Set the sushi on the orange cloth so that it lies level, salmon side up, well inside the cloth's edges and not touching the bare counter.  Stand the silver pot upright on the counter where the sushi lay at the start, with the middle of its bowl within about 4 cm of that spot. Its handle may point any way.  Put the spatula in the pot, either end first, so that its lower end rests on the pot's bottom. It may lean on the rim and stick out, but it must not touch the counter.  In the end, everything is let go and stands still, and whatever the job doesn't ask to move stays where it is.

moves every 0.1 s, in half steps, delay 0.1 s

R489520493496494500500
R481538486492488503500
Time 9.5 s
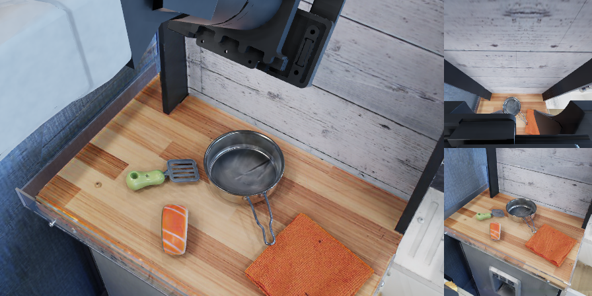C553 R507585339541563565584500446073

R468564477484480505500
R456590472477472508500
R458588475477472508500
R456590472475468508492
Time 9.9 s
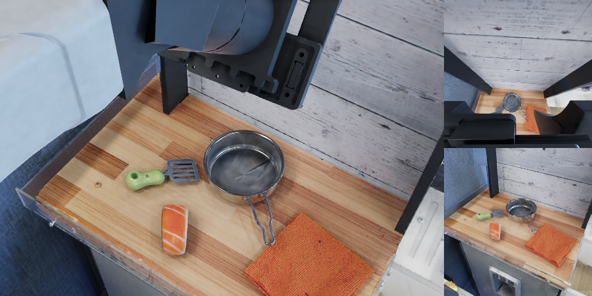C553 R504591336537567565588499452073

R451588470473462508492
R456574474477468508500
R452580472475464508500
R443590467469460511500
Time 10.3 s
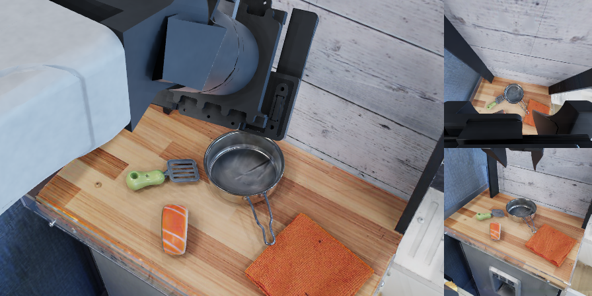C553 R500600333528573562593496463066

R449580468473466510500
R447584462471466512494
R445592460467464513494
R447586462469468513500
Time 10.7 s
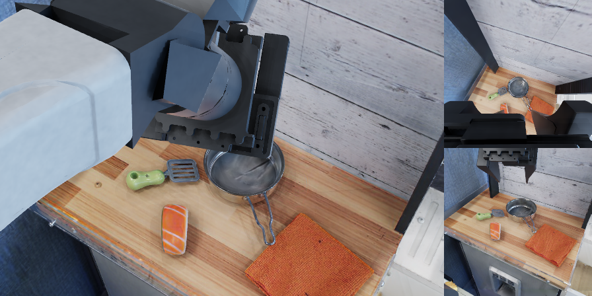C553 R496608331519578559597495477059

R447588460469468515500
R453584460471472512500
R453584460471472512500
R455578464473474512500
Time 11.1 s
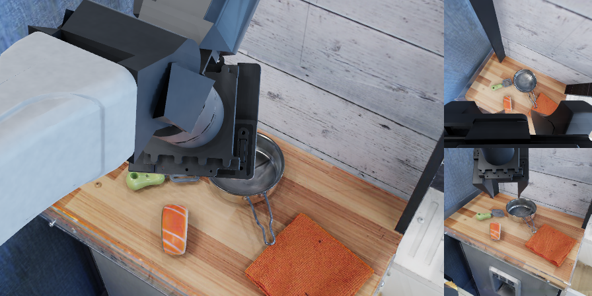C553 R492615328511583554599495488059

R463562469479480512500
R465554471481484512500
R468550473483486509500
R468550475483486509500
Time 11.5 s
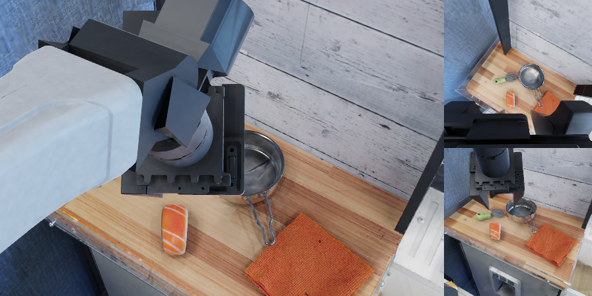C553 R488621326505587549600496496059

R470550474483486509500
R472548476485488509500
R472548476485488509500
R472546478487488509500
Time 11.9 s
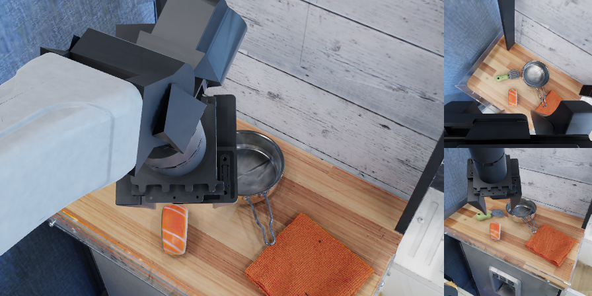C553 R486624324503589546600497500059

R476540482489490507500
R479534484491490507500
R481528486491492507500
R483528487491492507500
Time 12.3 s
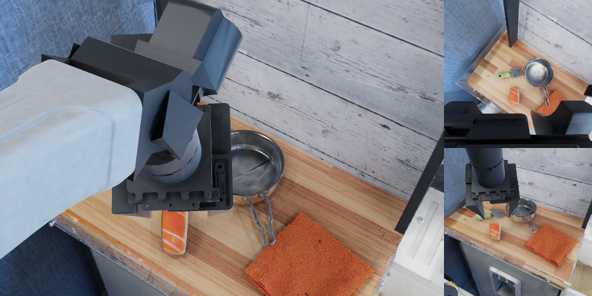C553 R485626323501590545600498501059

R483528487493494507500
R483528487493494507500
R485522487493494507500
R491514493494496504500
R496506496
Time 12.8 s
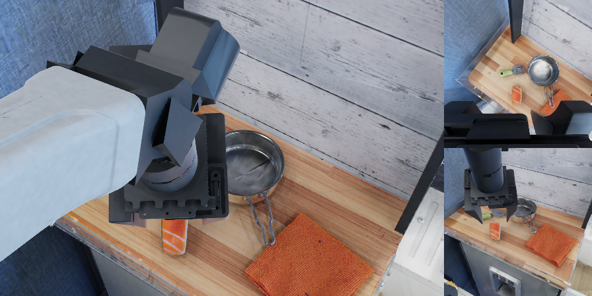C553 R484629322498591542600500504059

R496502496
R498500496
R498500496
R500500496
R500500496
R500500496
R500500496
R500500496
R500500496
R500500496
hold
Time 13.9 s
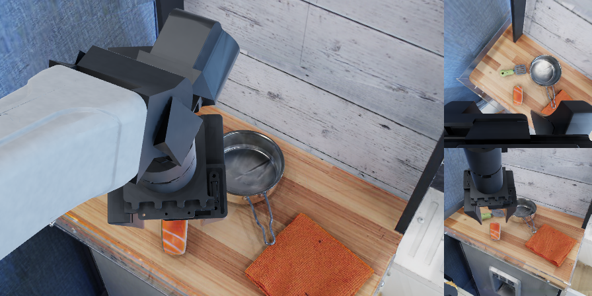C553 R483630322497591541600501505059

hold
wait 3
R501518508
R499538516502504500500
R499536518
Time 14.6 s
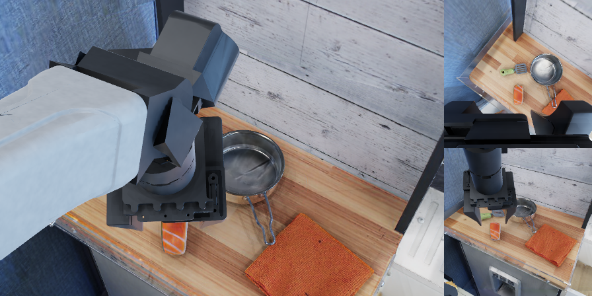C553 R483631321496591540600502505059

R502536528
R507528538508504495500
R509528541510506495500
R509526535508506495500
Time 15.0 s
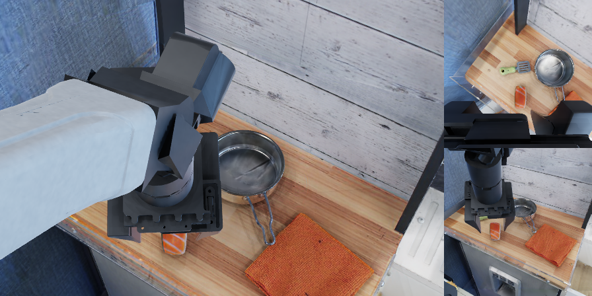C553 R482636321495592538600503506059

R511520531509506493500
R511516531509506493500
R510516529507506493500
R510512525505506494500
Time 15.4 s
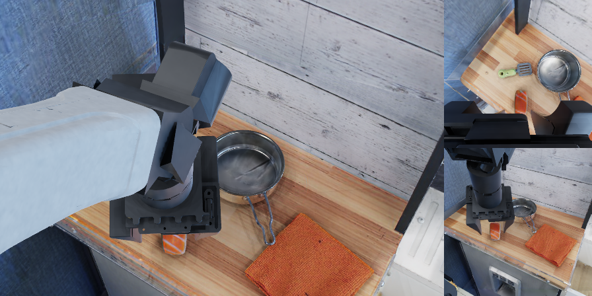C553 R481641324494592539600504506059

R510512525505506494500
R510514523506506496500
R510516521506506496500
R510512519506506496500
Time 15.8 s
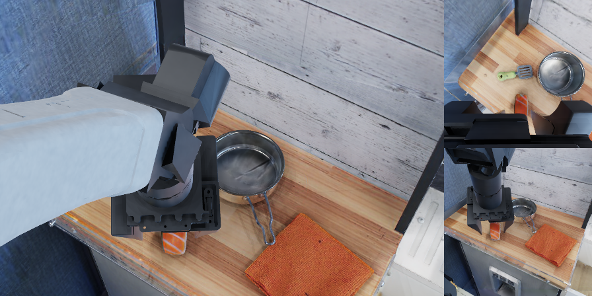C553 R481642325494592539600504506059

R511506517505506494500
R511500517505506494500
R509500515505506494500
R509502513504506496500
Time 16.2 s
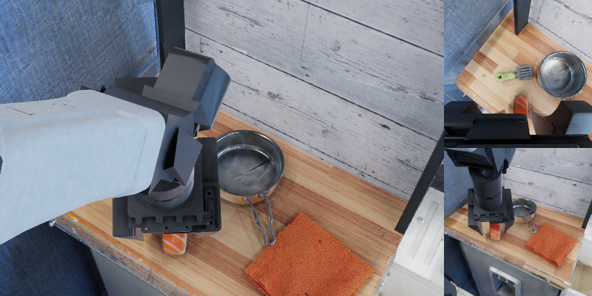C553 R481644326494592540600504506059

R509500515504506496500
R509500513504506496500
R507500509
R504498506
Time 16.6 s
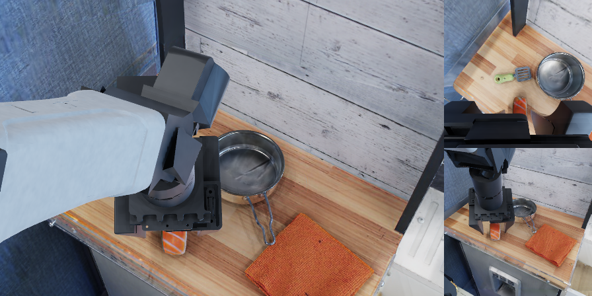C553 R482644327496591541600502504059

hold
hold
hold
hold
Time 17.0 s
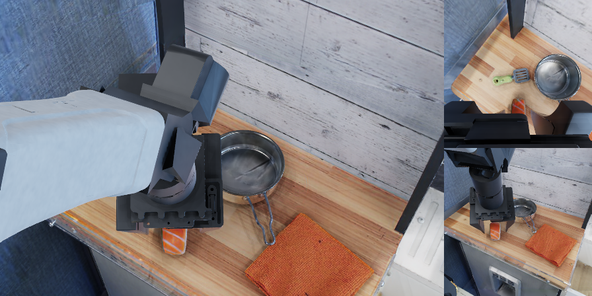C553 R482644328498591542600501503059

R498500498500498500460
R498500498500498500460
R498500498500498500460
R500500498500500500475
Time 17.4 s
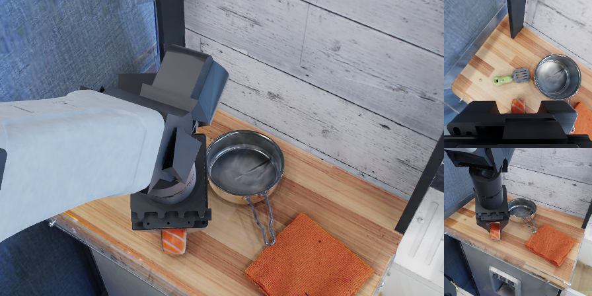C553 R482644328498591542600501503024

R500500498500500500478
R500500498500500500478
R500500498500500500478
R502478498
R506454498
R531426487
R561402485
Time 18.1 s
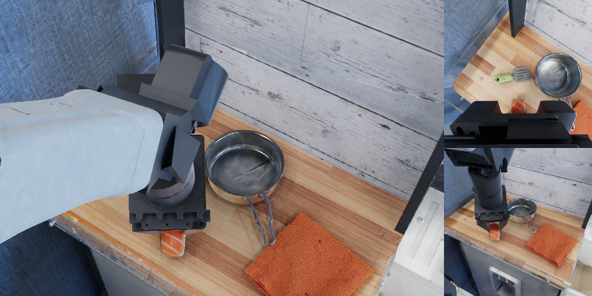C553 R482642327497591540600502503022

R583408481
R580428473500494502490
R560452467496488504490
R556474467497486506490
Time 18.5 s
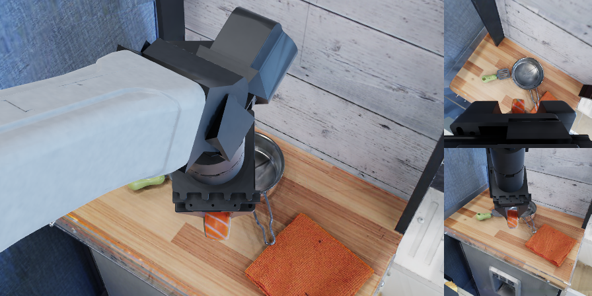C553 R496630325503590543600498497022

R562492469497486508490
R564500473499488508490
R562506479500488506490
R555508487504488504490
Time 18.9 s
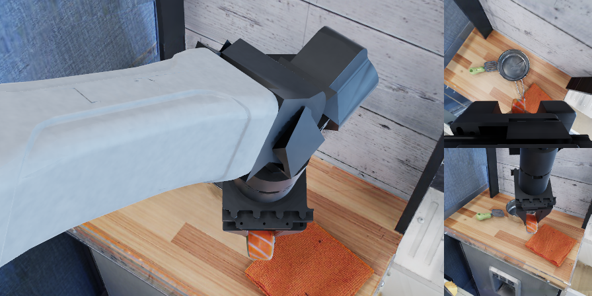C553 R507630318501592540600500498022

R550510494506488502490
R546508498506490502490
R541500505508490499490
R539498511510492497490
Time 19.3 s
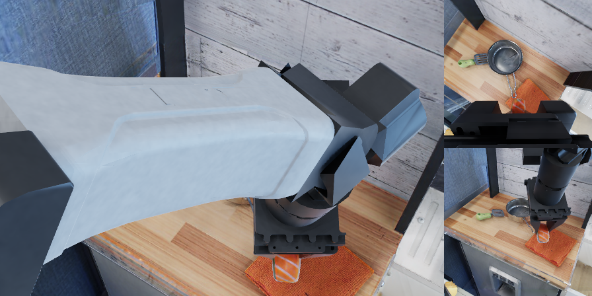C553 R513634315497592538600503500022

R535498513510492497490
R533500513510494497490
R535500515510496497490
R535498515512496495490
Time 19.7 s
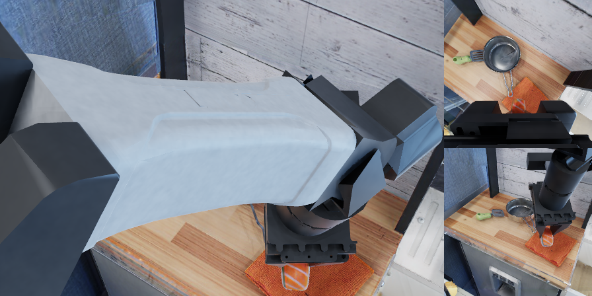C553 R515636313496593538600504502022

R535498515512496495490
R535498515510496495490
R529496516510496497490
R525492516510498497490
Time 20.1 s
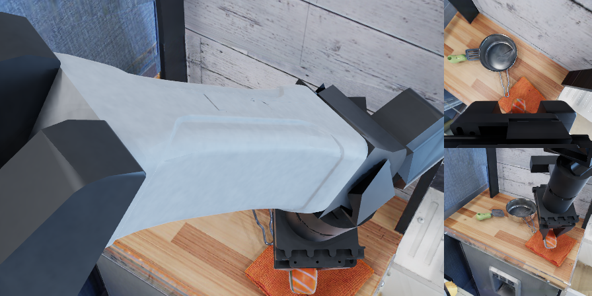C553 R517638313496592538600503502022

R523488516510498495490
R523486516510498495490
R523486516510498497490
R521486514510498497490
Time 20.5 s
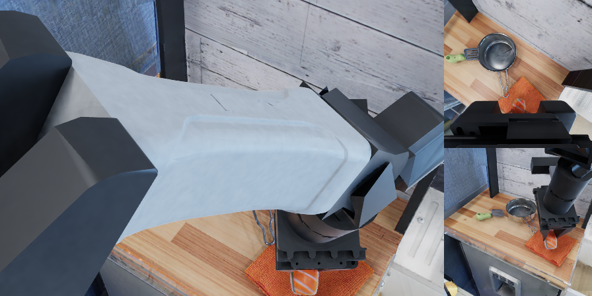C553 R517638313496592539600503502022

R519488512508498497490
R511494509
R504498506
hold
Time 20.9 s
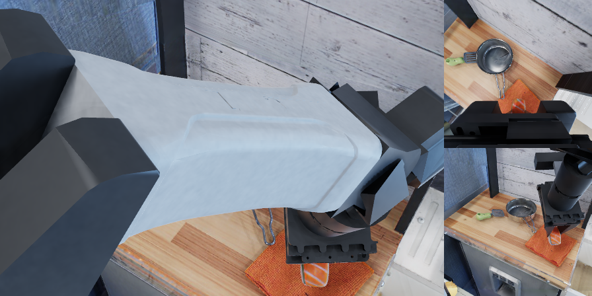C553 R520637315497591542600502503022

hold
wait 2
R500508498
R498516498
R498522498
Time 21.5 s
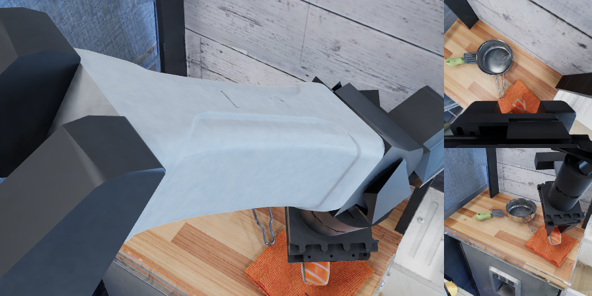C553 R520637315497590542600502504022

R496524496
R494528495
R487532493
R485532489
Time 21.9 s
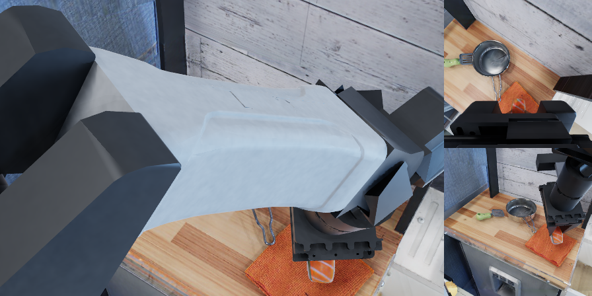C553 R522638317498590544600500504022

R483528489
R485520489
R485518491
R485516489
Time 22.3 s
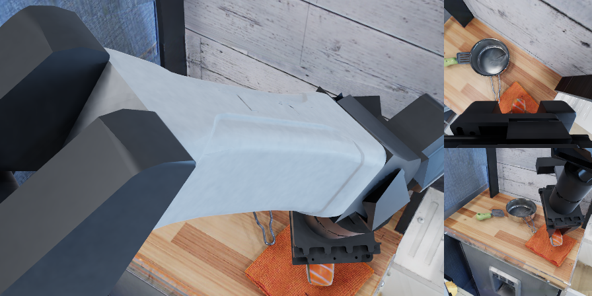C553 R522640317498590544600500504022

R483518489
R485514489
R491508493
R496504498
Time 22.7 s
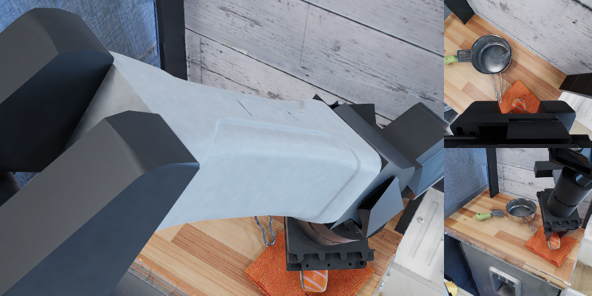C553 R520642315497590543600502504022

hold
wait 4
R500500500500500500524
R500500500500500500524
R500500500500500500523
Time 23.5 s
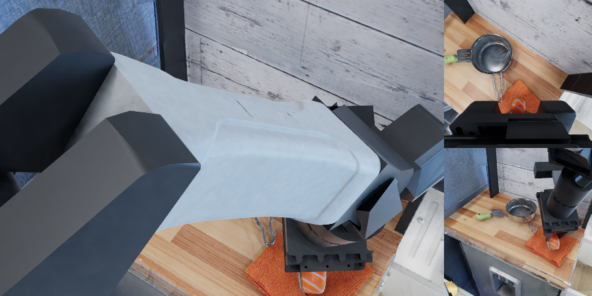C553 R520642315497591542600502504033

hold
hold
hold
hold
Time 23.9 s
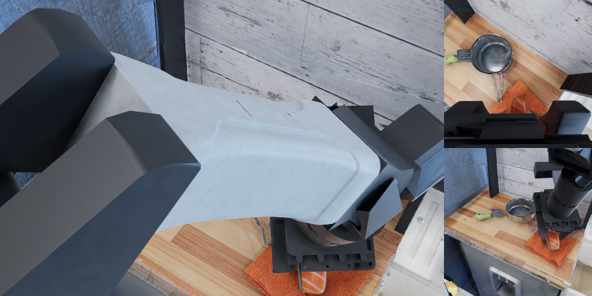C553 R520642315497590542600502504046

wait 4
R500478496
R500454494
R483426513502508498500
R471400535508518495500
R461408557511530493500
R452432572513536493500
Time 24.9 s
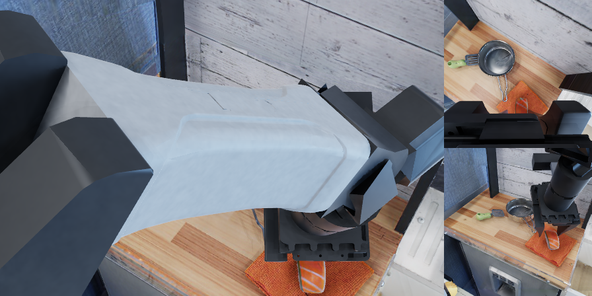C553 R517636317498590544600502500046

R459462560510538497500
R467480559512544495500
R467486559511550493500
R476482552513544493500
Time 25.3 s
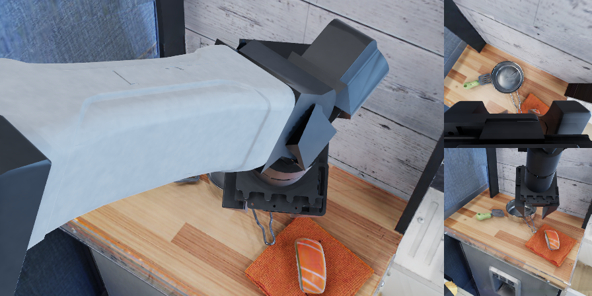C553 R508632327504588547599502487046

R477476562517544491493
R477474566519550488493
R481474558517544489500
R477474558517540491500
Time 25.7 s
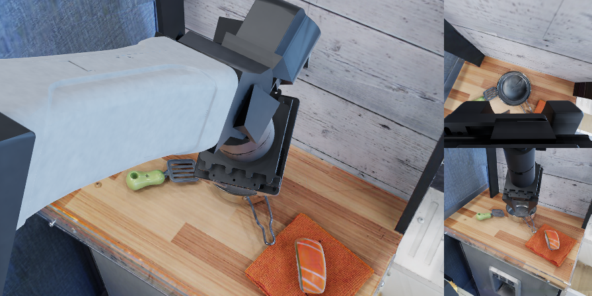C553 R501633336514587548596501471037

R486474553517540491500
R488476549515538491500
R486480547513532493500
R495484535512528495500
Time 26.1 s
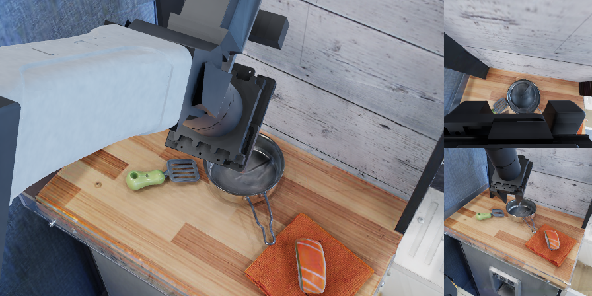C553 R495631344523584550591500459039

R501486532510524495500
R500484530510520495500
R499482532510516495500
R499480532510514495500
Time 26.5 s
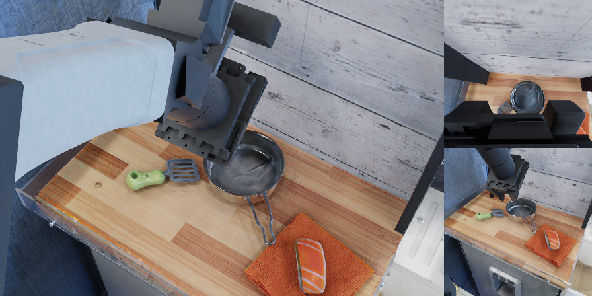C553 R494632346527583549587500451039

R499478534510512495500
R499476536509512493500
R499472538509512493500
R503472534510510495500
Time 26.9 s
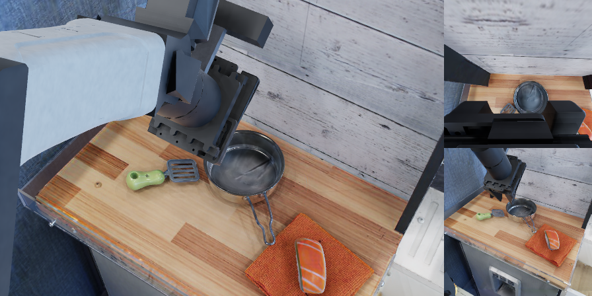C553 R491633348530583548585500448039

R508472527510508495500
R510474521510506495500
R510476519508506495500
R508476519508504495500
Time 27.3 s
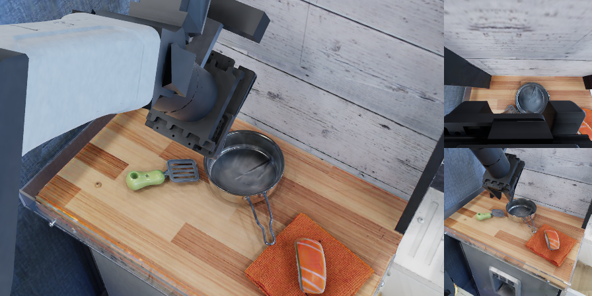C553 R491633349531582548584500446039

R508476519508504495500
R505478518508504495500
R503484512506502498500
R500492506
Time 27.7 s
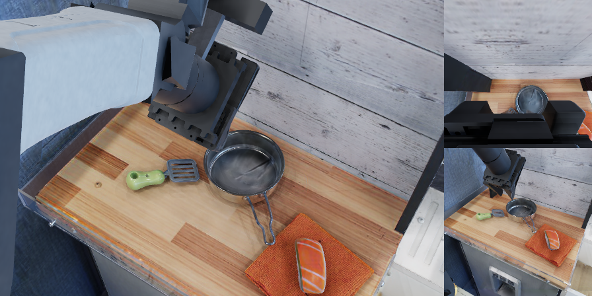C553 R492630351533580549583500445039

R500496502
R500496502
R500496502
R500496502
R500496502
hold
R505516508
R509536513
R511552517
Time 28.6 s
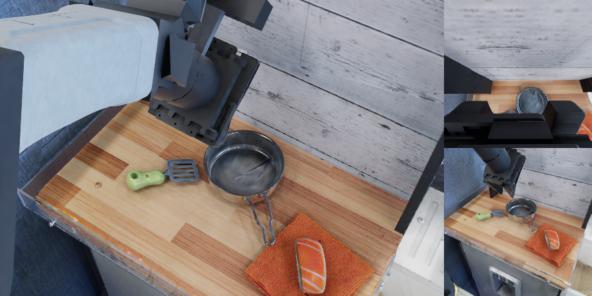C553 R493630353534579551583500444039

R511564511496502500500
R508562503
R508552495
R507548491494502502500
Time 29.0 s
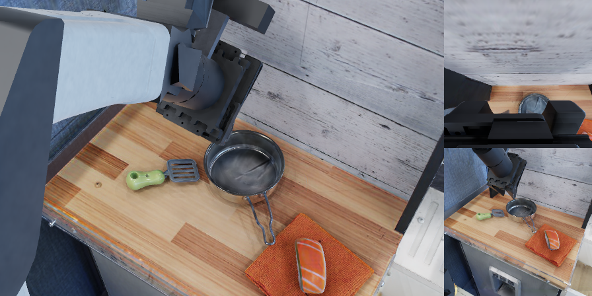C553 R494635358534578553583501444039

R505548486492502503500
R503552484490500503500
R502548480490500503500
R502548480490500503500
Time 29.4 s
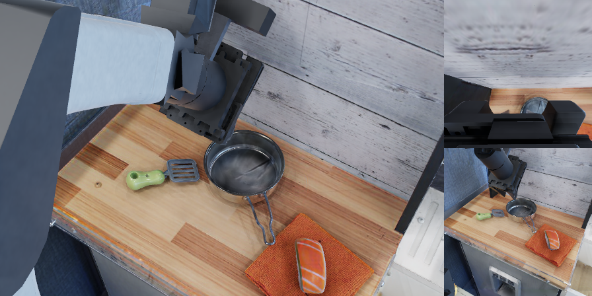C553 R495637360535577553583501444039

R500550480490500503500
R500550478490500503500
R500546474488500503500
R500540472488500503500
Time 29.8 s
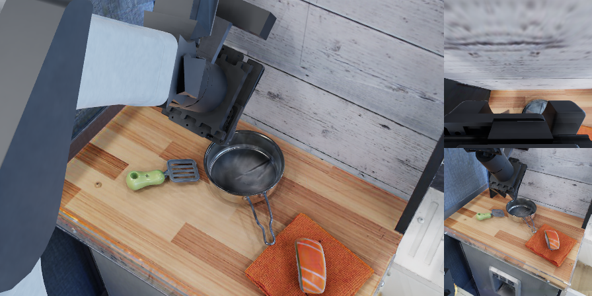C553 R495639361535577554583501444039

R500538474488500503500
R500536474490500503500
R500536474488500503500
R500532474490500503500
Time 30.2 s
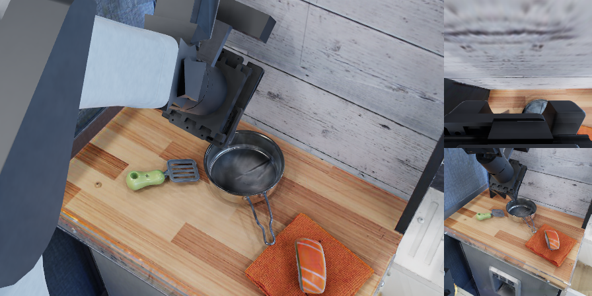C553 R495641360535577553583501444039

R501520482492500503500
R501510488
R500502496
hold
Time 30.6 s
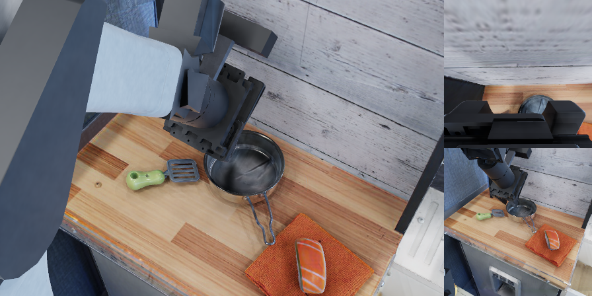C553 R495644358534579550582500443039

hold
R498500498498498500461
R498502498498498500461
R498502498500498500475
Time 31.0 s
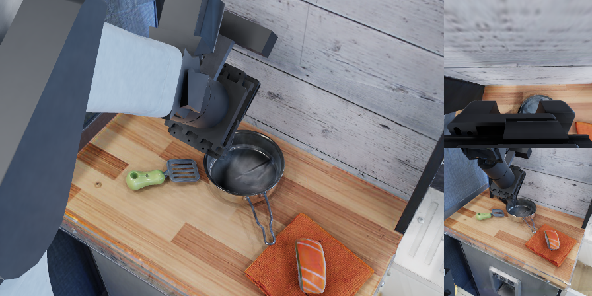C553 R495644358534579550583500444015

R498502498500500500494
R498502498500500500495
R498500498500500500495
R498478494
R495456492
R480442472500492502495
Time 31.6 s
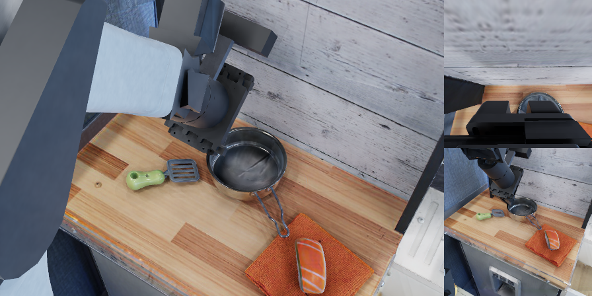C553 R495644357534580550583500444005

R466430455502484500495
R464430457506480500495
R456452447504474500495
R449474440502470500495
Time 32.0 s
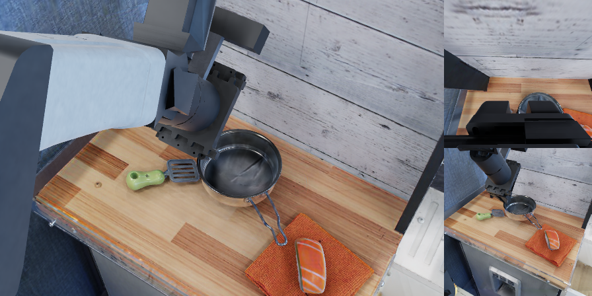C553 R492637351532580551585500447005

R447486436500468500495
R445486440502466500495
R450482456506468500495
R455482466506470500495
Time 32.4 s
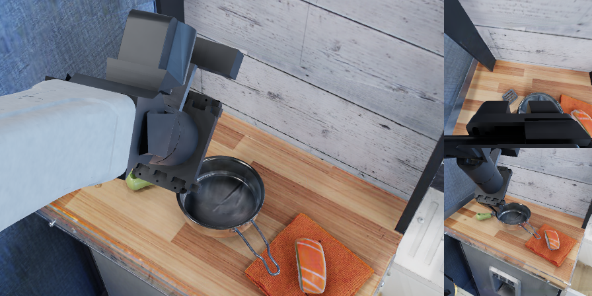C553 R485636338524581554591500459005

R460484473506474500495
R466484481506478498495
R473492486506482498495
R479496492504486500495
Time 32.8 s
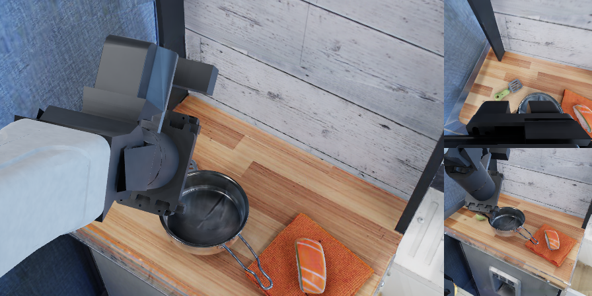C553 R480636333518581556595500469005

R484498497504488500495
R484496501506488500495
R484496501508488497495
R486494505510488497495
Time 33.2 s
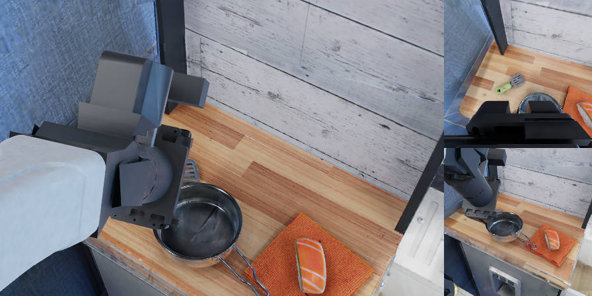C553 R478639330515582555596500473005

R489488511512490497495
R494482521514492497495
R496476526516494497495
R496474528516494497495
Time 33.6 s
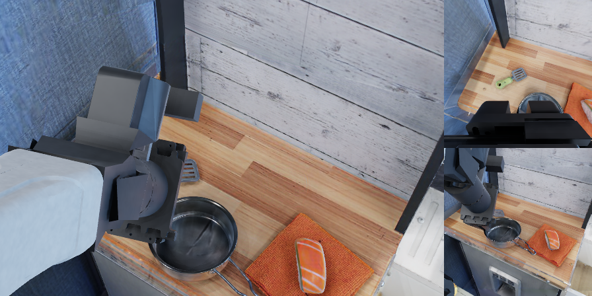C553 R477641327514584553597500475005

R496474526516494497495
R496474526516494497495
R498478524514496497495
R499486516510498499495
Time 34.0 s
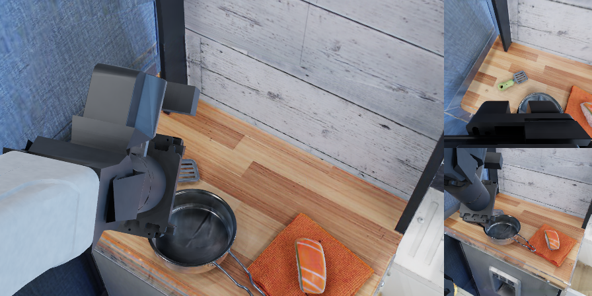C553 R477639329513581557597500477005

R499494508
R500496502
hold
hold
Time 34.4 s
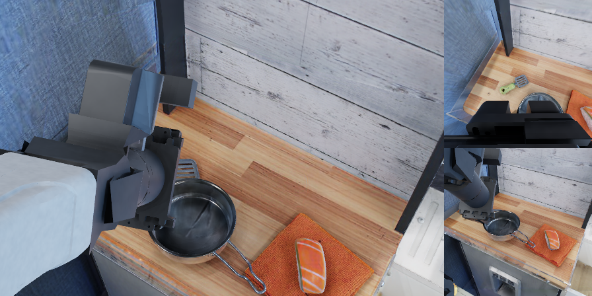C553 R477638331513579560597501478005

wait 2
R500510498
R500516498
R500522498
R500522498
R500524498
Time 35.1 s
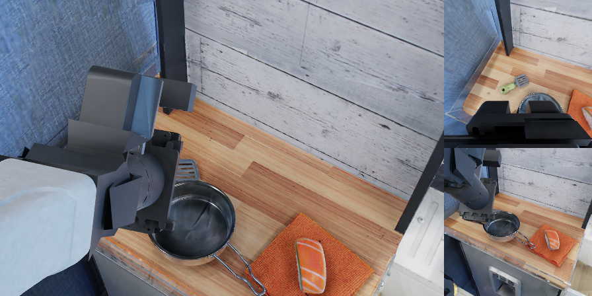C553 R477639331513579561597501478005

R500526498
R500526498
R500520500
R500514500
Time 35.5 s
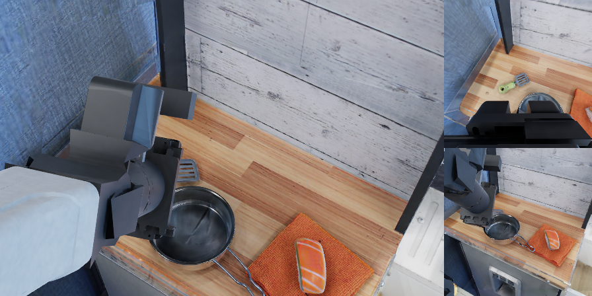C553 R477642330513579561597501478005

R502510500
R500510498
R500512496
R500512496
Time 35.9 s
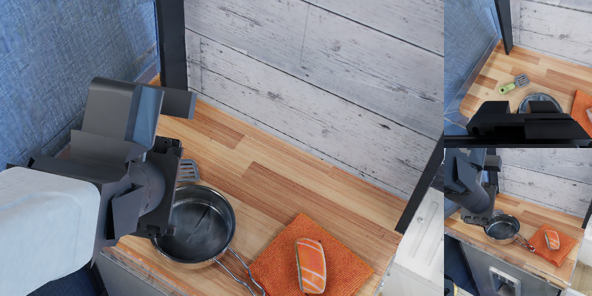C553 R477642331513578561597501478005

R500510496
R500506496
hold
hold
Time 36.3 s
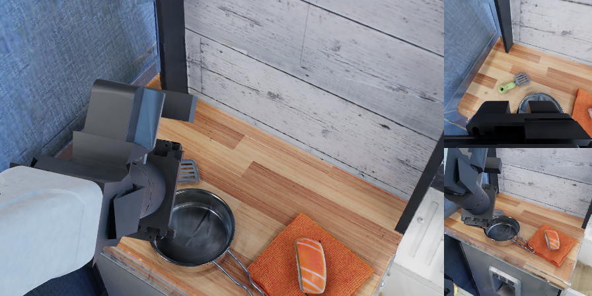C553 R477643330513579560597501478005

hold
R500500500498500500531
R500502500498500500531
R500500500498500500526
hold
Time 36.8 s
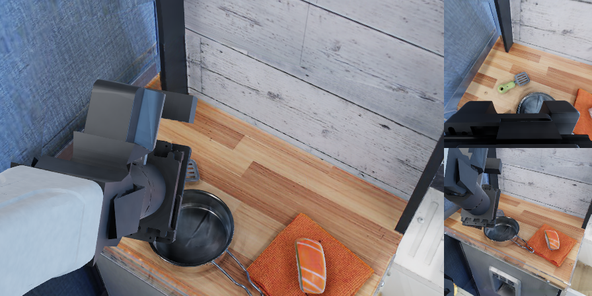C553 R477643330513579560597501478034

hold
hold
hold
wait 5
R500480496500502500500
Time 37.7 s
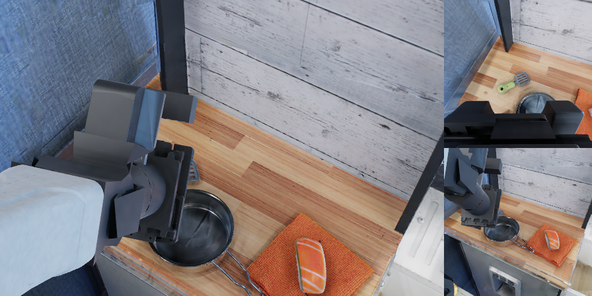C553 R477643330513579559597501478036

R499462490498506500500
R497452488497520506500
R497448490495534510500
R497460488489548517500
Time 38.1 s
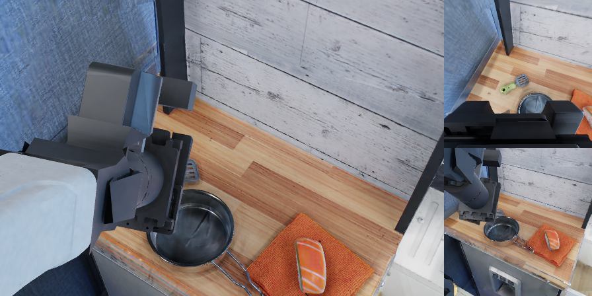C553 R476638331513579559597502475036

R495470484486554519500
R493480487484558521500
R491488489482560522500
R492496495482562522500
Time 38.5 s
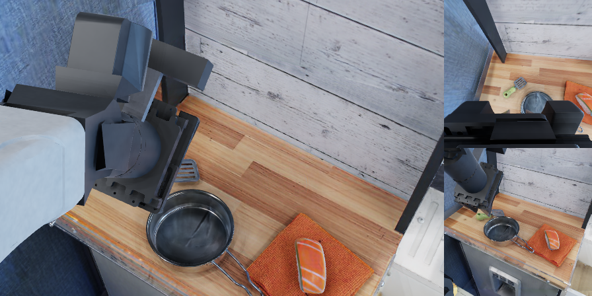C553 R475630333519583553589509455036

R492500499482562520500
R492502505484564519500
R493504507486564519500
R493504511487564517505
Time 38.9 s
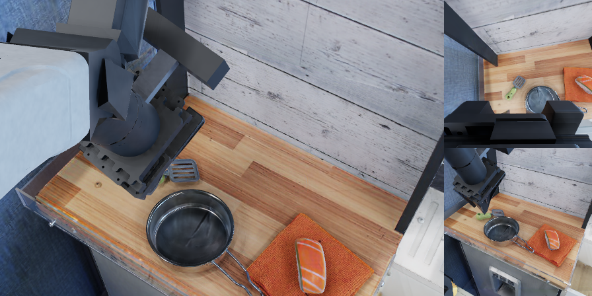C553 R473629336522588541573513433036

R491506511487562517505
R491506513487560517506
R491506513487556515500
R495506506489546513500
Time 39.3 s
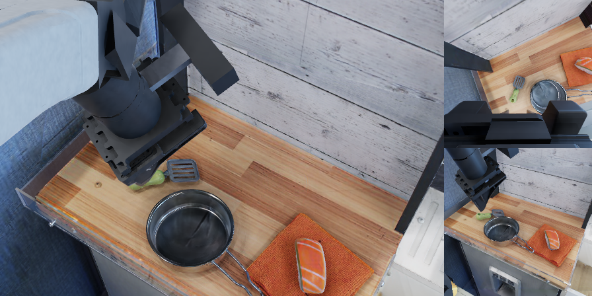C553 R471629340523593529552514416041

R494504504491540509500
R494504502493534509500
R494504504493532507500
R495506506493530507500
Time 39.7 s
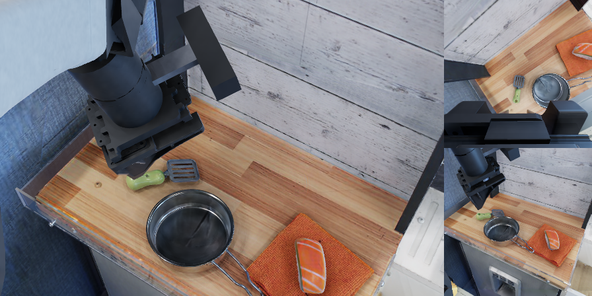C553 R470630342523595522536513408041

R495506506495526506500
R498504502496520504500
R498504496496514502500
R500502496496510500500
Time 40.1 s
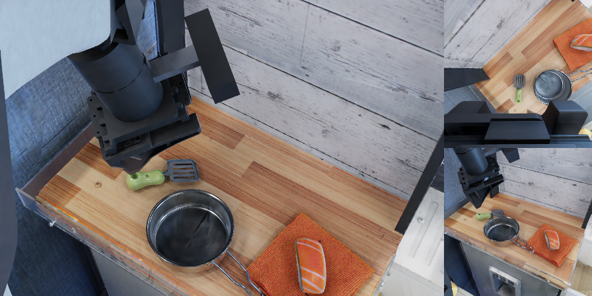C553 R469630344522596518527512404041

R500502496498508500500
R500502496498506500500
R500504496498506500500
R502504496
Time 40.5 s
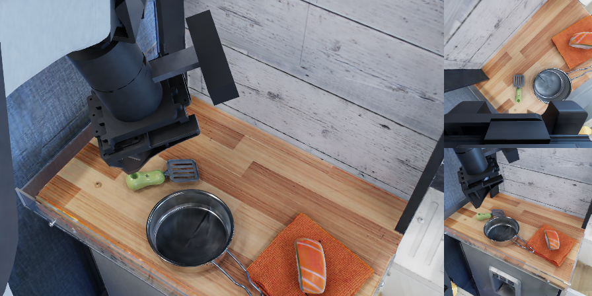C553 R469630344522596517525511404041

R502502498
hold
hold
hold
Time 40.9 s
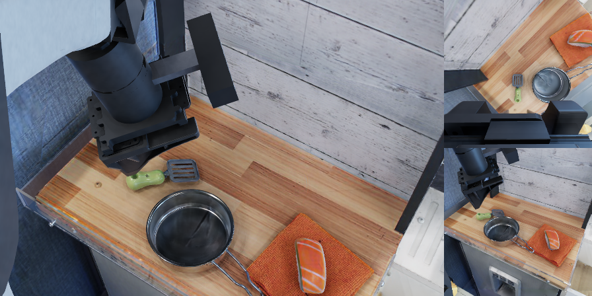C553 R469630343522596516523511403041

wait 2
R504520504
R509540507
R509538507
R511544509
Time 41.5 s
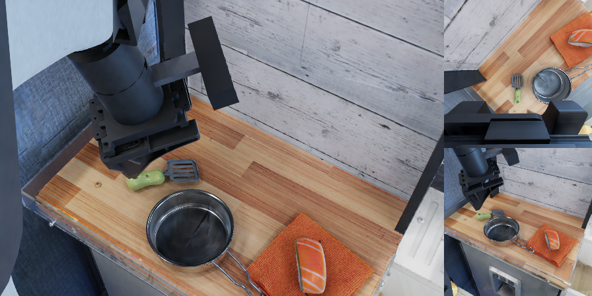C553 R469632344522596514523509403041

R513544509
R513546509
R513542507
R515534507
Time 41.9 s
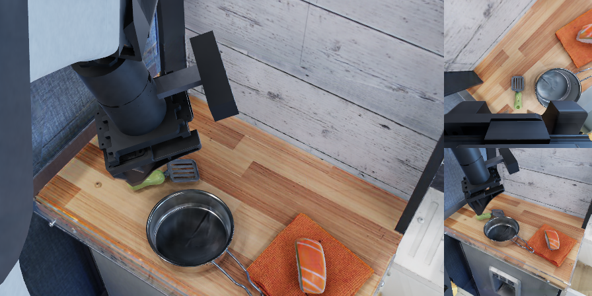C553 R469638345522597514523509403041

R515530507506498500500
R514528505
R512526501
R510526501
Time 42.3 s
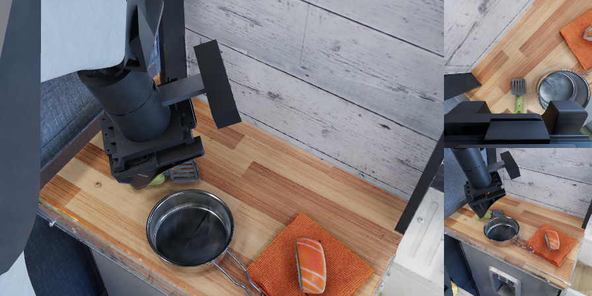C553 R470641346522596515522510403041

R510526501
R510526499
R510522497
R510518497
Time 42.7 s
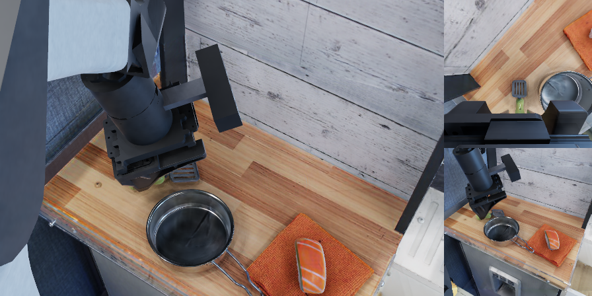C553 R470643346522596515522510403041

R510514495
R508514495
R507514493
R507514493
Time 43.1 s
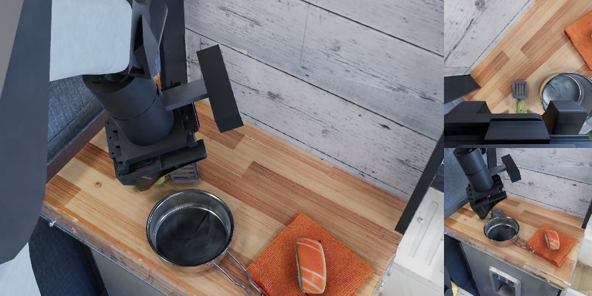C553 R471643347523596516522511403041

R505510494
R502506500
hold
hold
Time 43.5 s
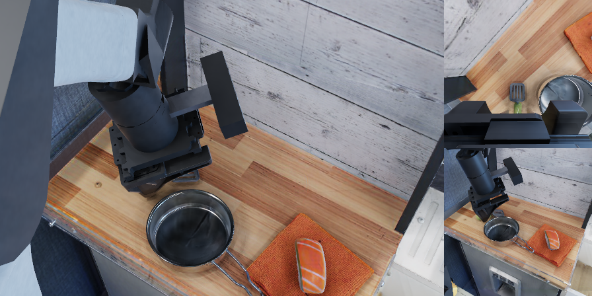C553 R472645346523596516523510403041

hold
R496500496
R498500496
hold
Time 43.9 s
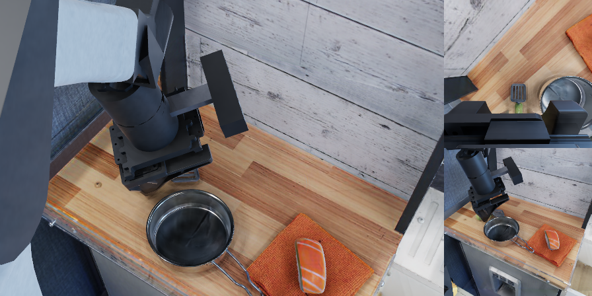C553 R472645346523596517524511403041

hold
hold
R498498498500500500460
R498500498498500500460
R498500498500500500471
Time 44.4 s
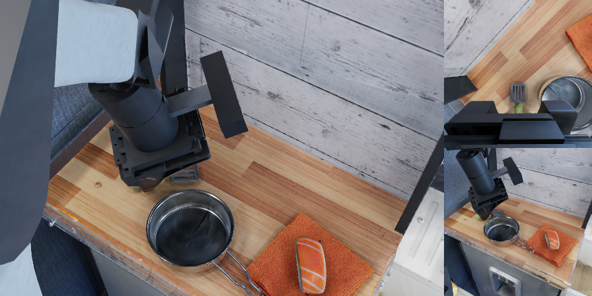C553 R472645346523596517524511403023

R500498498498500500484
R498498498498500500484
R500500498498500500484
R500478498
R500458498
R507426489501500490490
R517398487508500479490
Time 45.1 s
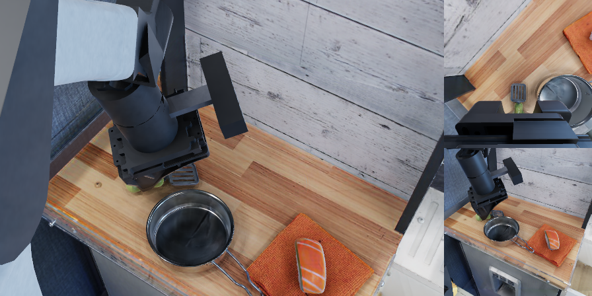C553 R472644345522596514524508403017

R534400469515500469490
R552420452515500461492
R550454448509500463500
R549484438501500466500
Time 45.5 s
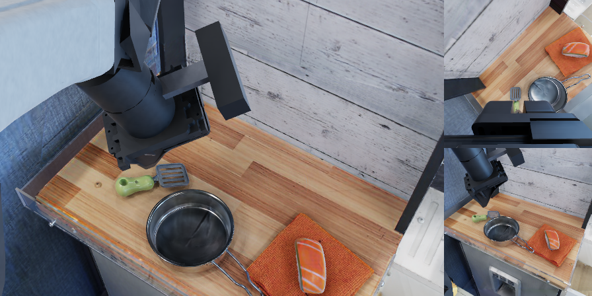C553 R475632342531593521524514404000

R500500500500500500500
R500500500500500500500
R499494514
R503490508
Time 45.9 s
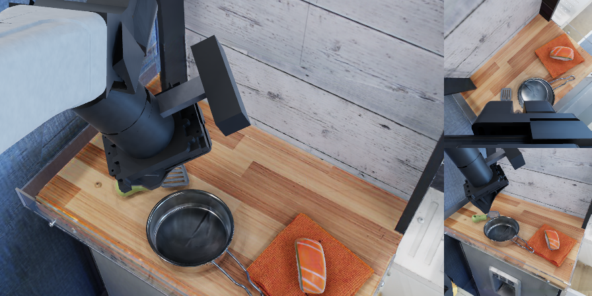C553 R477633335536591519526509404000

R503490508
R489488515502500498514
R474486524500500498511
R462484531496498498534
R459482533494500498520
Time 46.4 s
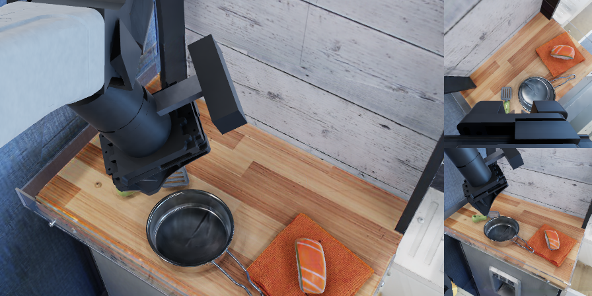C553 R475633336535592517527508404018

R466482529494502497513
R474484520494504495500
R485488513496504494500
R489488511498504494509
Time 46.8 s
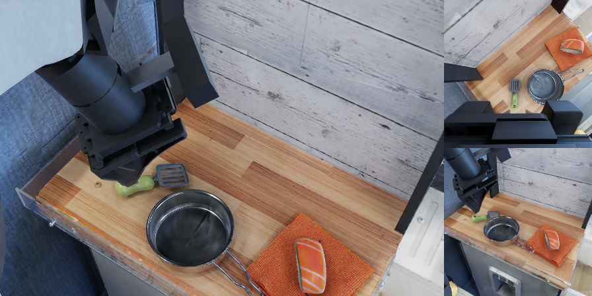C553 R468632340533593515529504404035

R491486513498504494509
R489486517499504492506
R488484519499504492500
R487486517499504492500
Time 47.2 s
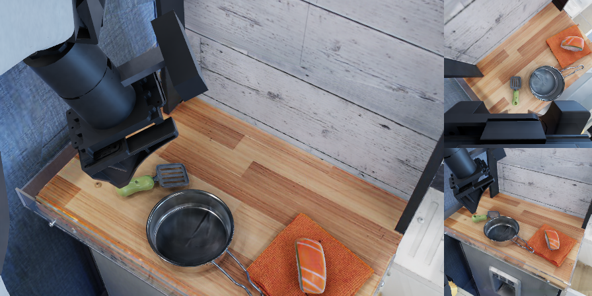C553 R466632341533594512529501404045

R493486515502504494500
R497488512503504494500
R503488510503504494500
R503488512503502494500
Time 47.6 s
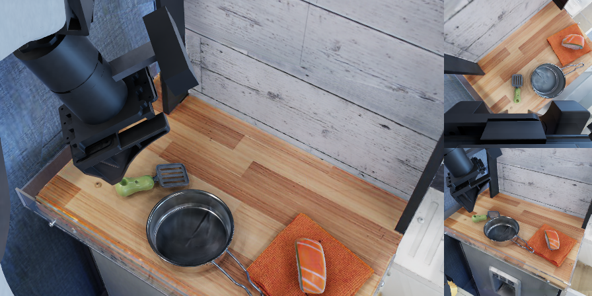C553 R464632342534594510529500404045

R503488512503502494500
R503488514503502494500
R503488512503502494500
R503494508
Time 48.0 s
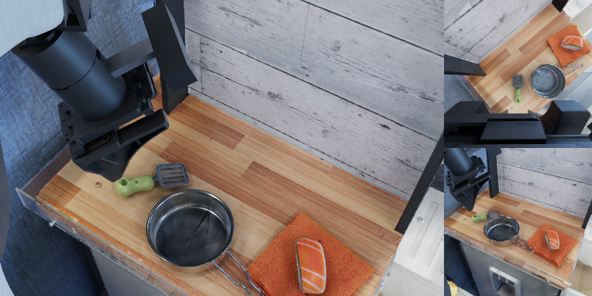C553 R464631342535593510528500404045

hold
hold
hold
hold
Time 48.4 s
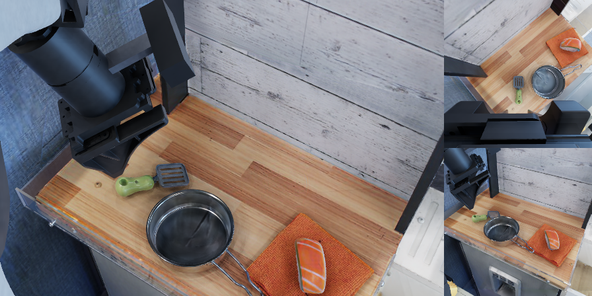C553 R465630343537592511528500404045

hold
R502514502
R508530501498498502500
R512548503
R516558505498496504500
R514552501498494504500
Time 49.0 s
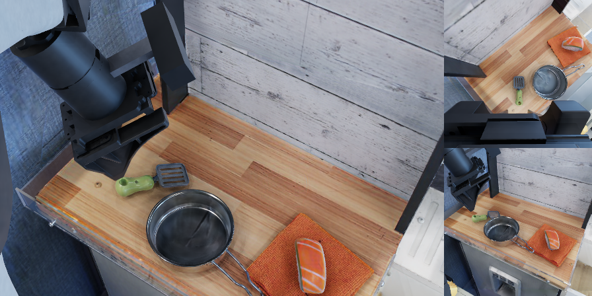C553 R465633343537592510528499404045

R516546503
R512538505502496504500
R510538503502496504500
R508536501502496504500
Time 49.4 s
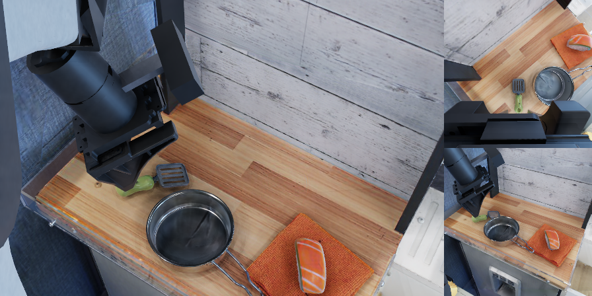C553 R467639344537592509528498404045

R508534499
R508532499
R508526499
R508528497
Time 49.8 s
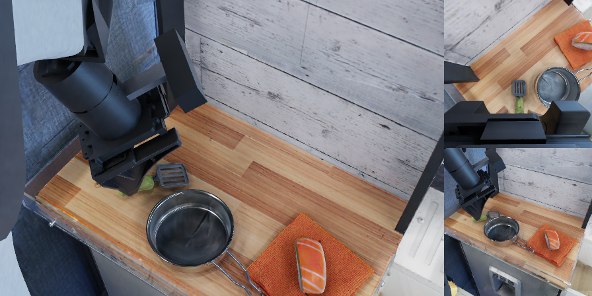C553 R467642344537592510528499404045

R508528497
R508528495
R505524494
R505518494
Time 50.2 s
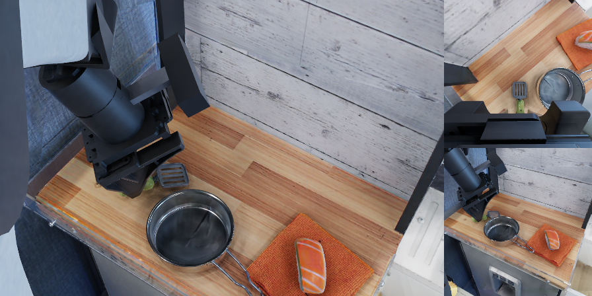C553 R468644345537592510528499404045

R503514494
R503514494498496504500
R503514492498496504500
R502512494
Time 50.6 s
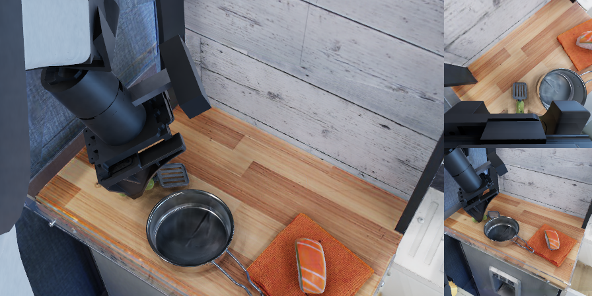C553 R469644344537592510529499404045

R498508496
R496504500
R496502502
hold
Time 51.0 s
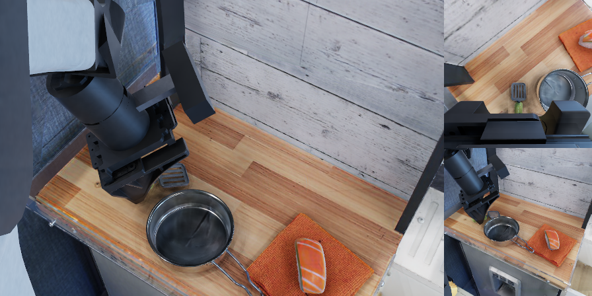C553 R469646344536593510530499405045

hold
hold
hold
R502500498500502500460
R502500498500502500460
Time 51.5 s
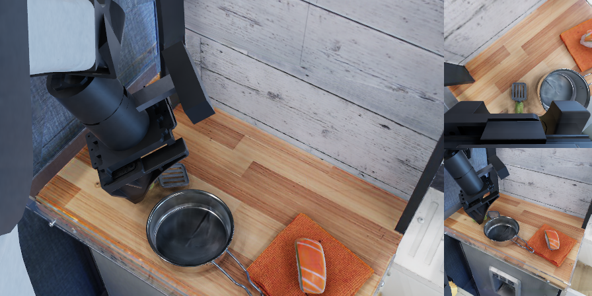C553 R468646344535593511530499405037

R502500498500502500470
R502500498500502500482
R500500498500502500482
R500500498500502500482
R502480498
R502460498
R511428489503500490490
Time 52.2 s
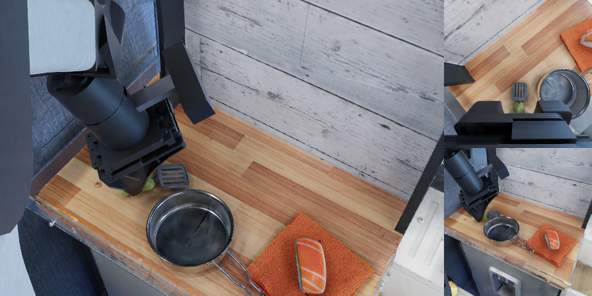C553 R468646344535593510530499405018

R519396482507500481490
R540394473514500471490
R559410463517500462490
R559442457511500465490
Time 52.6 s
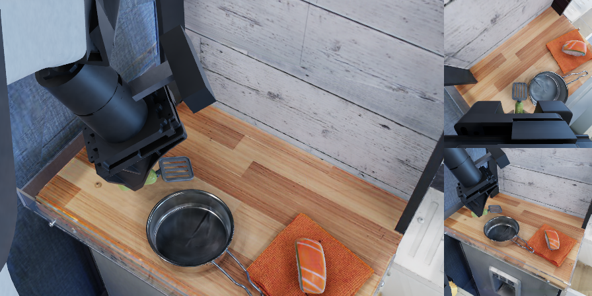C553 R471636341541590513529501404018

R556474447505500465490
R555484457505500467490
R554482468508498469490
R549474482512498473490
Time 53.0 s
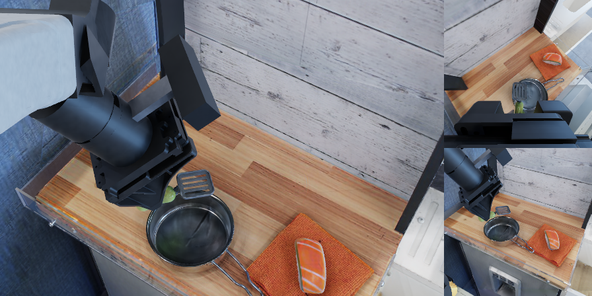C553 R477634331552585513529497404018

R542472497514498477490
R534476499514498479490
R528482502512498481490
R526486502511498483490
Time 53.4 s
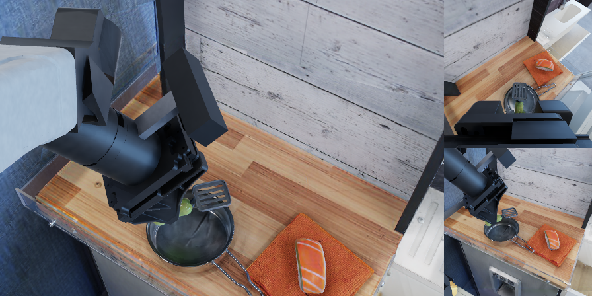C553 R482634327558580516529498404018

R526486502511498485490
R526486502511498485490
R524484504511498485490
R519480508509498487490
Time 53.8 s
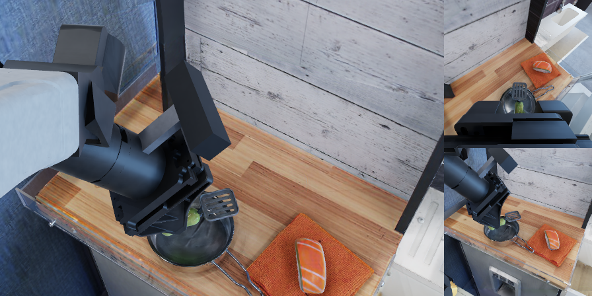C553 R484636325560578517530498405018

R515478511509500489490
R513476511509500489490
R513478511507500491490
R511478509507500491490
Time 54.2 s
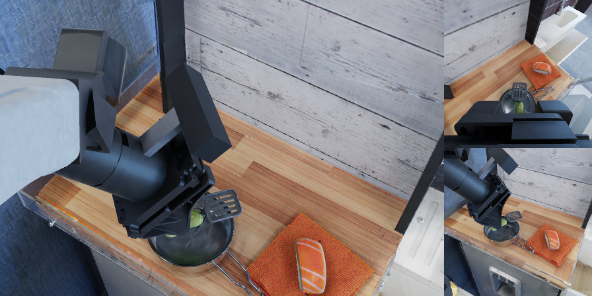C553 R485636325562577518530498405018

R511478509507500491490
R511480509507500493490
R507486507504500496490
R502494506
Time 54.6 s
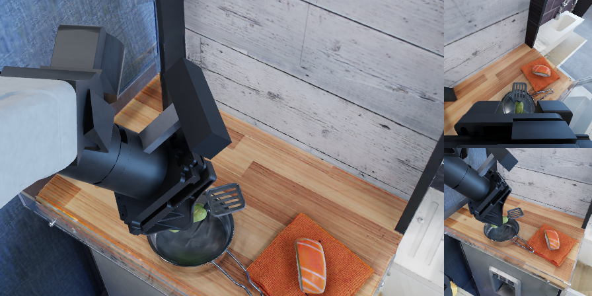C553 R486634326564575520530500405018

R502496504
R500498504
R500498504
R500498504
R500498504
R498498504
hold
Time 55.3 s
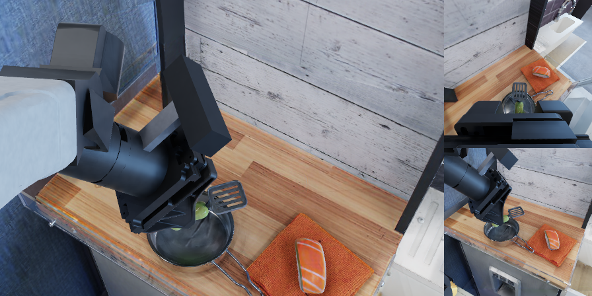C553 R486633326564574520530500405018

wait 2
R498504496
R498504496
R500502498
hold
R498518498
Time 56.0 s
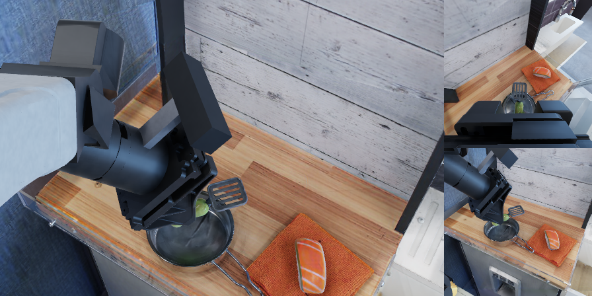C553 R486633327564574520530500405018

R498530498
R500536498
R500538496
R500536494
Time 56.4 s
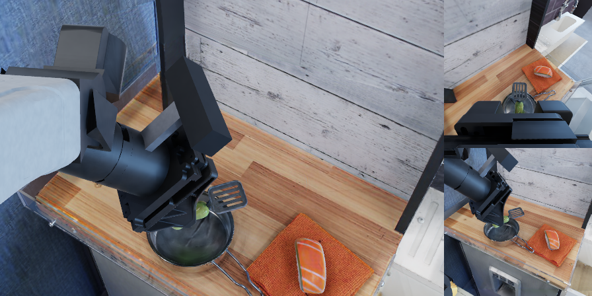C553 R487636327564574519530499405018

R500534496
R500532496
R500532496
R500530494
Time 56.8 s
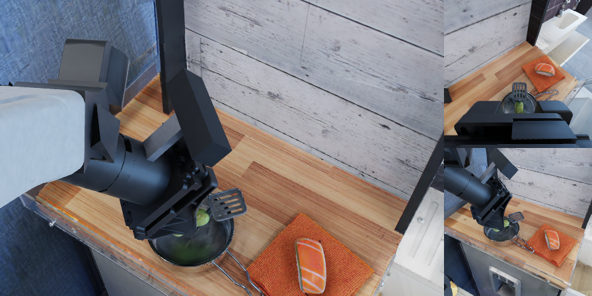C553 R487639327564574519530499405018

R500528494
R500522494
R499518492
R499514492
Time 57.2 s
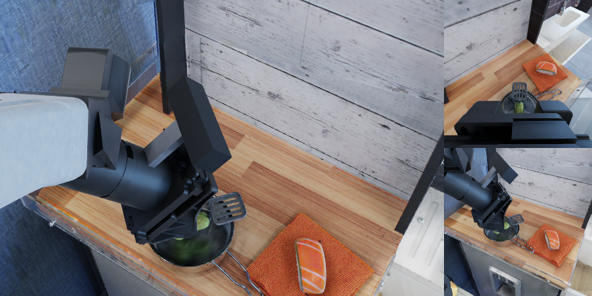C553 R487641328564574520530499405018

R497514490
R497514490
R497514490
R499512490
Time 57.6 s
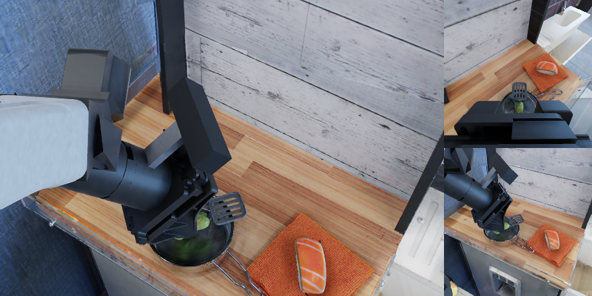C553 R487642327564574520530500405018

R500508496
hold
hold
hold
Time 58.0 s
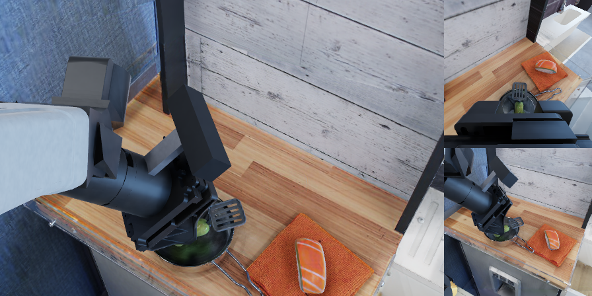C553 R486643326564574520530499405018

hold
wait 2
R498500498500498500519
R498500498500498500519
R498500498500498500518
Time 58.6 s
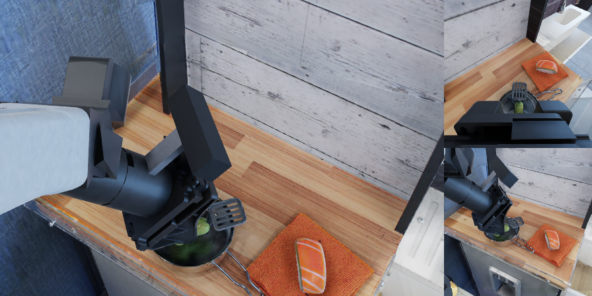C553 R487643326564574520530500405027

hold
hold
hold
hold
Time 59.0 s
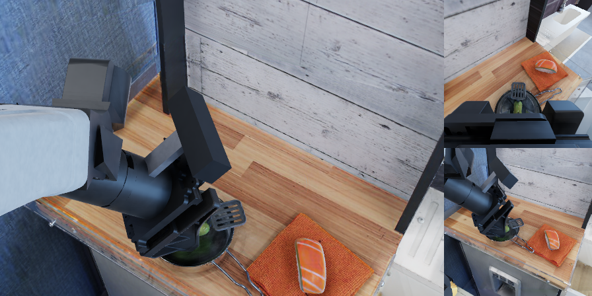C553 R487643326564574520530499405036

hold
R492480501
R486462497
R481434493
R475412494
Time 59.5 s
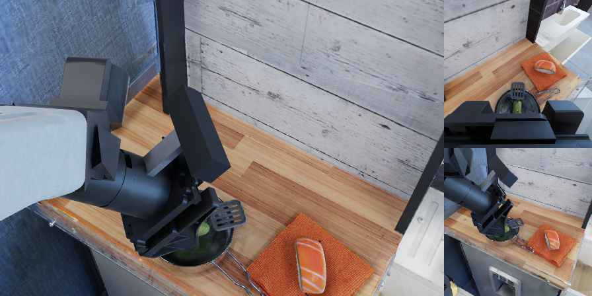C553 R486641326564574520531500405036

R478396496
R481394488498506500500
R488410477494508498500
R494426472492508497500
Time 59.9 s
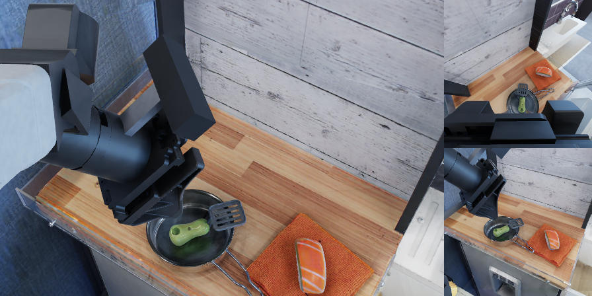C553 R482626328563574525532504405036

R498454472490506497500
R502472476492506497500
R503482482496506496500
R503482490498506496500
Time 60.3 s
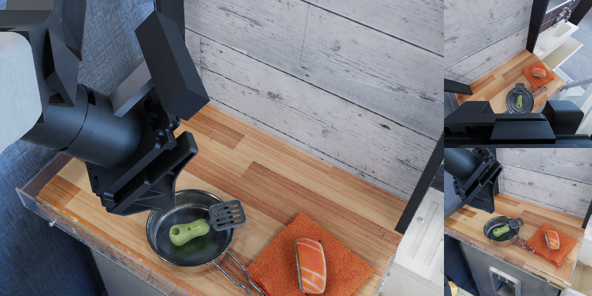C553 R481621326563575521532500405036

R502482496502504496500
R502480498502504496500
R502482502504504496500
R502486502
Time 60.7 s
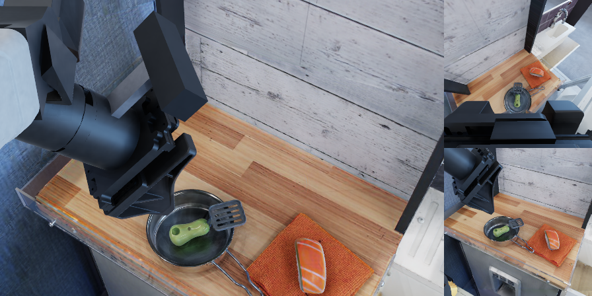C553 R481620324563575520531499405036

R502494500
hold
hold
hold
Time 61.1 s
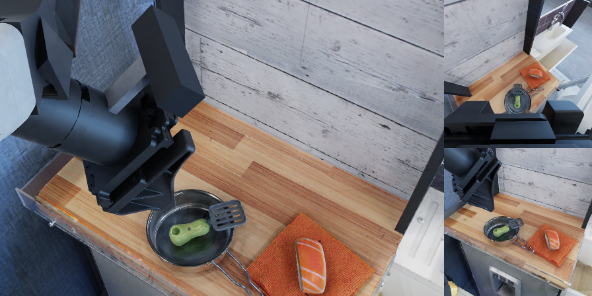C553 R482619325565573520529500404036

hold
hold
hold
hold
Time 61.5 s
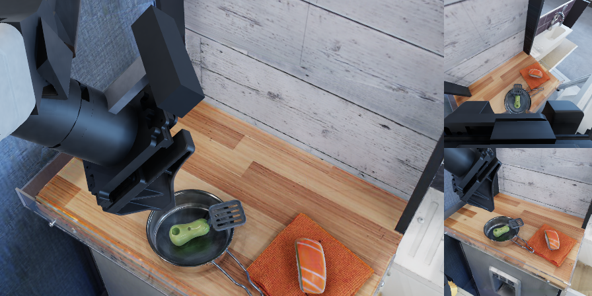C553 R482619325565573520529500404036

hold
hold
hold
hold
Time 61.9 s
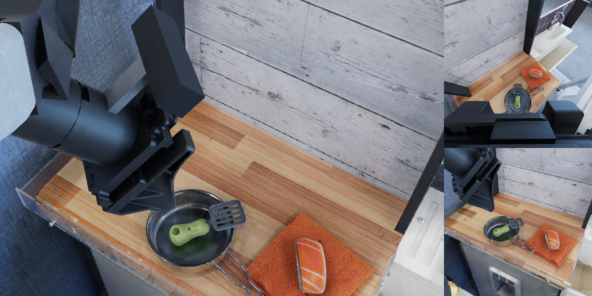C553 R482619325565573520529500404036

hold
hold
hold
hold
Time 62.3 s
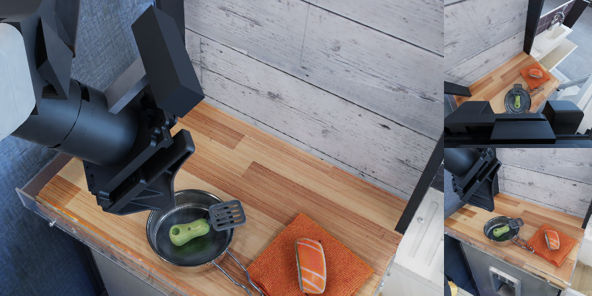C553 R482619325565573520529500404036

done
